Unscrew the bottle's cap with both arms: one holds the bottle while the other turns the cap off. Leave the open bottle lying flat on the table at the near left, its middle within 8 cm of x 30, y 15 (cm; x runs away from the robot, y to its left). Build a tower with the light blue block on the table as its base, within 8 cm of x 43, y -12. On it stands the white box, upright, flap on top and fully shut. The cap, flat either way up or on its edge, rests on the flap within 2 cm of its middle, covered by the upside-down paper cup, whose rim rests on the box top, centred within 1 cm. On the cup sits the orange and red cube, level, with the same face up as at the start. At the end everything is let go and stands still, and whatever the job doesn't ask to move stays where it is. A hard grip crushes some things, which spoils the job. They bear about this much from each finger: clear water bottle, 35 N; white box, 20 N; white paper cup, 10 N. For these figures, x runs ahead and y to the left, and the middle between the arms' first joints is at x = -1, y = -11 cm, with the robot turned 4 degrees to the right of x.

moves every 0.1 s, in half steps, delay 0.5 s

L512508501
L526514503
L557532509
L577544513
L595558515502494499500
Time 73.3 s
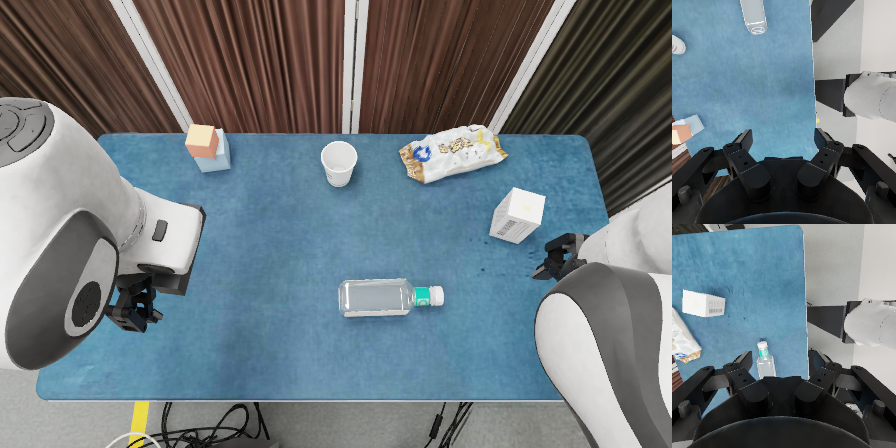C567 R566643279497600497492497400085e559556163 L443644287497600497489497401085e434556172

L602562516502492499500
L607564516502492499500
L610564517501492497500
L608562518501492497500
L607562516501492497500
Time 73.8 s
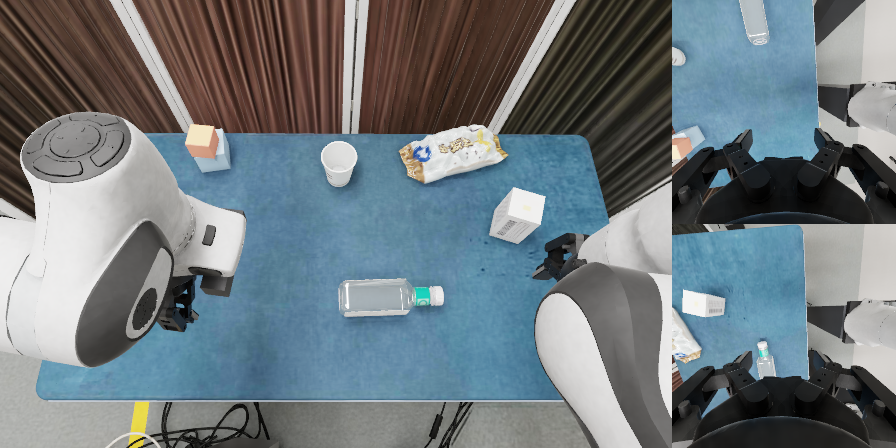C567 R566643279497600497492497400085e559556163 L455651288497600497490497401085e435554177

L608562518502492499500
L608562518502492499500
L606564519502494499500
L606566519502494499500
L599568518502494499500
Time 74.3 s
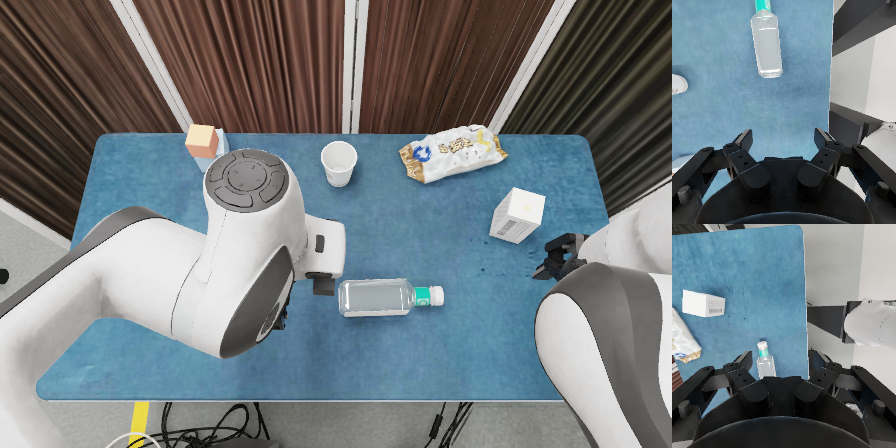C567 R566643279497600497492497400085e559556163 L485669292499600498497498400085e442549199

L596568517500494500500
L575560514
L559552512
L527538510
L511532506
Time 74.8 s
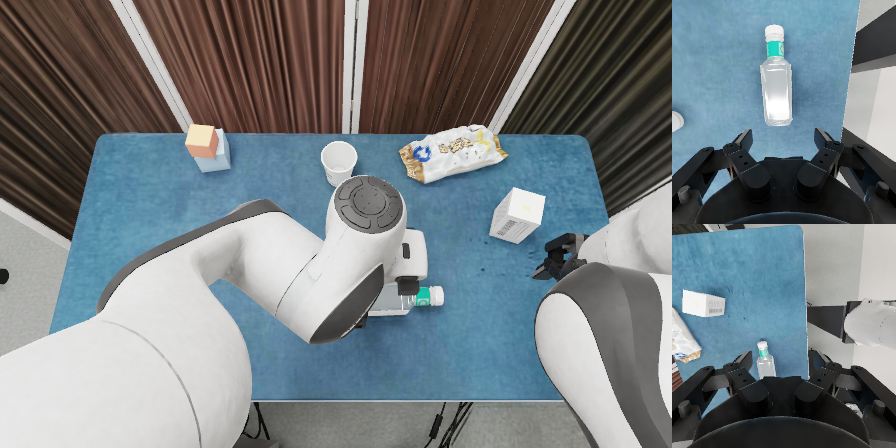C567 R566643279497600497492497400085e559556163 L510684295500600499503499400085e450551222

L499516503
L501506502
hold
hold
hold
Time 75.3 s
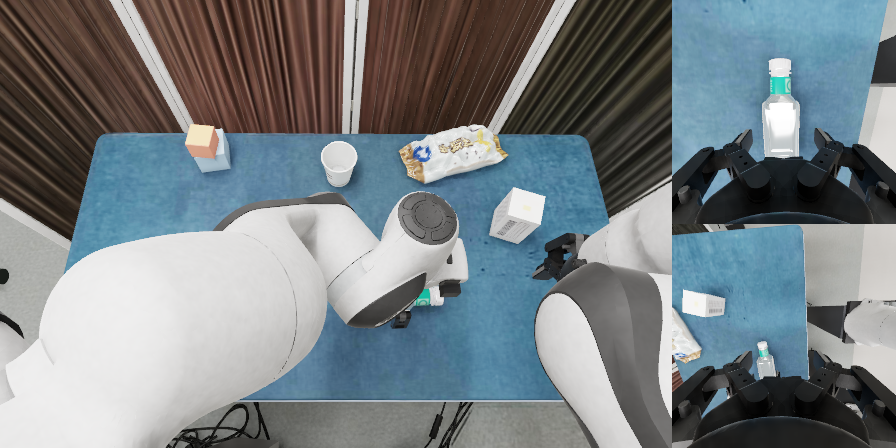C567 R566643279497600497492497400085e559556163 L525697298500600499505499400085e457559241

hold
L504516503
L509532505
L511554504
L506560504
L502550504
L502538504
L503518501502500499465
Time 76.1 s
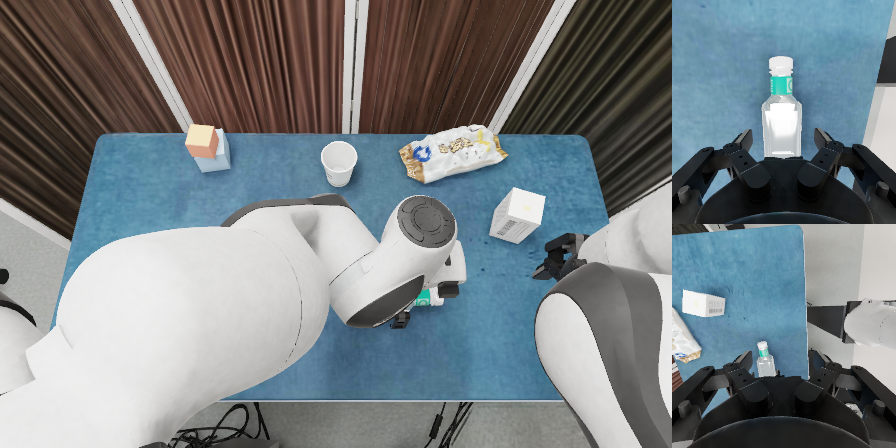C567 R566643279497600497492497400085e559556163 L525701298500600499505499400085e459561244

L503508501502500499465
L500500500500500500468
L498500501500500500478
L500500500500500500487
L500500500500500500490
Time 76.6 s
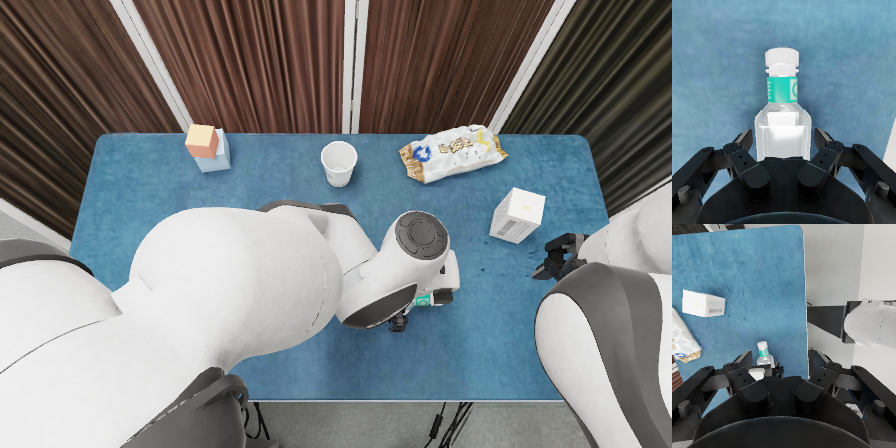C567 R566643279497600497492497400085e559556163 L526712298500600499505499400084e462566251

R485498505500502500500 L500486500500500500490
R467496511501504502500 L500472500500500500490
R440494519498524510500 L490454498
R427494523497544517500 L480448496
R426492526491562524500 L455440494499500487490
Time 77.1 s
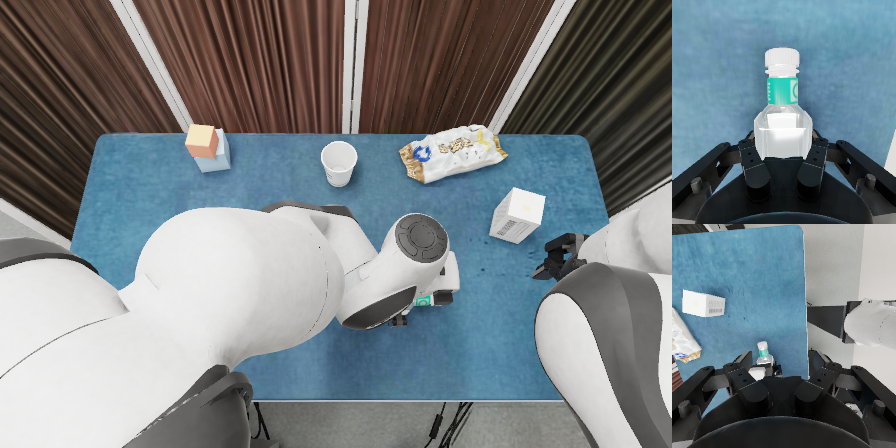C567 R566643279497600497492497400085e559556163 L526713298500600500505500400060e462566250

R427492523489574529500 L438436494499502478490
R431492521481576531469 L424438493499502470490
R461496511488542517469 L455464492499502478490
R458496515486542518472 L472468491499502478490
R474496510491532513481 L481476493501502482490
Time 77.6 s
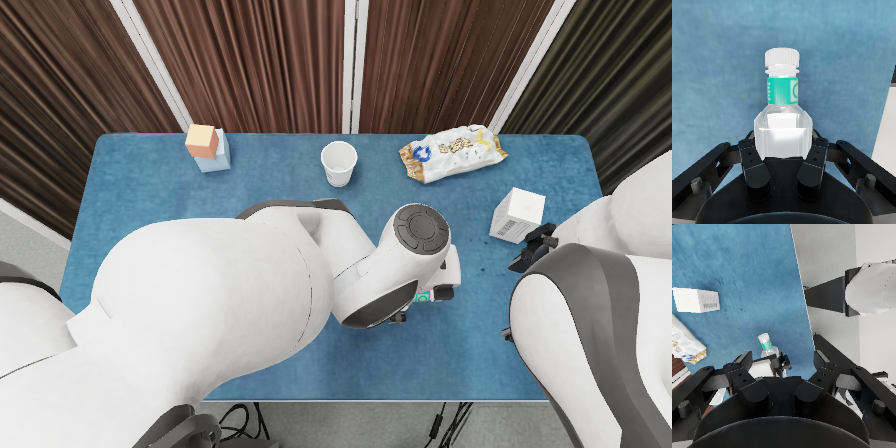C567 R552642283485599498463492408085e559555166 L523702299502600500505500400060e458561243

R458496513484540518490 L451460499502502475490
R472498511487530510500 L462472494501500482490
R457494516482540519500 L454458495500502471490
R444494517470560525500 L440448495502502466490
R428494520462568533500 L416434495502502457490
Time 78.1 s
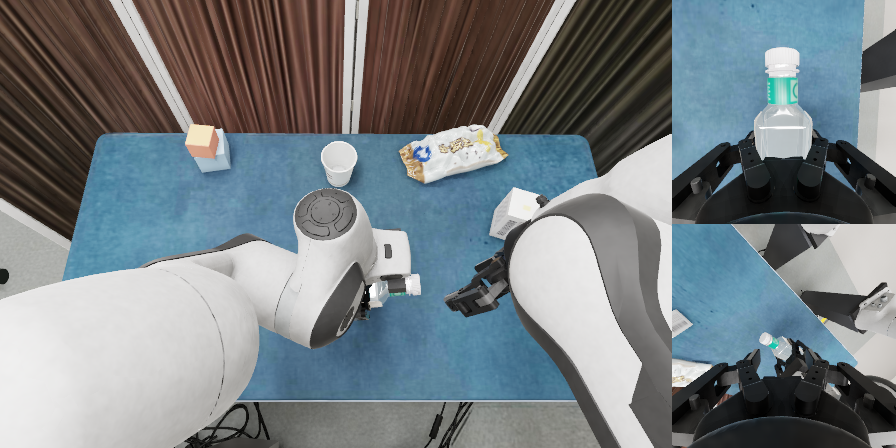C567 R540640286466594498429473435059e558553171 L511692298521598500503499400060e449553230

R427496523457564531500 L416434490501504460490
R431494523454564530500 L426442493500504462490
R429496522450558530500 L433448498501502473490
R424496522452552529500 L438454496501502482490
R424502522465534520500 L460466494499502494490
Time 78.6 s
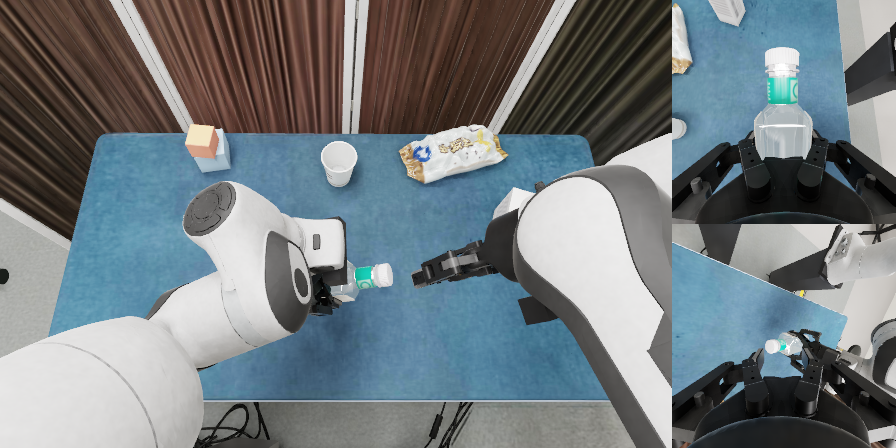C567 R526639290445584498417445486053e557551176 L494679298547588501503500400060e447549212

R428506520479520512500 L471478498
R444514513491510504500 L487492500
R463518506 L499496498
R486512502
R495504503
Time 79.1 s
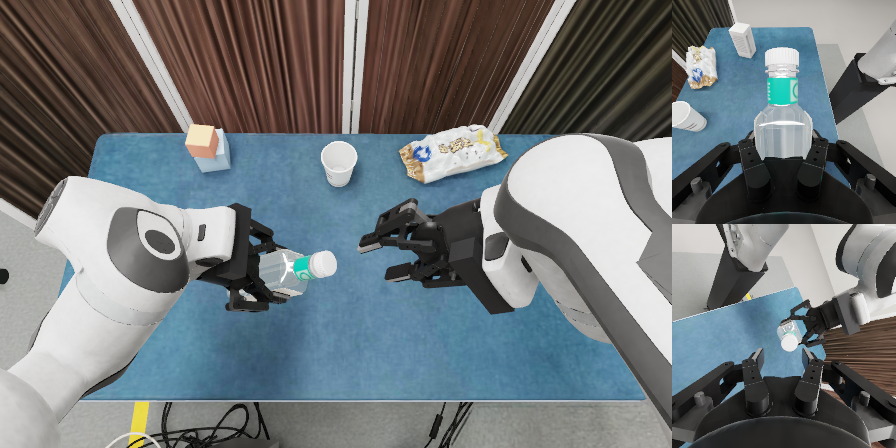C567 R510638294426567499440434545053e557550184 L479667296564577500501500400060e444549201

hold
hold
hold
hold
hold
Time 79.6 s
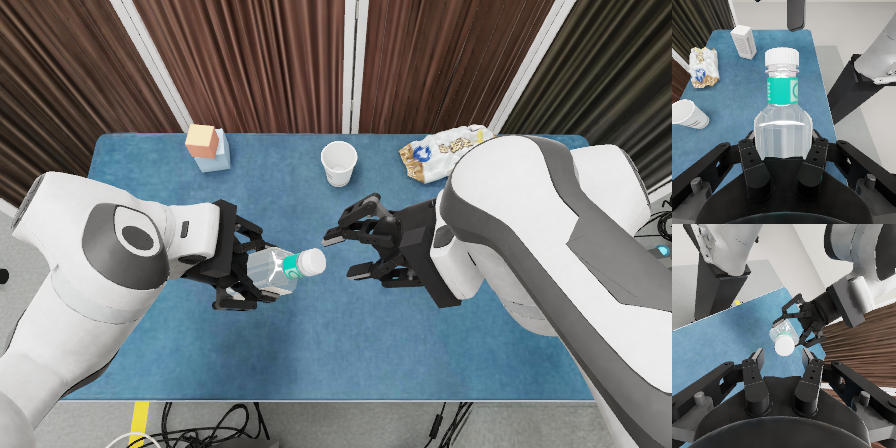C567 R500641296424565499445436553053e556549189 L476665296565576500501500400060e444549199

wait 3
R490508498
R479516499
R468526497
R464528499
R471524498
R478520499
R488510499500500500460
R496504500500500500460
R498498501500500500460
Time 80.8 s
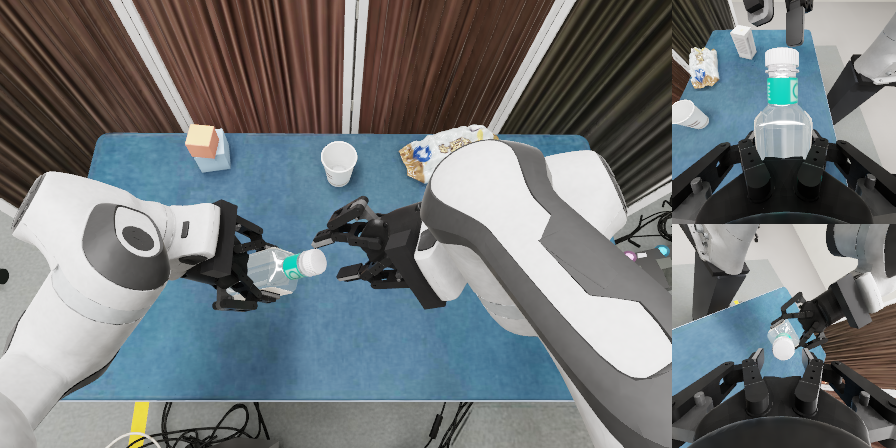C567 R495644296424565499445436553053e556549191 L476665296564576500501500400060e444549199

R498498501500500500460
R499500498500500500466
R499500498500500500467
R499500498511490499467
R499500498522480501490
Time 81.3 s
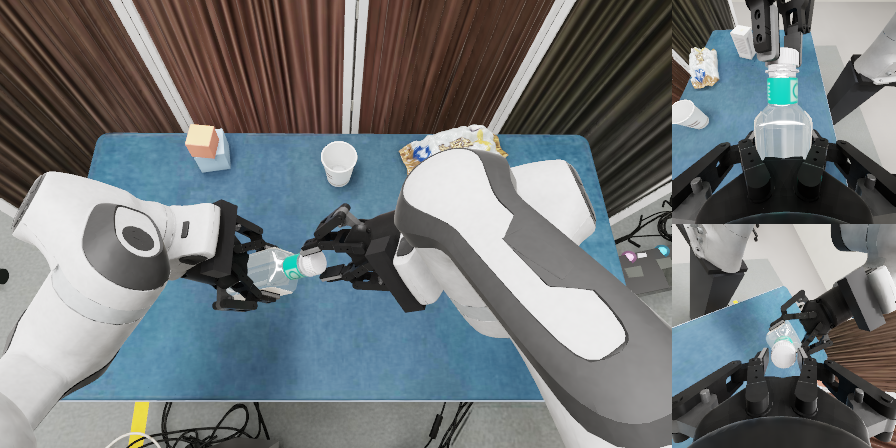C567 R491647296424564499445435553034e556549194 L476665296564576500501499400060e444549199

R500500500542462500490
R502500499560448501490
R502500499573438501490
R502500499580434502490
R502500499582432501490
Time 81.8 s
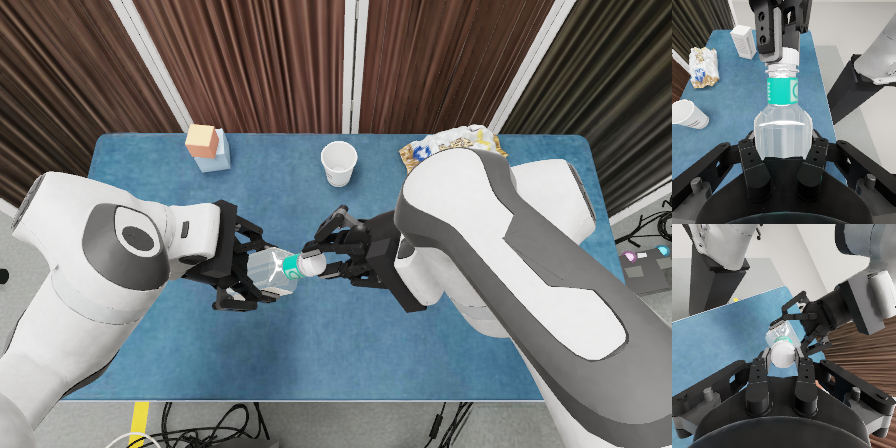C567 R491647296424565499443433547033e556549194 L476665296564576500501499400060e444549199

R502500499578434501490
R502500499549458501490
R502500499551458501490
R500500500572438499490
R502500499582430501490
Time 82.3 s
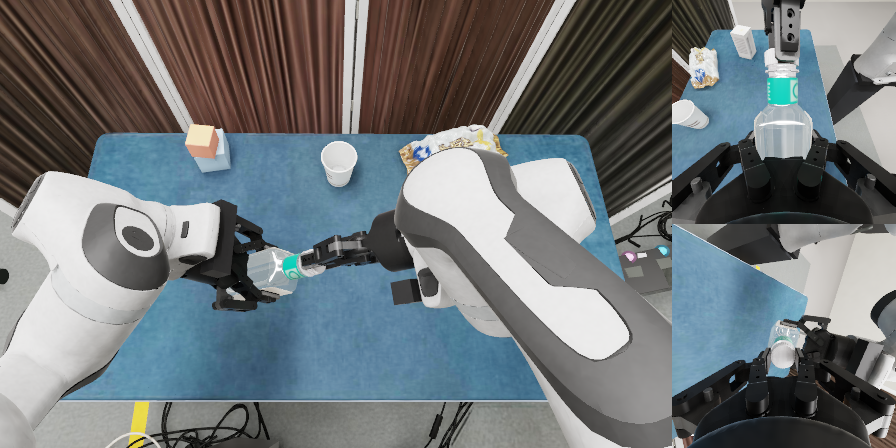C567 R492647296424565499439428468033e556549194 L476665296564576500500499400060e444549199

R501500497576434502490
R499502498547460502490 L504498500
R497502499549458501490
R497502499572440499490
R497502499571440500490
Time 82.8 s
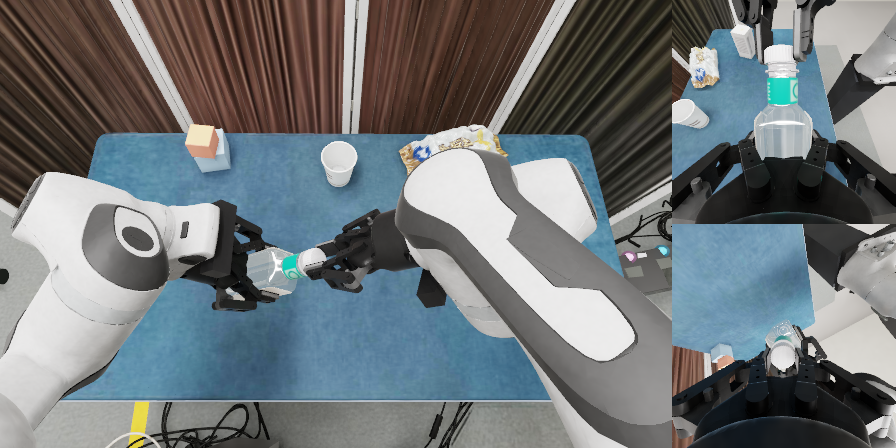C567 R492647296424565499474469409033e557548194 L476665296564577500501500400060e444549199

R496504497560448501490
R496504497542464500490
R496504497527478501490
R501500497511490499490
R505496497
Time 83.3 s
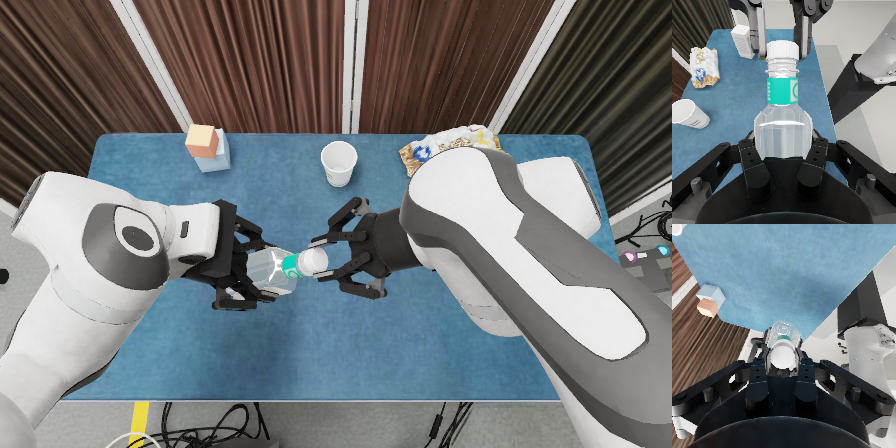C567 R492647297424565500524528407033e558548194 L476665296564577500501500400060e444549199

R510492498
R511490499
R508492498 L494502501
R504496498 L493504499
L493504499
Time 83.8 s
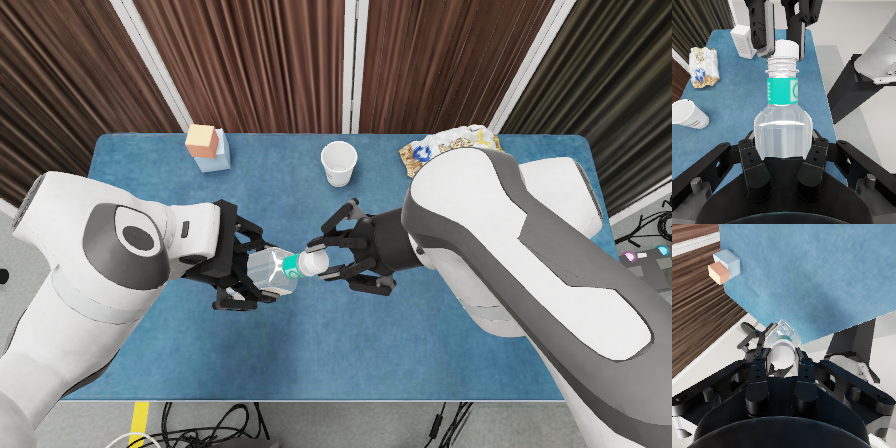C567 R493647297424564499544552427033e559548194 L476665296564576500500499400060e444549199

L496502500
hold
hold
hold
hold
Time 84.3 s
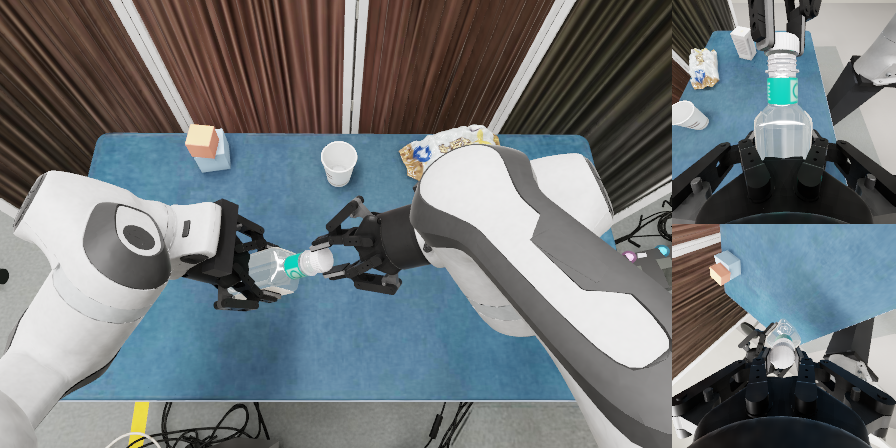C567 R494645297424565499544551426033e559548193 L477665296565576500501499400060e444549199

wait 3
R513490500 L488512497
R526480499 L477524493
R551482509 L455548488501500513490
R567494520499502498490 L442562485501500526490
R588518536490508489490 L436572481501500539490
R598526545483514482490 L435576479499500545490
R600532548477520473490 L432578481500500547490
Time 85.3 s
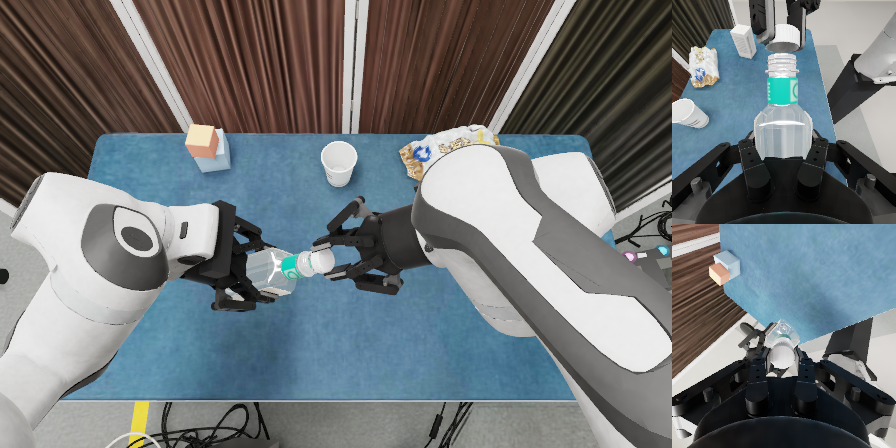C567 R496644296424565499544551426033e560548193 L475666296564577500501499400060e444549199

R594532547476526472490 L432578481500500547490
R590534546477528469490 L430578482500500547490
R590538546479530468490 L432580481498500547490
R593540549480532467490 L440576486499500536490
R593538547482532466490 L448574487500500524490
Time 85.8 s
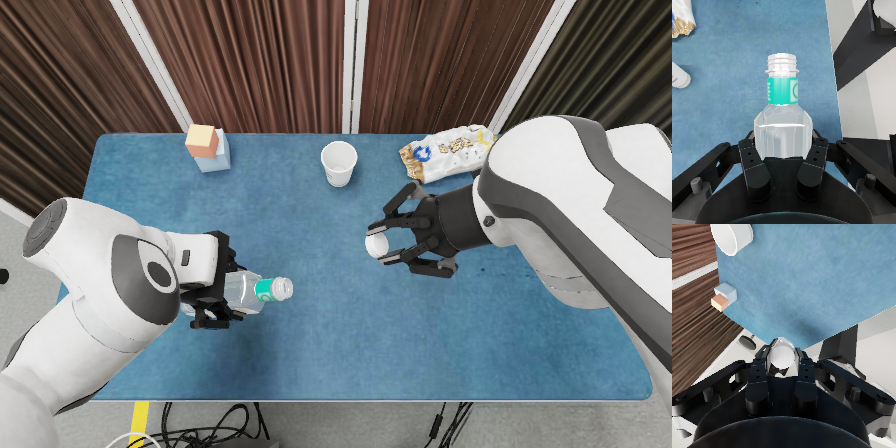C567 R519647305432574500541537417033e561548197 L457685291535594501501500400060e445549205

R593536547483534468490 L468560493501500511490
R593536547485534467490 L485548496
R593540549487536468490 L499530503
R591540548489536467490 L499520503
R591540548494536468490 L501510502500500500525
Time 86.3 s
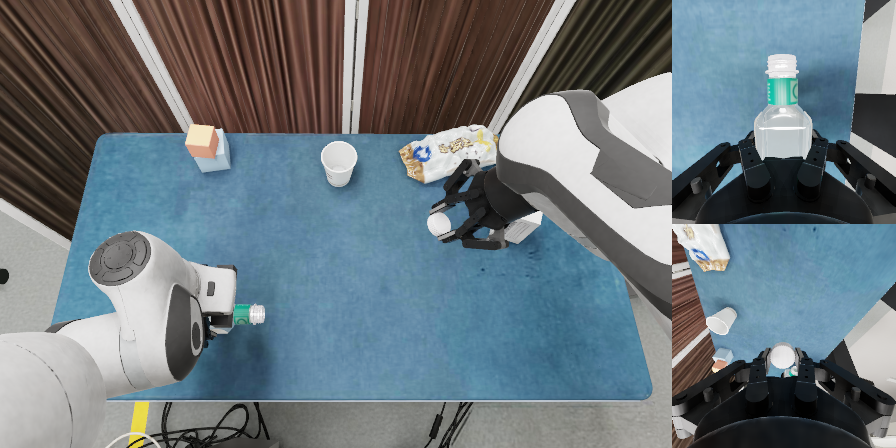C567 R541656315454589500524512404033e561549208 L442703287503600500501500400060e443550218

R594542547494536468490 L503504501500500500525
R593546547497530475490 L503500501500500500525
R593548547499524478490 L503500501500500500522
R576546540501514488490 L502484499500500500513
R556544529499506494490 L502468499
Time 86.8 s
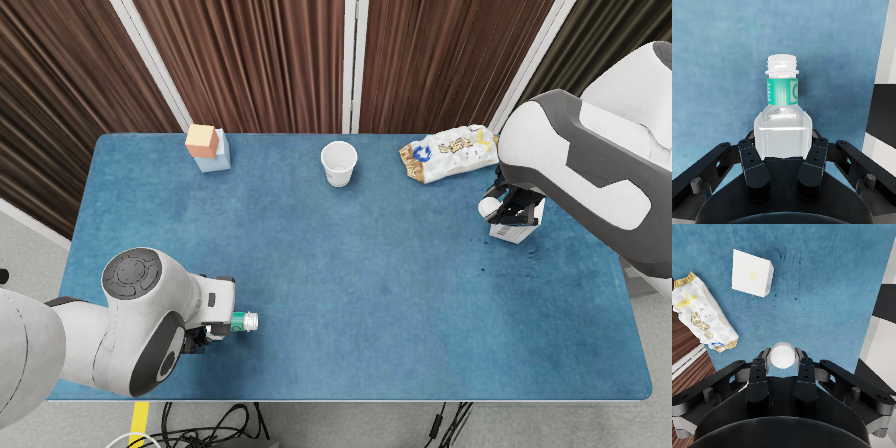C567 R568666328484599500488498401033e564552222 L438712286500600500501500400060e432553232

R524538518 L498446496
R511536508 L501438497
R498520501 L502446523
R500506500 L498456547
L490466586497502499487
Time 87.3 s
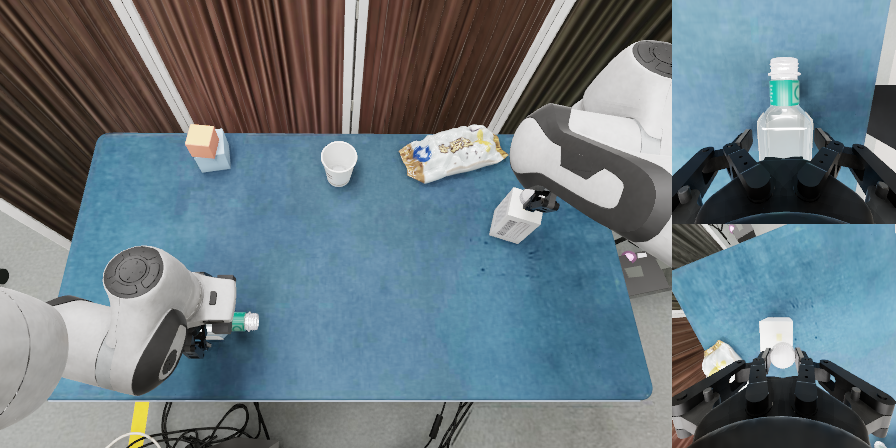C567 R588677337500600500469500405033e568557234 L439711286500600500501500400085e434552230

L486466608497504499487
L488468625497504499490
L488472625
L486474626500504500500
L486474626500506500500
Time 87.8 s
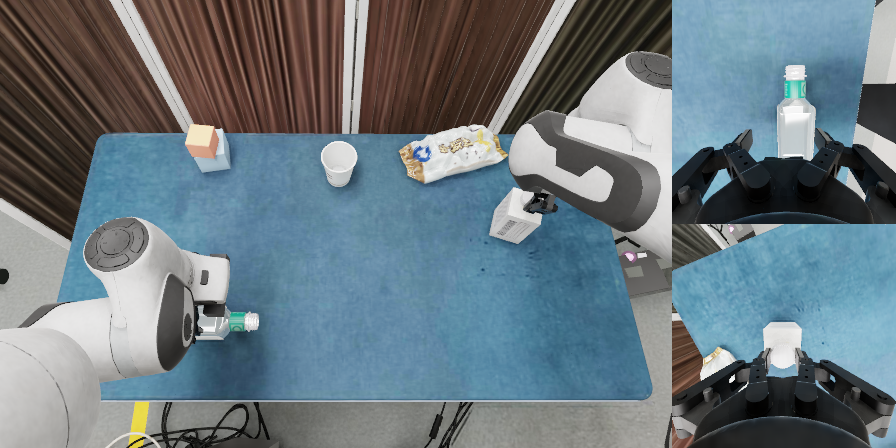C567 R590682339500600500469500405033e569560239 L438697293500600501500501400084e444550217

L488476625
L488476627497504499500
L489476629
L487478629498504501500
L488484620498504501500
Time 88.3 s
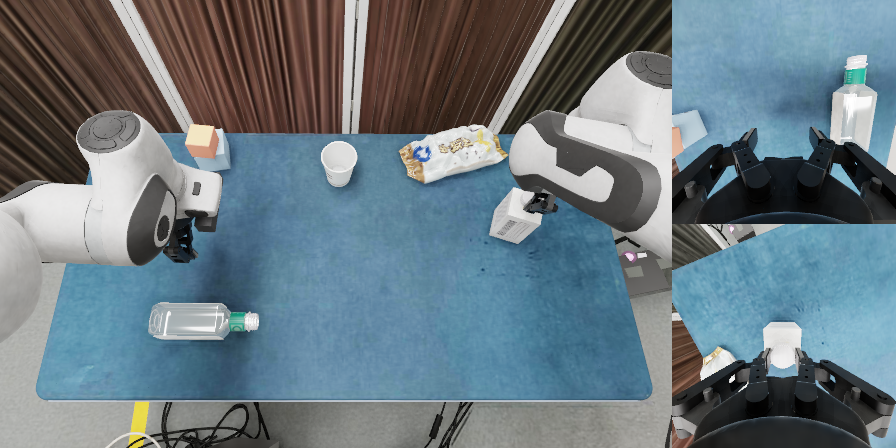C567 R590682339500600500469500405033e569560239 L434688328500600501496501400072e430554235

L491488614497504499500
L492498587
L494504569
L498518534
L500524515
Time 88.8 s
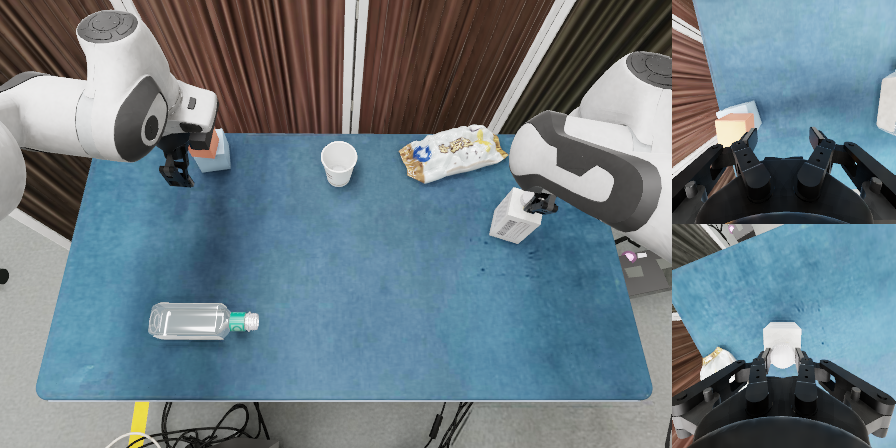C567 R590682339500600500469500405033e569560239 L430682358500600501493501400072e421564252

L501518502
L502506504
hold
hold
hold
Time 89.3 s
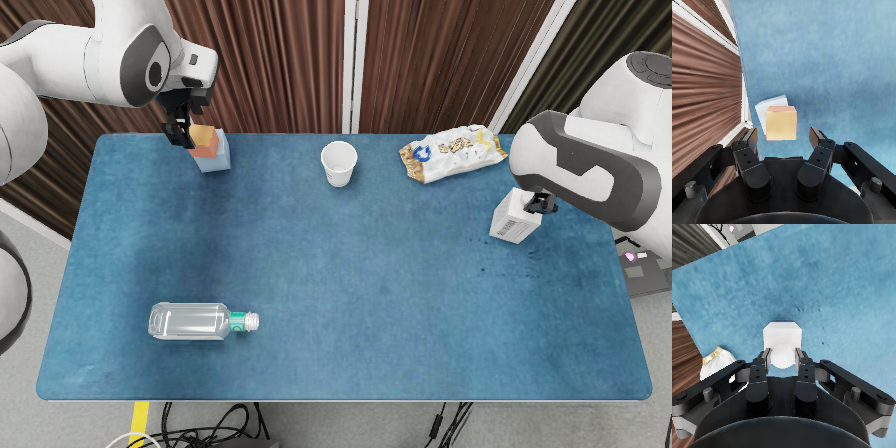C567 R590682339500600500469500405033e569560239 L429684375501600500492500400072e418576265

hold
R503512501 L503512501
R505522502 L504524503
R505526502 L504540505
R501518502 L503546505
R498506501500500500540 L500536504
R499502498500500500540 L500526504
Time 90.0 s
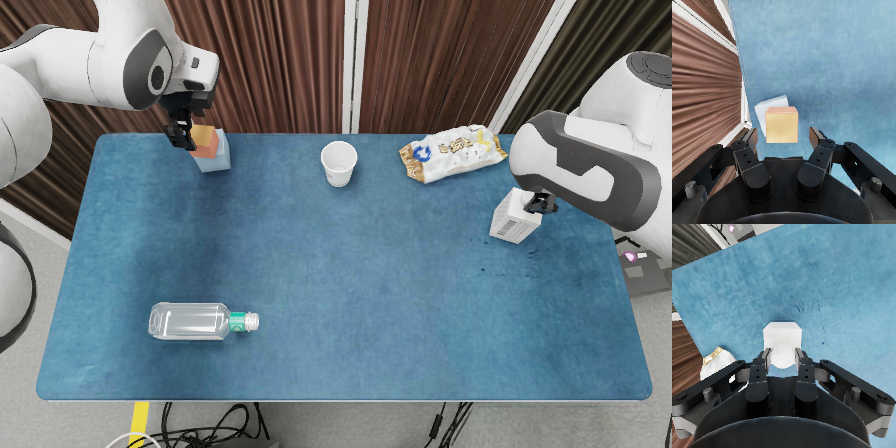C567 R590683339500600500469500405033e569560239 L429685375501600500491500400072e418578266

R500500500500500500540 L500510504501500502460
R500500500500500500540 L501504502501500502460
R500500500500500500535 L501500502500500500460
R500500500500500500526 L500500500500500500460
R500516500500500500518 L500500500500500500460
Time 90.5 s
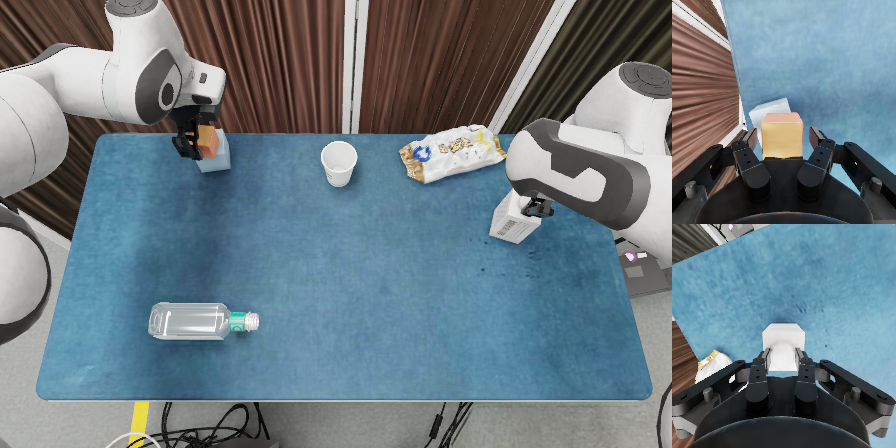C567 R591687339500600500469500405042e570561241 L429695376501600500491500400072e418581269

R500534500500500500510 L500500500500500500460
R500544500 L500484500500500500460
R500542500 L500470500500500500460
R500518500 L506458484
L513462465
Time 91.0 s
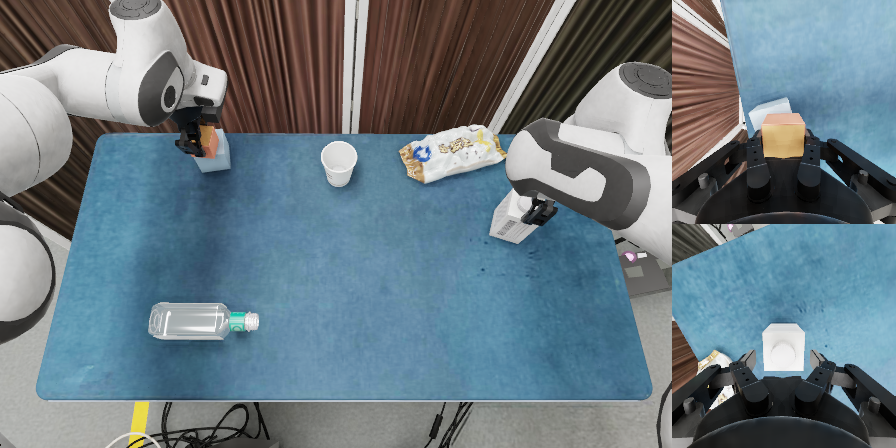C567 R591687339500600500469500405084e570562242 L429695376500600500492500400045e418581269

R500496500 L524476425
L532484399
L536500384
L534512389
L528540412
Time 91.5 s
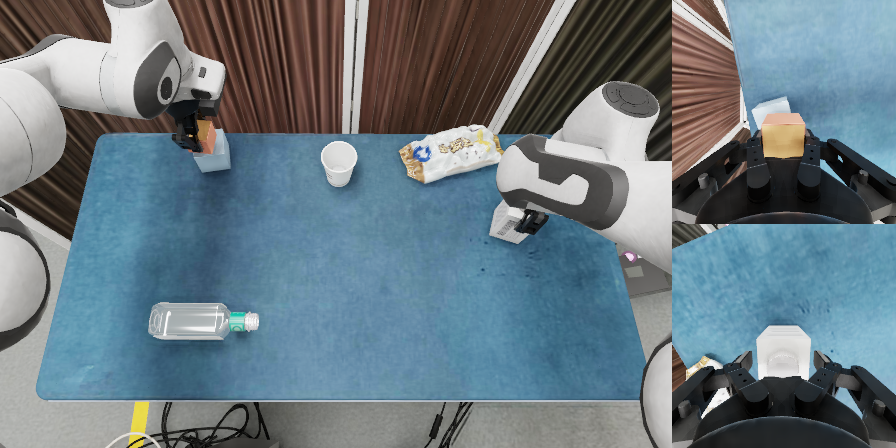C567 R591695339500600500469500405085e571564246 L430689373499600499491499400045e420576264

L523560430
L514580458
L508590474
L504574494
L501554502
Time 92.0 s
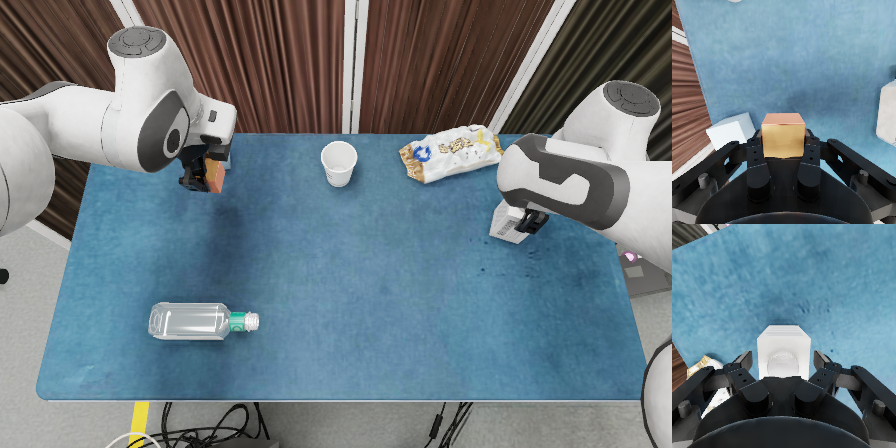C567 R591695339500600500469500405085e570564246 L437689350499600499491499400045e424564253

L498524505
L499518503
L501510502502500499528
L499504503502500499528
L499500503500500500528
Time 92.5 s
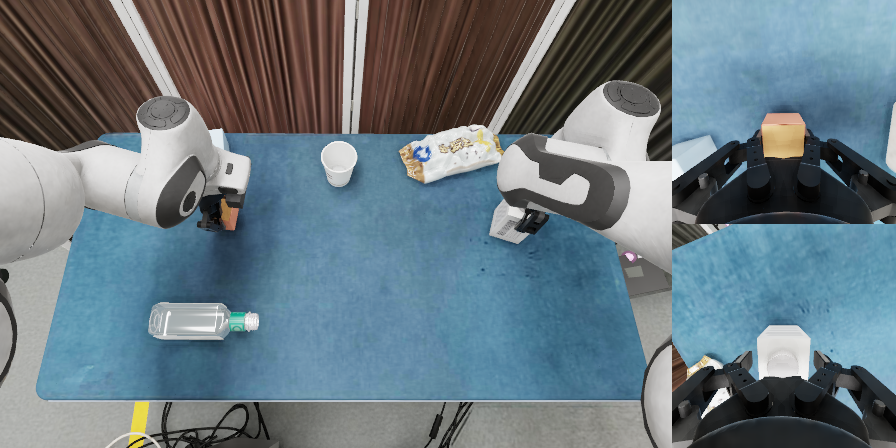C567 R591695339500600500469500405085e570564246 L440708340500600499491499400045e423567256

L500500500500500500521
L500482500500500500512
L500466500
L499448507500502500500
L497446512500506500500
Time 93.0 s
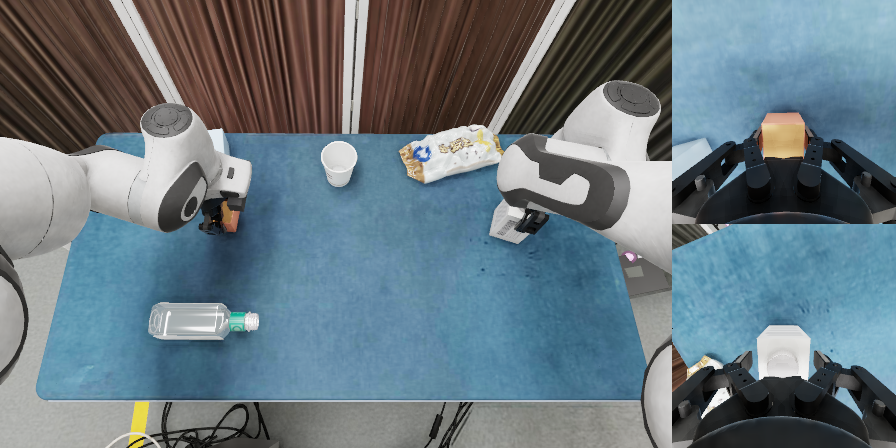C567 R591695339500600500469500405085e570564246 L440711341500600500492500400060e423568258

L491456537499532498500
L482464557497556499500
L476474573497574499513
L478480576497584499513
L482482575499586498510
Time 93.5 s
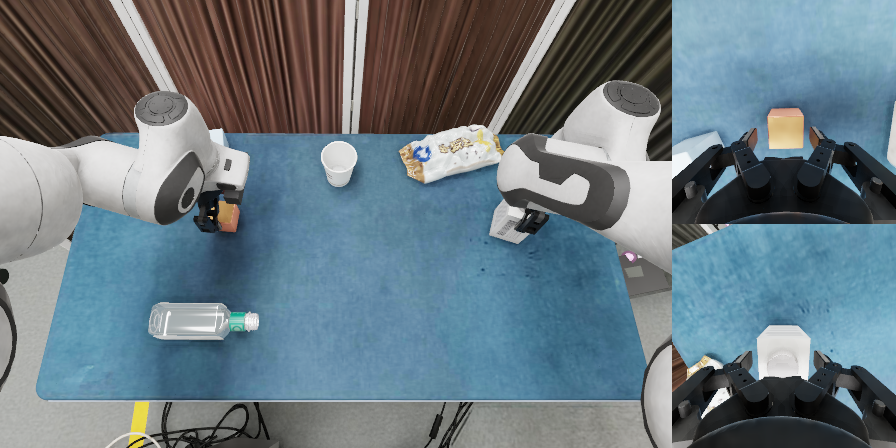C567 R591695339500600500469500405085e570564246 L440703343499600501489501401073e423567256

L478480576499586498500
L479486574499582498500
L481490573497576499500
L484500565498550501500
L484506556498528501500
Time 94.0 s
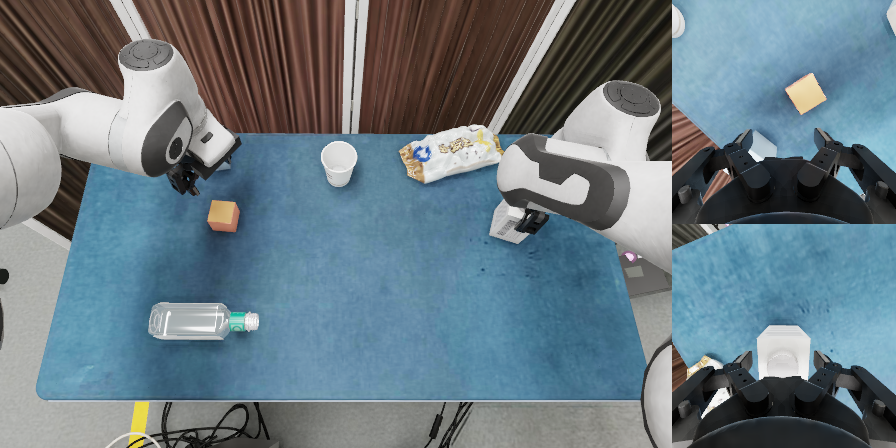C567 R591695339500600500469500405085e570564246 L435695360500600500428500431085e418572260

L495520531500514500500
L498530514
L498520501
L499504503
L501496502
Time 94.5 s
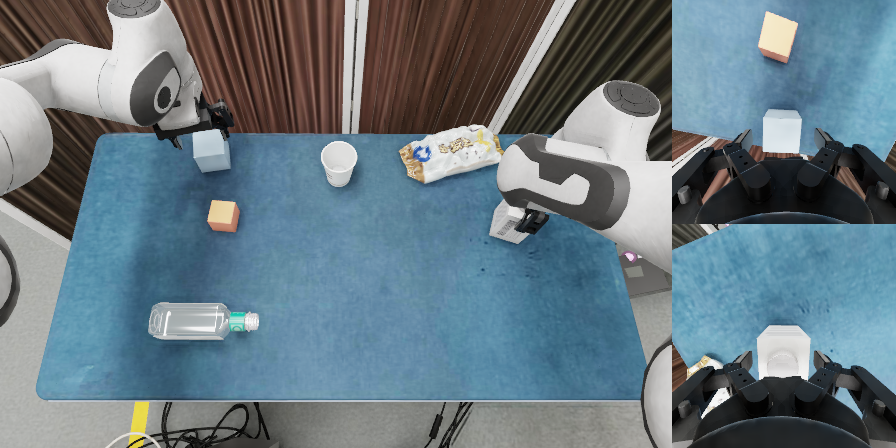C567 R591695339500600500469500405085e570564246 L430693376500600500402500478085e413582268

hold
hold
hold
hold
L501512502
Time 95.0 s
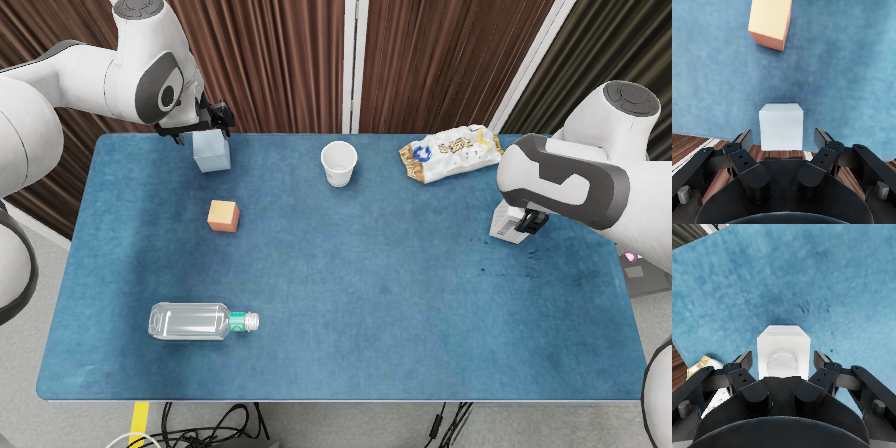C567 R591695339500600500469500405085e570564246 L429697379500600500402500482085e412587271

L503526505
L503544507
L502552508
L500544504
L500532504
L500514504500500500460
L502504504500500500460
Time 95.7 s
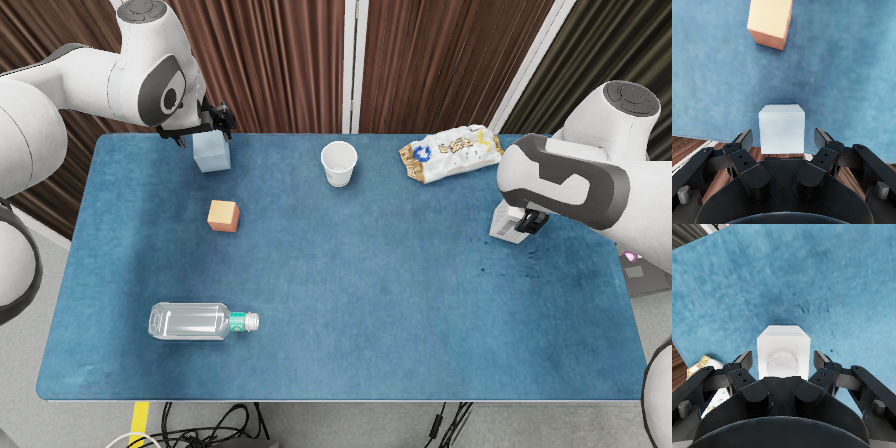C567 R591695339500600500469500405085e570564246 L430701379500600499402500482085e413588272

L499500503500500500460
L500500500500502500460
L500500500500502500460
L500500500500500500460
L500500500500500500460
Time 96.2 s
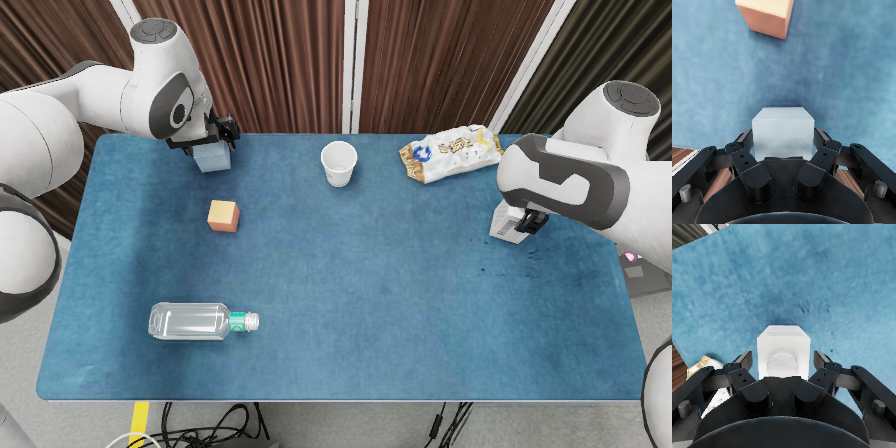C567 R591695339500600500469500405085e570564246 L430709380501600499402500482072e413593275

L500484500500500500460
L500466500
L509432491
L519414480
L542416454
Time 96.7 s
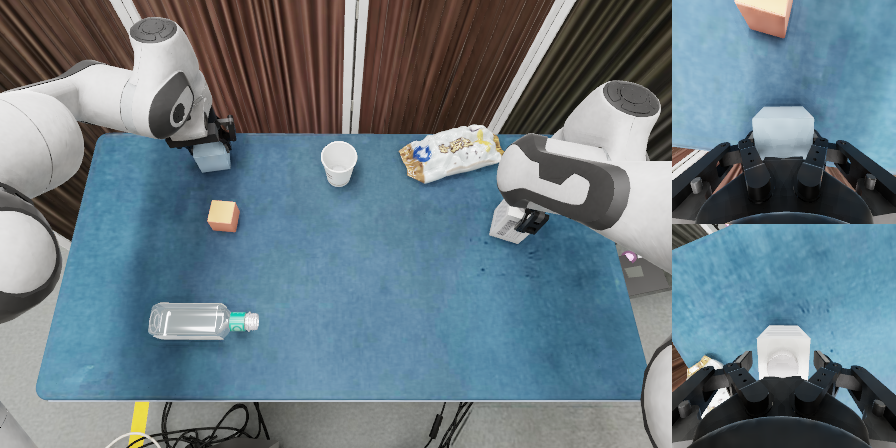C567 R591695339500600500469500405085e570564246 L430709380501600499402500482060e413592274

L563430436
L584452415
L590464409
L592482404
L592490404
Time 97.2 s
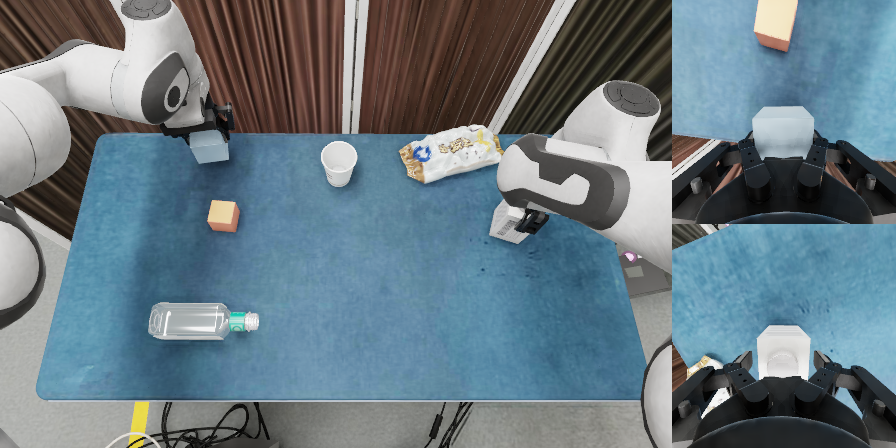C567 R591695339500600500469500405085e570564246 L433693377500600500402500483060e416583269

L593496406
L593498406
L595500405
L593502406
L592508409
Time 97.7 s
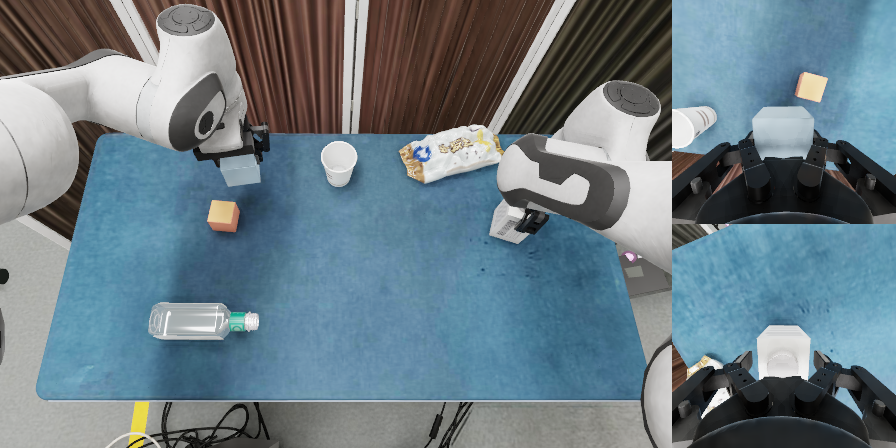C567 R591695339500600500469500405085e570564246 L457685354500600499401500483060e424566255

L592516409
L586536416
L578550422502498499490
R500500500500502500477 L553570449
R500500500500502500477 L536580468
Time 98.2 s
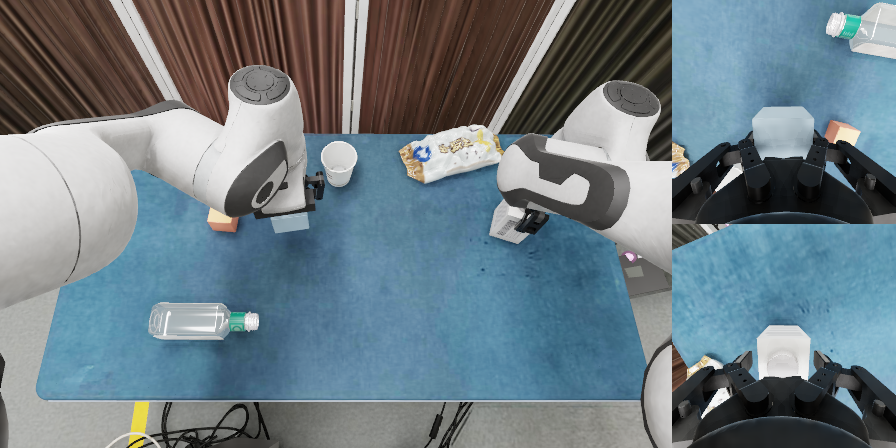C567 R591695339500600500469500405085e570564246 L482686329500600499401500483060e434558245

R500500500500500500481 L514572491
R500500500500500500489 L505556502
L501528506
L502518504
R500486500 L503506501500500500525
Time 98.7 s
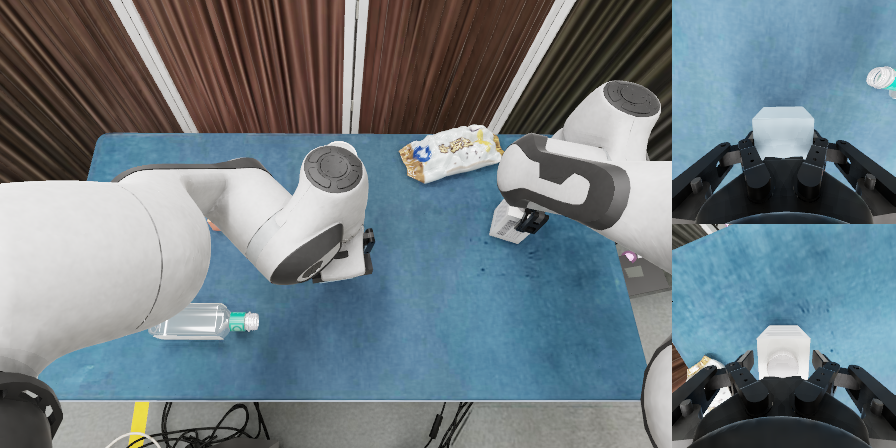C567 R591695339500600500468500405073e570564246 L500700311500600499402500482060e440559246

R500472500 L501504502500500500525
R484460494 L501502502500500500525
R468460488 L501500502501500502519
R433466478500510500500 L501484502501500502510
R412468472500520500500 L500466500
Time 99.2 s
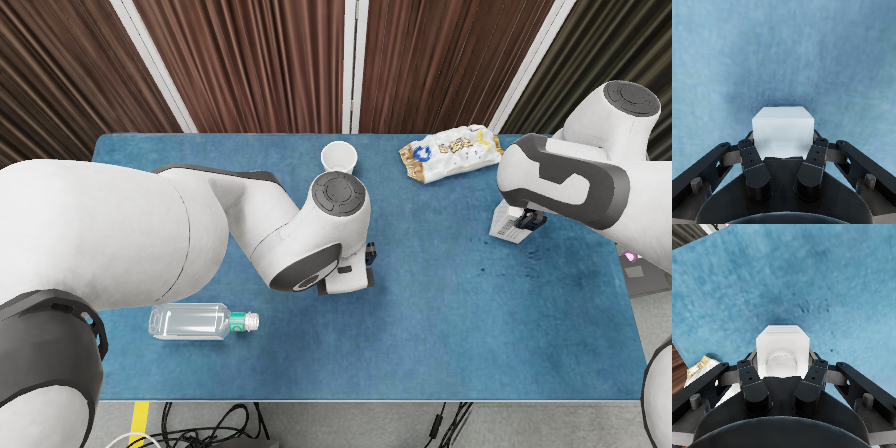C567 R591695339500600500468500405062e570563244 L500708311500600500402500482060e441564255

R404470470499530498500 L496450500
R409474470499536498500 L491446500
R412478472499538498500 L467460511499492498500
R409478470502538499500 L445472523499484498500
R407478471502538499500 L418484536499462498487
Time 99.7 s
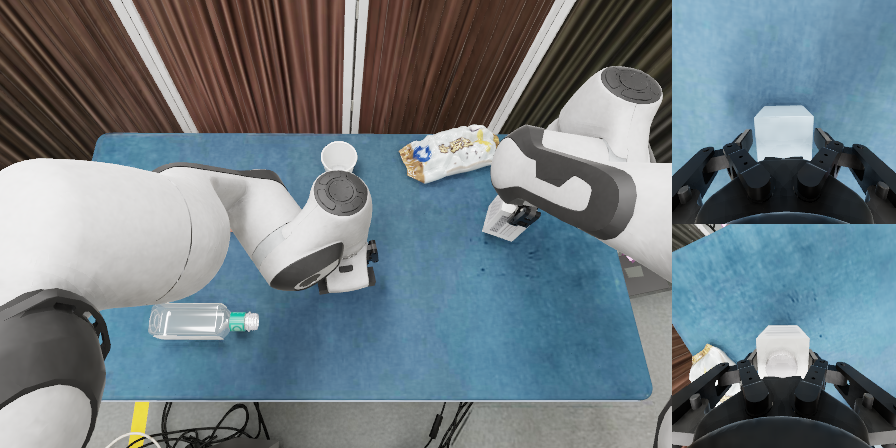C567 R581686337499600500463500407062e567559238 L500707312500600500402500482085e441564254

R409478470499538498500 L413488540499444498487
R410480471499538498500 L411490541500438500490
R409480474499538498500 L413492540500436500500
R410480471502538499500 L413496540498434501500
R411482471502538499500 L412498543498434501500
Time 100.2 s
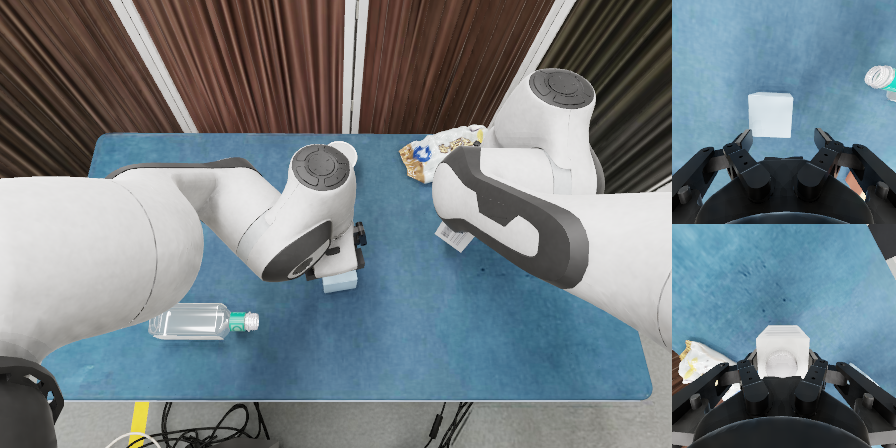C567 R556679329499600500434499425062e560554229 L492697316500600500404500471084e439558245

R409482470500538500500 L413500545500434500500
R407482471499538498500 L415502544500434500500
R406484473499532498500 L416506541500440500500
R406488473502526499500 L418508542500446500500
R423498476500516500500 L433514536500468500500
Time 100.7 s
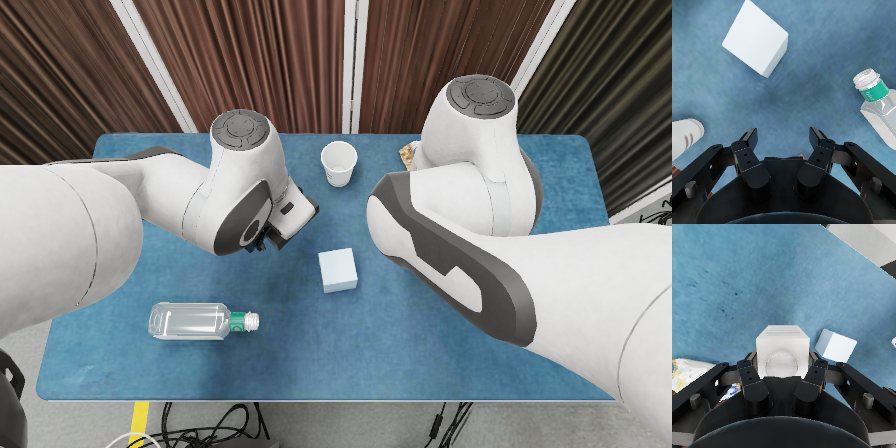C567 R532674321500600500412499453062e556552222 L468695327500600500438500422072e435558244

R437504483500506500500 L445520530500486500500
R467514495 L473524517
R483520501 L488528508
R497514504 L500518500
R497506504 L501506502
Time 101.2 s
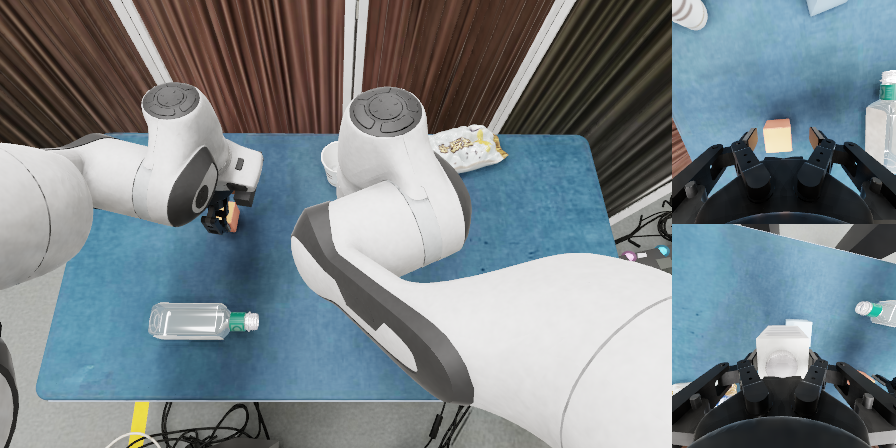C567 R505670312500600500402500481062e552552219 L444697339500600500489500401072e430560248

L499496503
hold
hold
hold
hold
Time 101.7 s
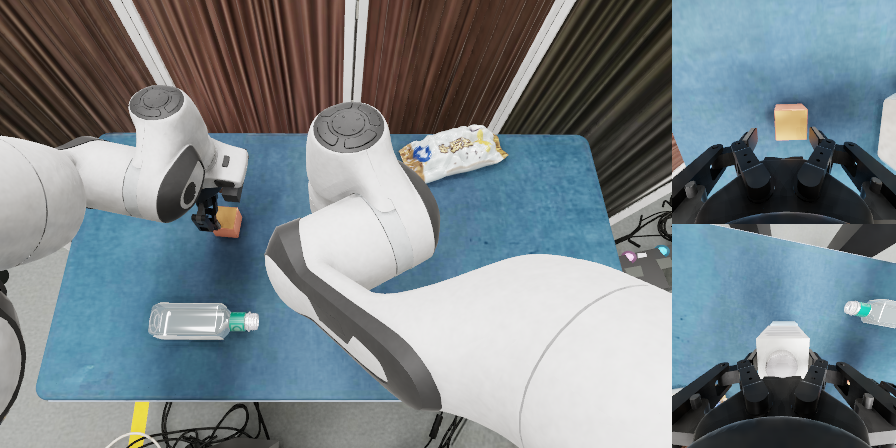C567 R501673311499600499402499482062e550552221 L440701341500600500491500400072e427564253

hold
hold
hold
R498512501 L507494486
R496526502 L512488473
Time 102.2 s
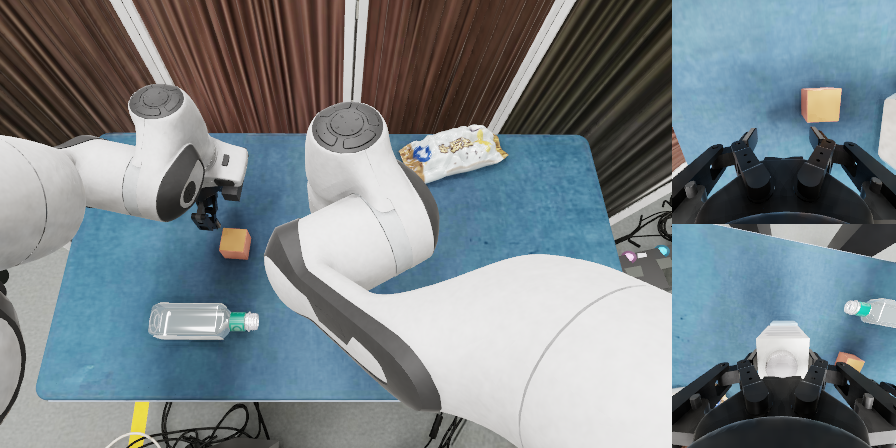C567 R500673311500600500402500482062e550552221 L440701341500600500491500400072e427563252

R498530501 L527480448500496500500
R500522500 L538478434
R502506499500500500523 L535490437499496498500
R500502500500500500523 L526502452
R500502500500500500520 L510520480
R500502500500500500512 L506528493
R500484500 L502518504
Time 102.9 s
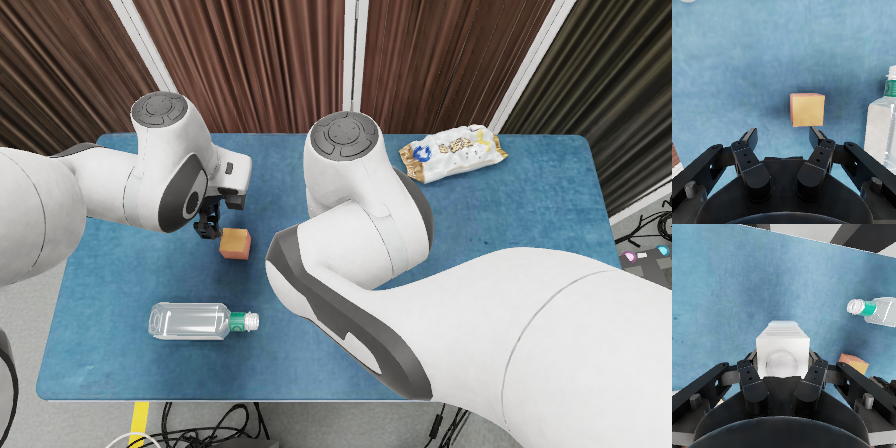C567 R500678312500600500402500482062e550553223 L445698332499600500493500400072e430560247

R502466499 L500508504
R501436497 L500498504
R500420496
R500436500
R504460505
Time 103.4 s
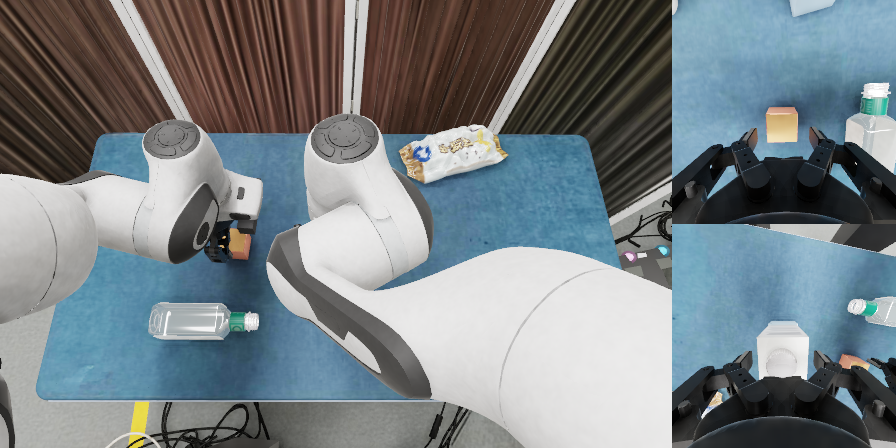C567 R500678312500600500402500482085e550553222 L448701325500600499494499400072e432557243

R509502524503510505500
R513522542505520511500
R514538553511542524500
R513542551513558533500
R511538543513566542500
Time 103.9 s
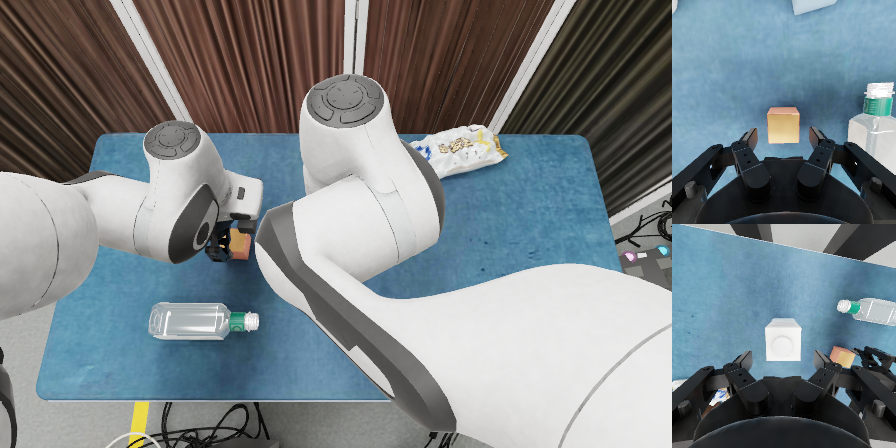C567 R500662313500600500402500482085e552551217 L448701326500600500494500400072e432558244

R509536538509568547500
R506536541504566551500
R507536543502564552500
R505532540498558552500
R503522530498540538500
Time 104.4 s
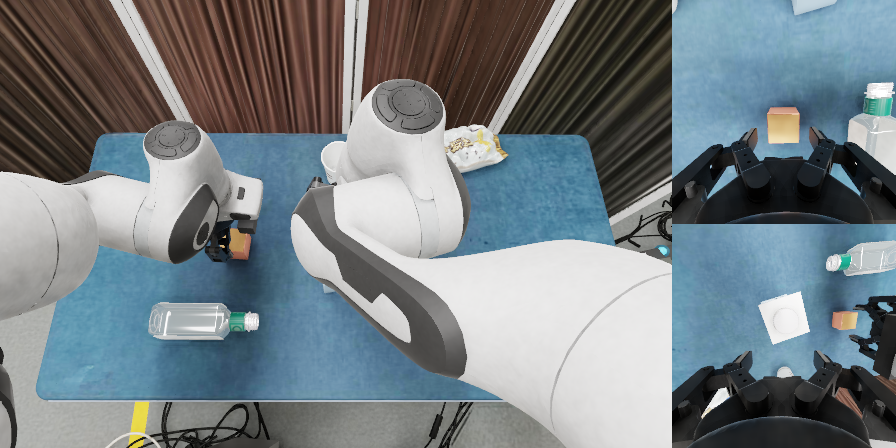C567 R504670325480597513405477523085e552553222 L448701326500600500494500400072e432558244

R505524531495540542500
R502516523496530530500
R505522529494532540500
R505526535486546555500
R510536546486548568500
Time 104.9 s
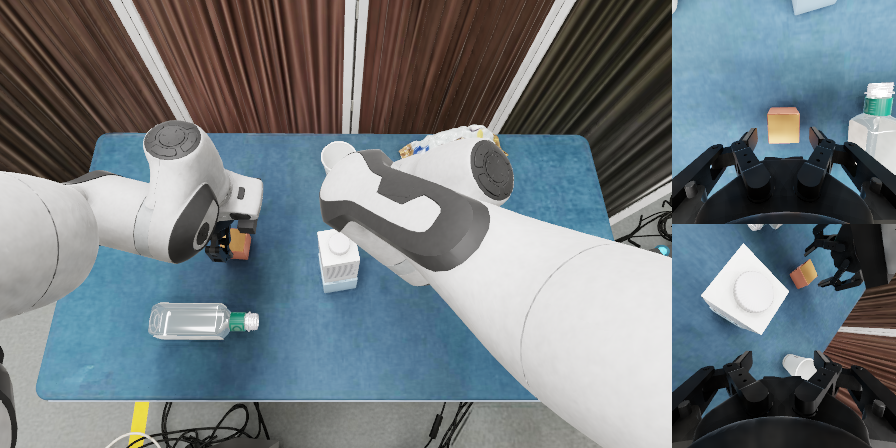C567 R506678334455584530444447564085e552556230 L448701326500600499494499400072e432558244

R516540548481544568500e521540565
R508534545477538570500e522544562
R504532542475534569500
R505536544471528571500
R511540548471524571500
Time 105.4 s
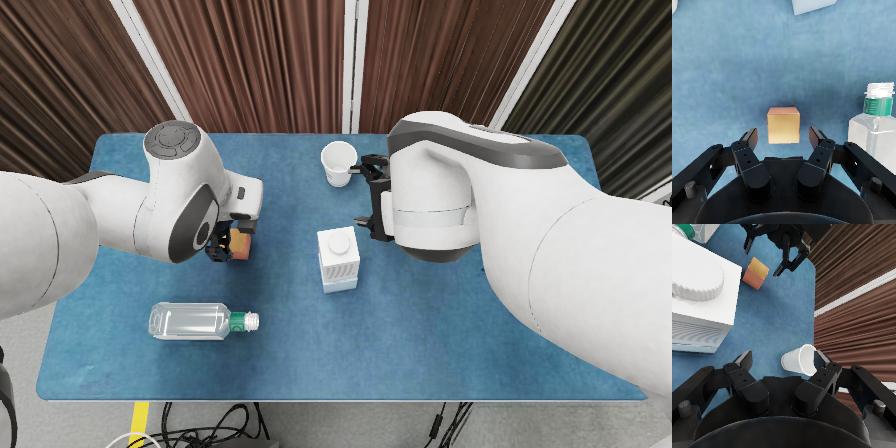C567 R508685343436563544500443582085e556562241 L448701326500600499494499400072e432558244

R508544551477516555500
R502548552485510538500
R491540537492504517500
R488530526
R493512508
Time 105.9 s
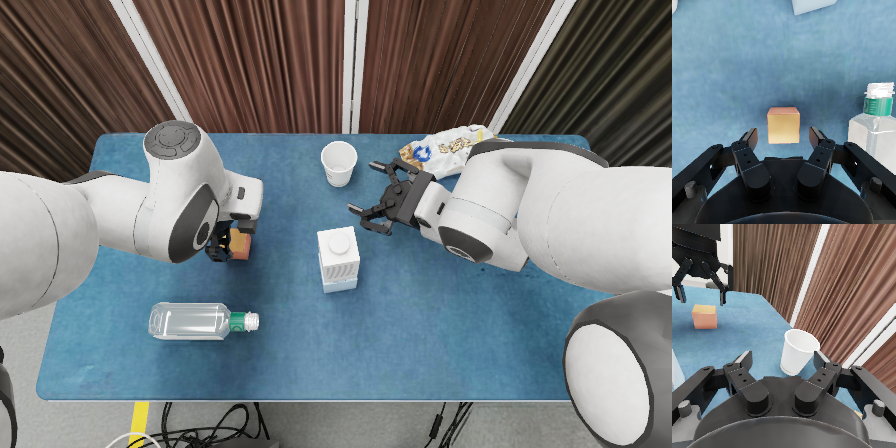C567 R510693352421531553549479585085e564574257 L448701326500600499494499400072e432558244

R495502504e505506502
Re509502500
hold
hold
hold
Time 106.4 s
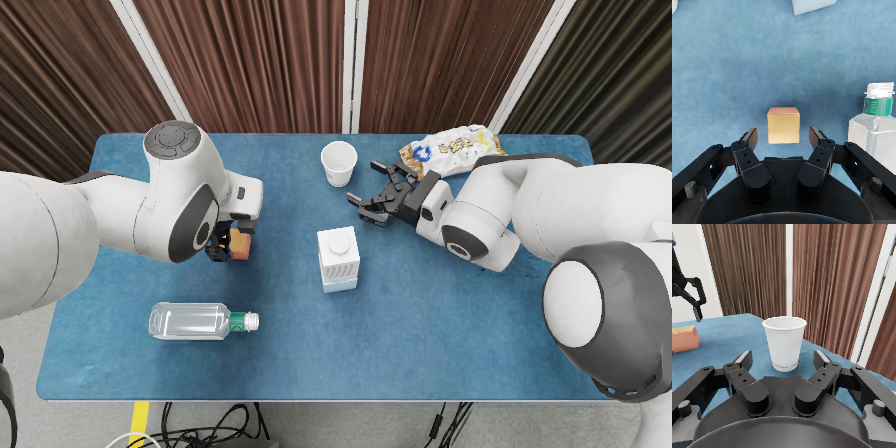C567 R510704361419518556557500582085e569589268 L448701326500600499494499400072e432558244

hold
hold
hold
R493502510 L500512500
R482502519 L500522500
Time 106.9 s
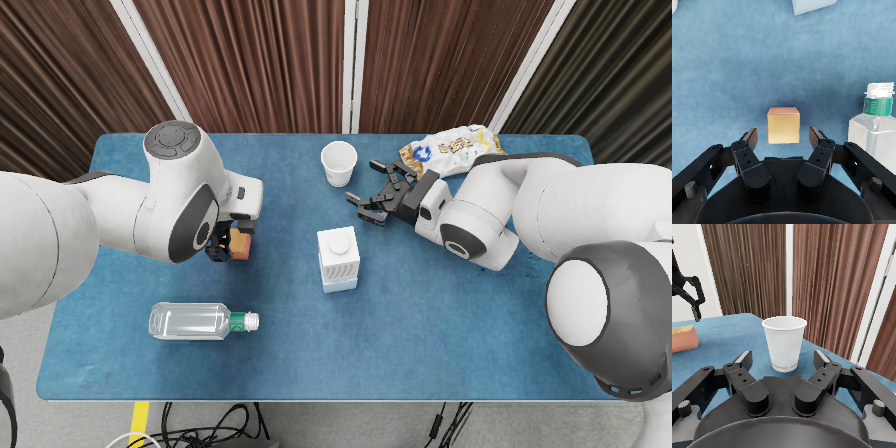C567 R509704362419518556557500582085e570590269 L448701326500600499494499400072e432558245

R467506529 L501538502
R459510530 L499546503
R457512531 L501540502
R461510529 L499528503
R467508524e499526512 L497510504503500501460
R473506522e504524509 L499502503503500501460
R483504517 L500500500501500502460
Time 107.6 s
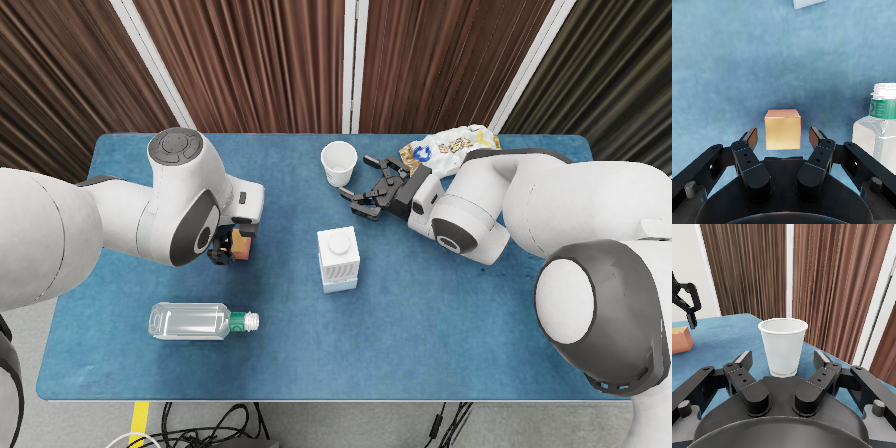C567 R505704365419517556557500582085e568592270 L448706325501600499494499400072e431560248

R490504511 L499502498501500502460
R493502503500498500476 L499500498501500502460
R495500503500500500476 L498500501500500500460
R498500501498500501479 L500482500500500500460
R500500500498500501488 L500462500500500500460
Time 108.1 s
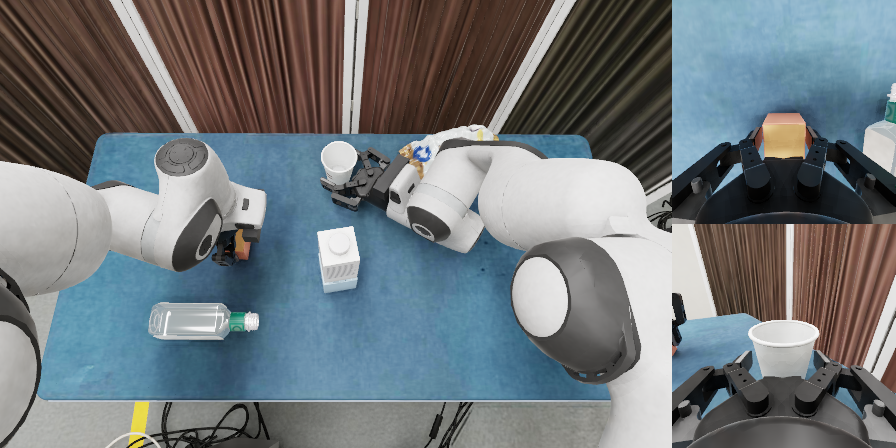C567 R496706372419518556557500582085e566598273 L448711326501600500494500400055e430563252

Re516506501 L499450498
Re516506501 L500454496
R501484502 L500480496
R500468500 L501496497
R496430497505498497500
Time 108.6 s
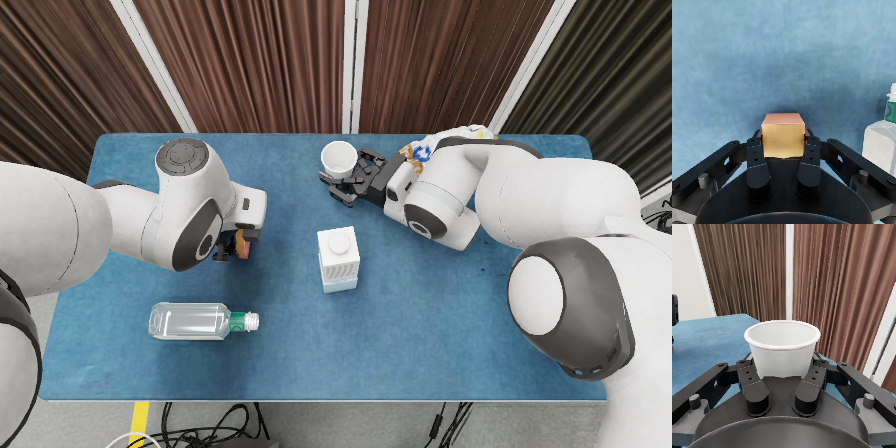C567 R495707373419517556557500582061e566599273 L448708326500600500494500400045e431562251

R498406496510496493500
R500396496534492482500
R499402494553486471500e507442464
R501418488564484468500
R502426486570482465500
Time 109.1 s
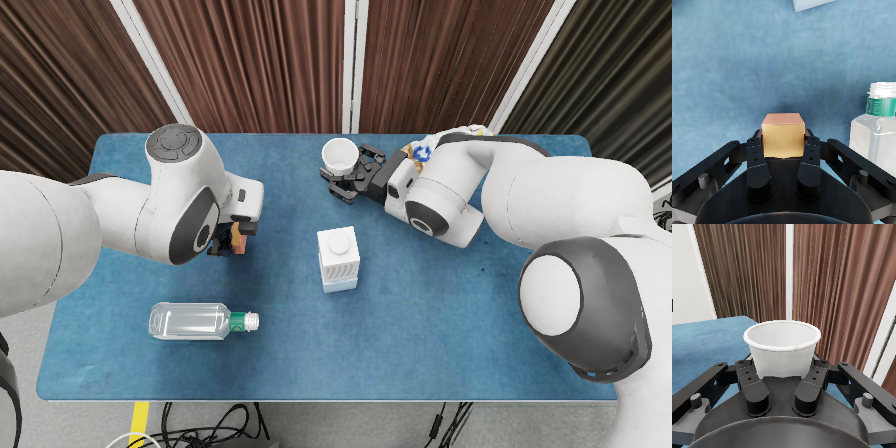C567 R495702373419517556557499582061e567597272 L448703326500600500494500400045e432558245

R502428481573484466500
R499430478573484466500
R500432471575488467500
R500434467576488469500
R501442455576490469500
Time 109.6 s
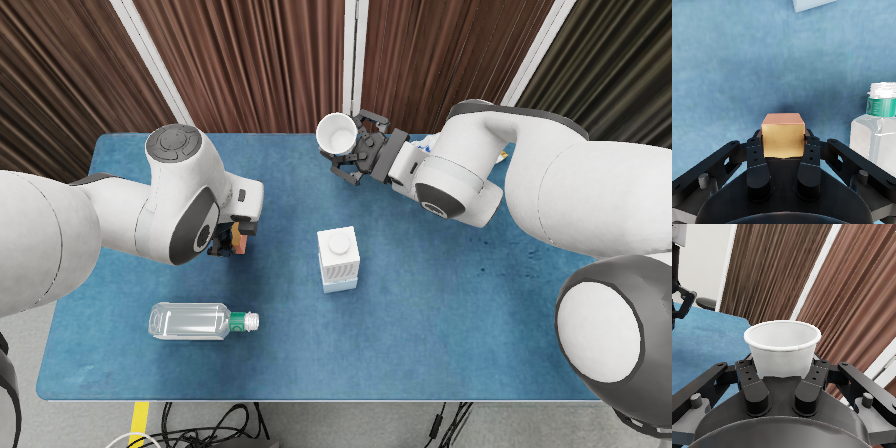C567 R495675372416511553539446574061e567581263 L448703326500600500494500400045e432559246

R501444451576492469500
R500454438577494471500
R499460432578494473500
R501474427578496473500
R503482426579498474500
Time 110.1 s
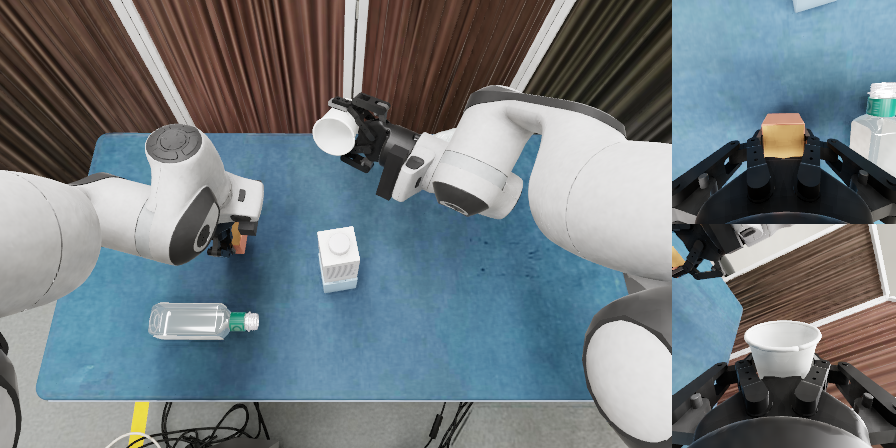C567 R494659367412503548511404527061e566572255 L448703326500600500494500400045e432559246

R501490422579500474500
R501498422579500476500
R500502420579502476500
R500502420580502478500
R500506414573504481500
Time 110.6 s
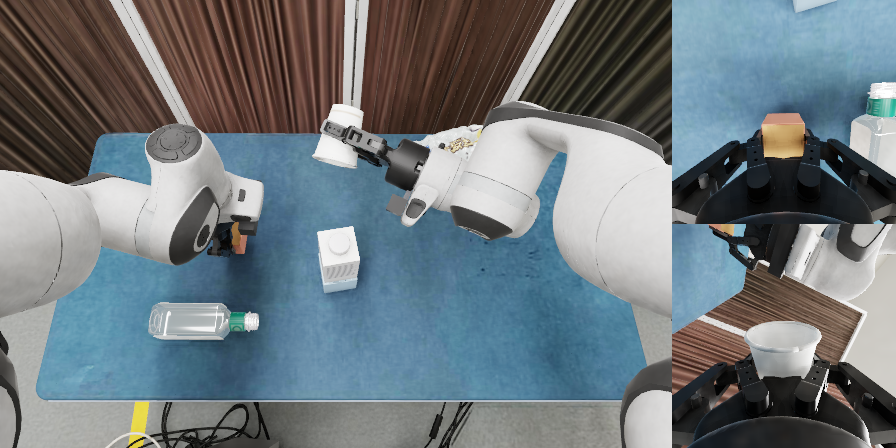C567 R494648349409494541482416448061e565563245 L448703326500600500494500400045e432559246

R502508409565504483500
R501516416541504490500
R500518425522502494500
R499522456510500498500
R501526478
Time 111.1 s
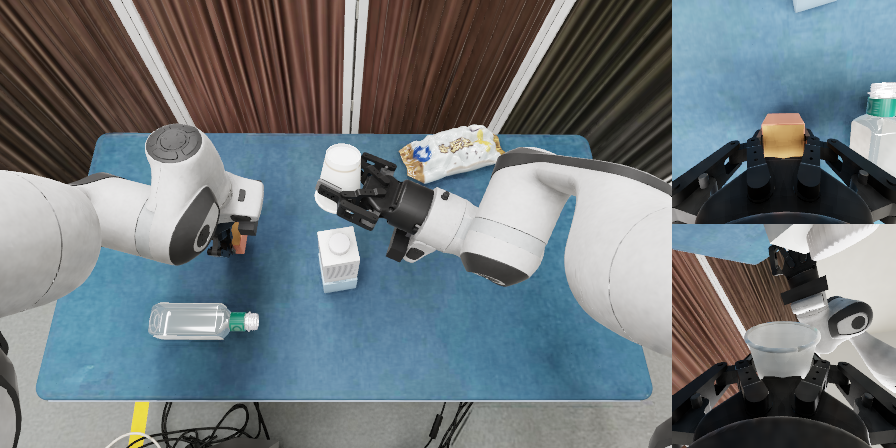C567 R494647331408486535470471409061e565559239 L448703326500600500494500400045e432559246

R502516495
R501508497
hold
hold
hold
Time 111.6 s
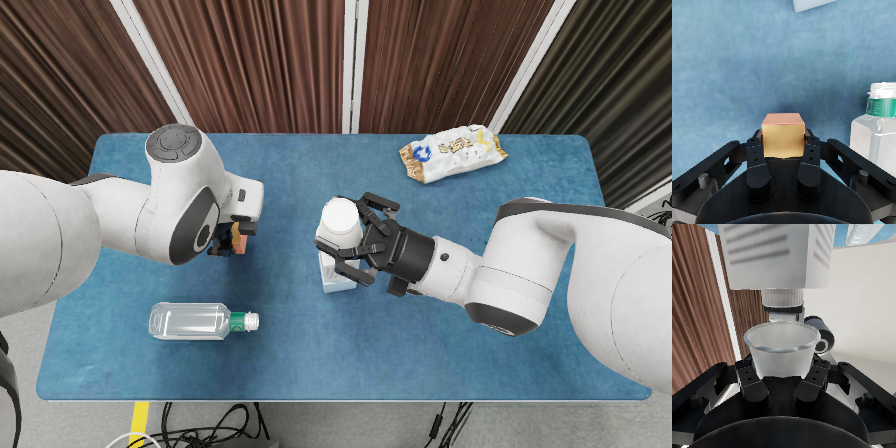C567 R494652314407483533466500406061e565558236 L448703326500600500494500400045e432559246

hold
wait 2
R496510502 L504484498
R493520503 L508468498
R493530503 L515430495
R495534504 L520406491
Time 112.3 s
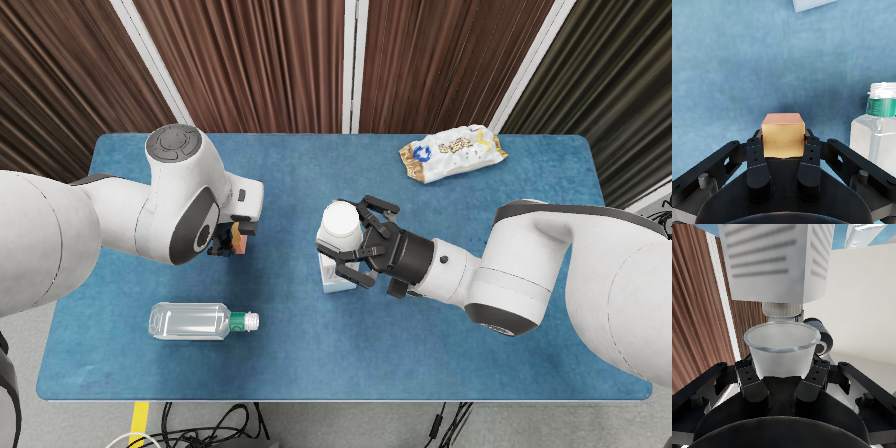C567 R494653314407483533467500406061e565559238 L448703326500600500494500400045e432558245

R499526503 L525382486
R501518502 L527374487
R500508500500500500524 L530372488
R500504500500500500524 L533374489
R500502500501500502521 L538378487
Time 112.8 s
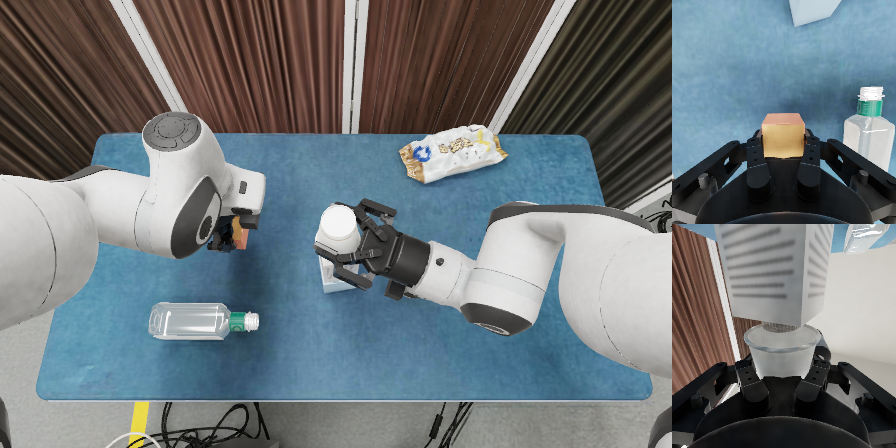C567 R493658314407483533467500406061e566561241 L451691326500600500494500400045e435555236

R500502500501500502513 L544380486
L560390481
L569398479
R515500495 L579428476
R530502488 L584450476
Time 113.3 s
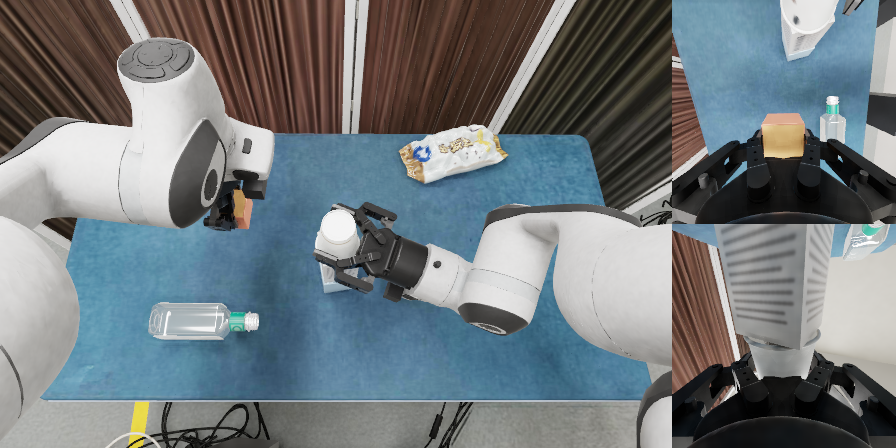C567 R493660314407483533467500406077e567563244 L458661323500600500494500400045e444549216

R564500477 L596486473
R587498468 L606500471
R596496464 L592514475
R589498468 L572520484
R559498475 L533528496
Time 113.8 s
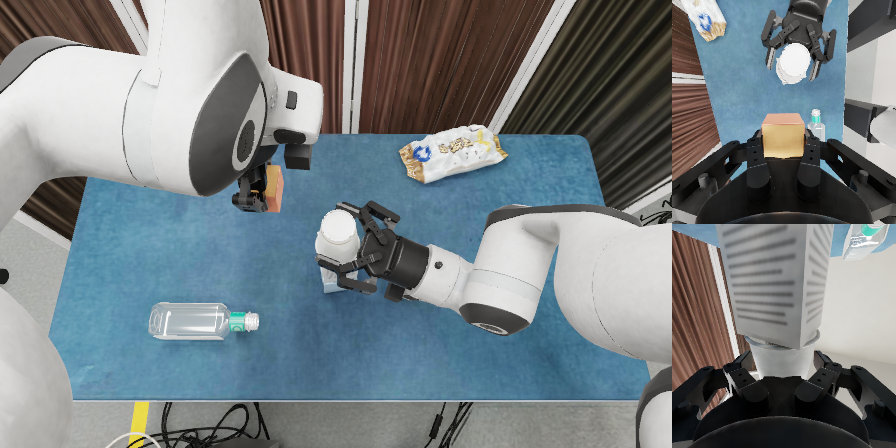C567 R495661314407483533467500406085e568563244 L476636319500600500493500400045e448549204

R541496483 L513530500
R514496491 L499518503
R503498496 L498504501
hold
hold
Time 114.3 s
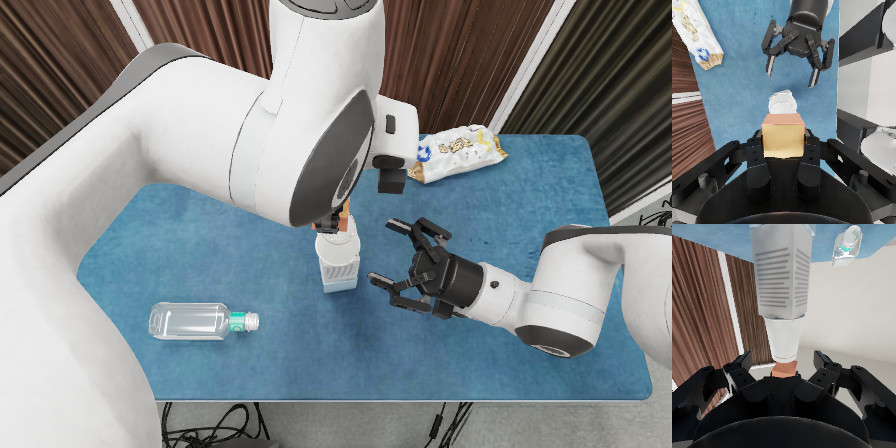C567 R517661306407482533466500406085e574561240 L500638312501600499493499400045e449549205

hold
hold
hold
hold
hold
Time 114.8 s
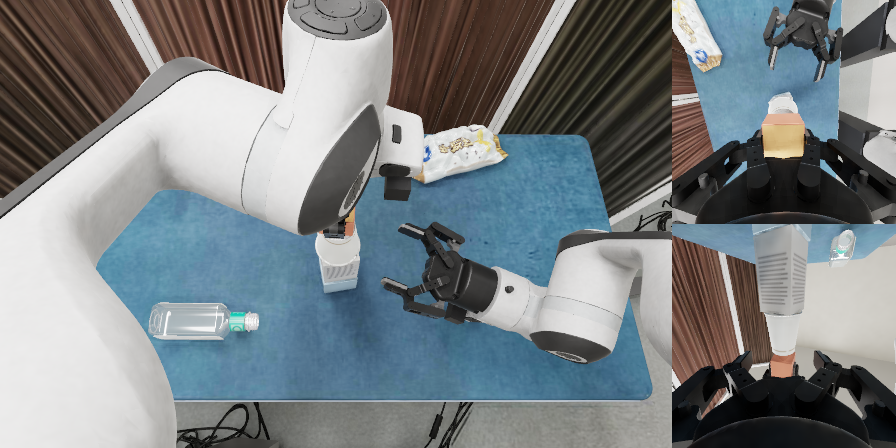C567 R519661305407482533467500406085e576561239 L500641312501600499494499400045e449549207

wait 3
L501510502
L501520502500500496490
L504524503
L504520503
L503508501500500500531
L503504501500500500531
L501502502500500500531
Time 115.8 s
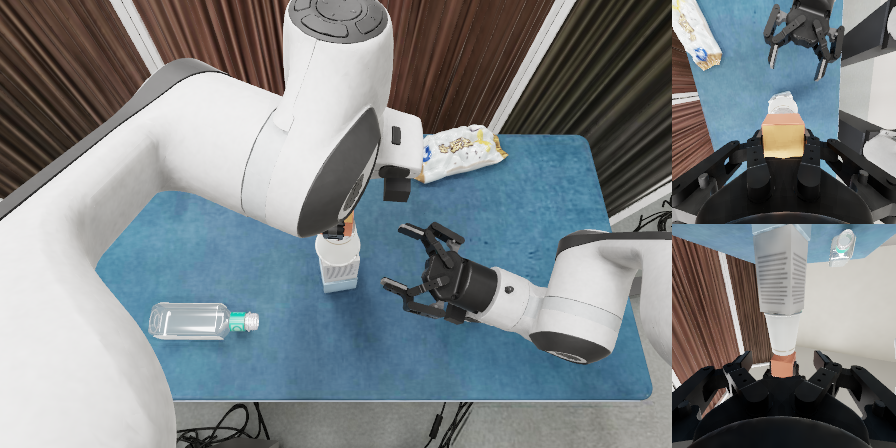C567 R519660305407482533467500406085e576561239 L499642312500600500494500400045e449549207

L503500501500500500523
L503500501500500500514
L503500501500500500505
L501486502
L501472502
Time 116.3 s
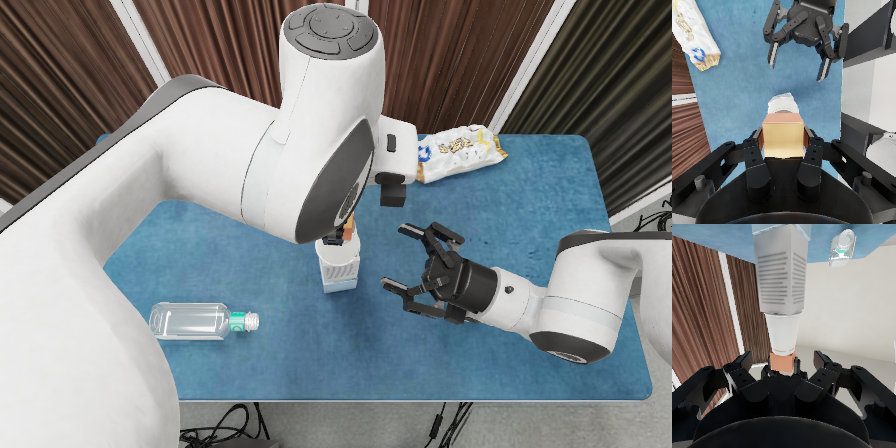C567 R519660305407482533467500406085e576561239 L499645312502600500494500400057e449549208

L500444500
L496428497
L498438496
L500460496
L501488497
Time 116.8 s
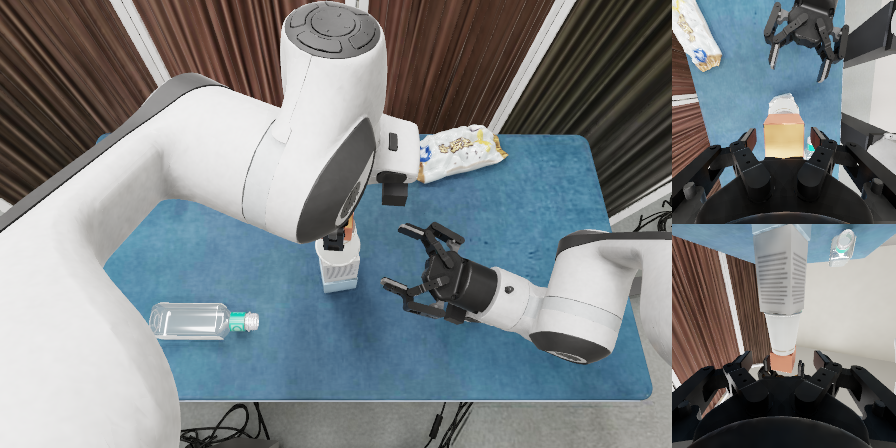C567 R519660305407482533467500406085e576561239 L500642313502600500494500400075e449549207

L501496497
hold
hold
hold
hold
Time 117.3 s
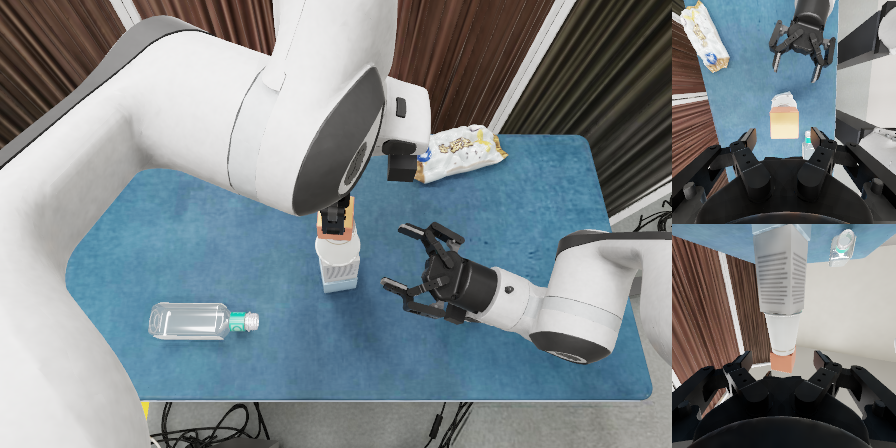C567 R519660305407482533467500406085e576561239 L499630313501600500494500400075e449549204

hold
hold
hold
hold
hold
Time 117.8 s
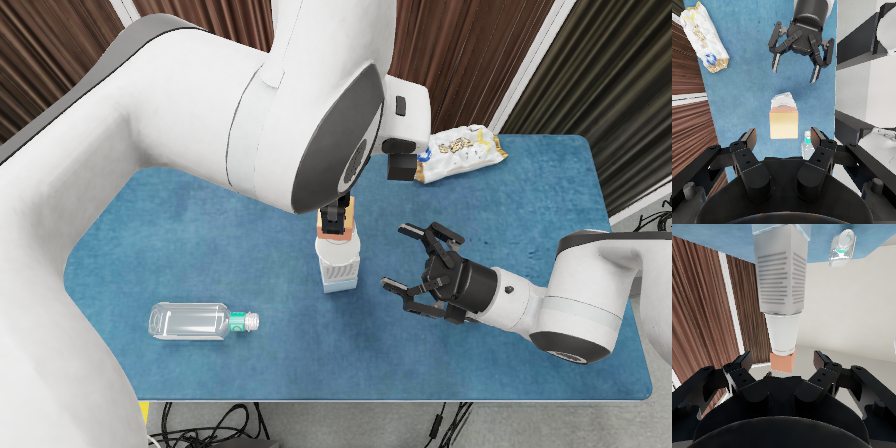C567 R519660305407482533467500406085e576561239 L500630312502600500494500400075e449549204

hold
hold
hold
hold
hold
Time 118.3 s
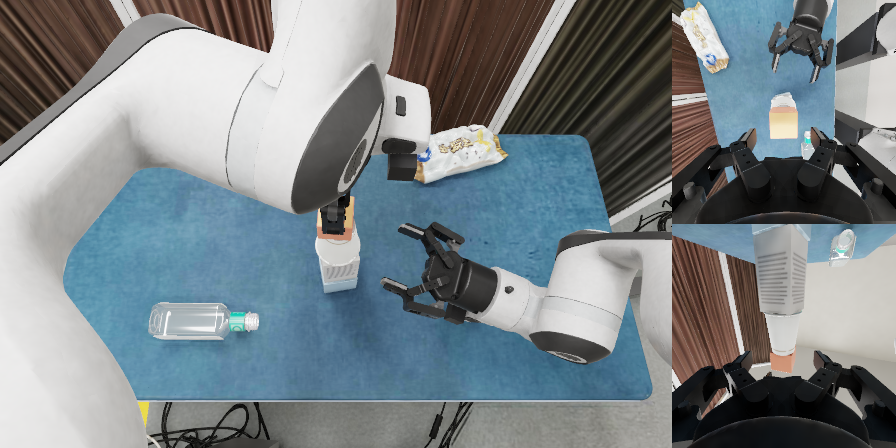C567 R519660305407482533467500406085e576561239 L500630312502600500494500400075e449549204

hold
hold
hold
hold
hold
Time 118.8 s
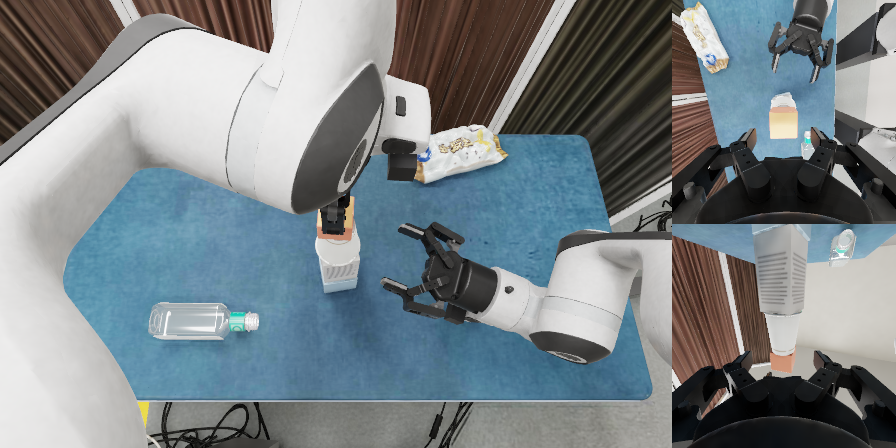C567 R519660305407482533467500406085e576561239 L500630312502600500494500400075e449549204

done
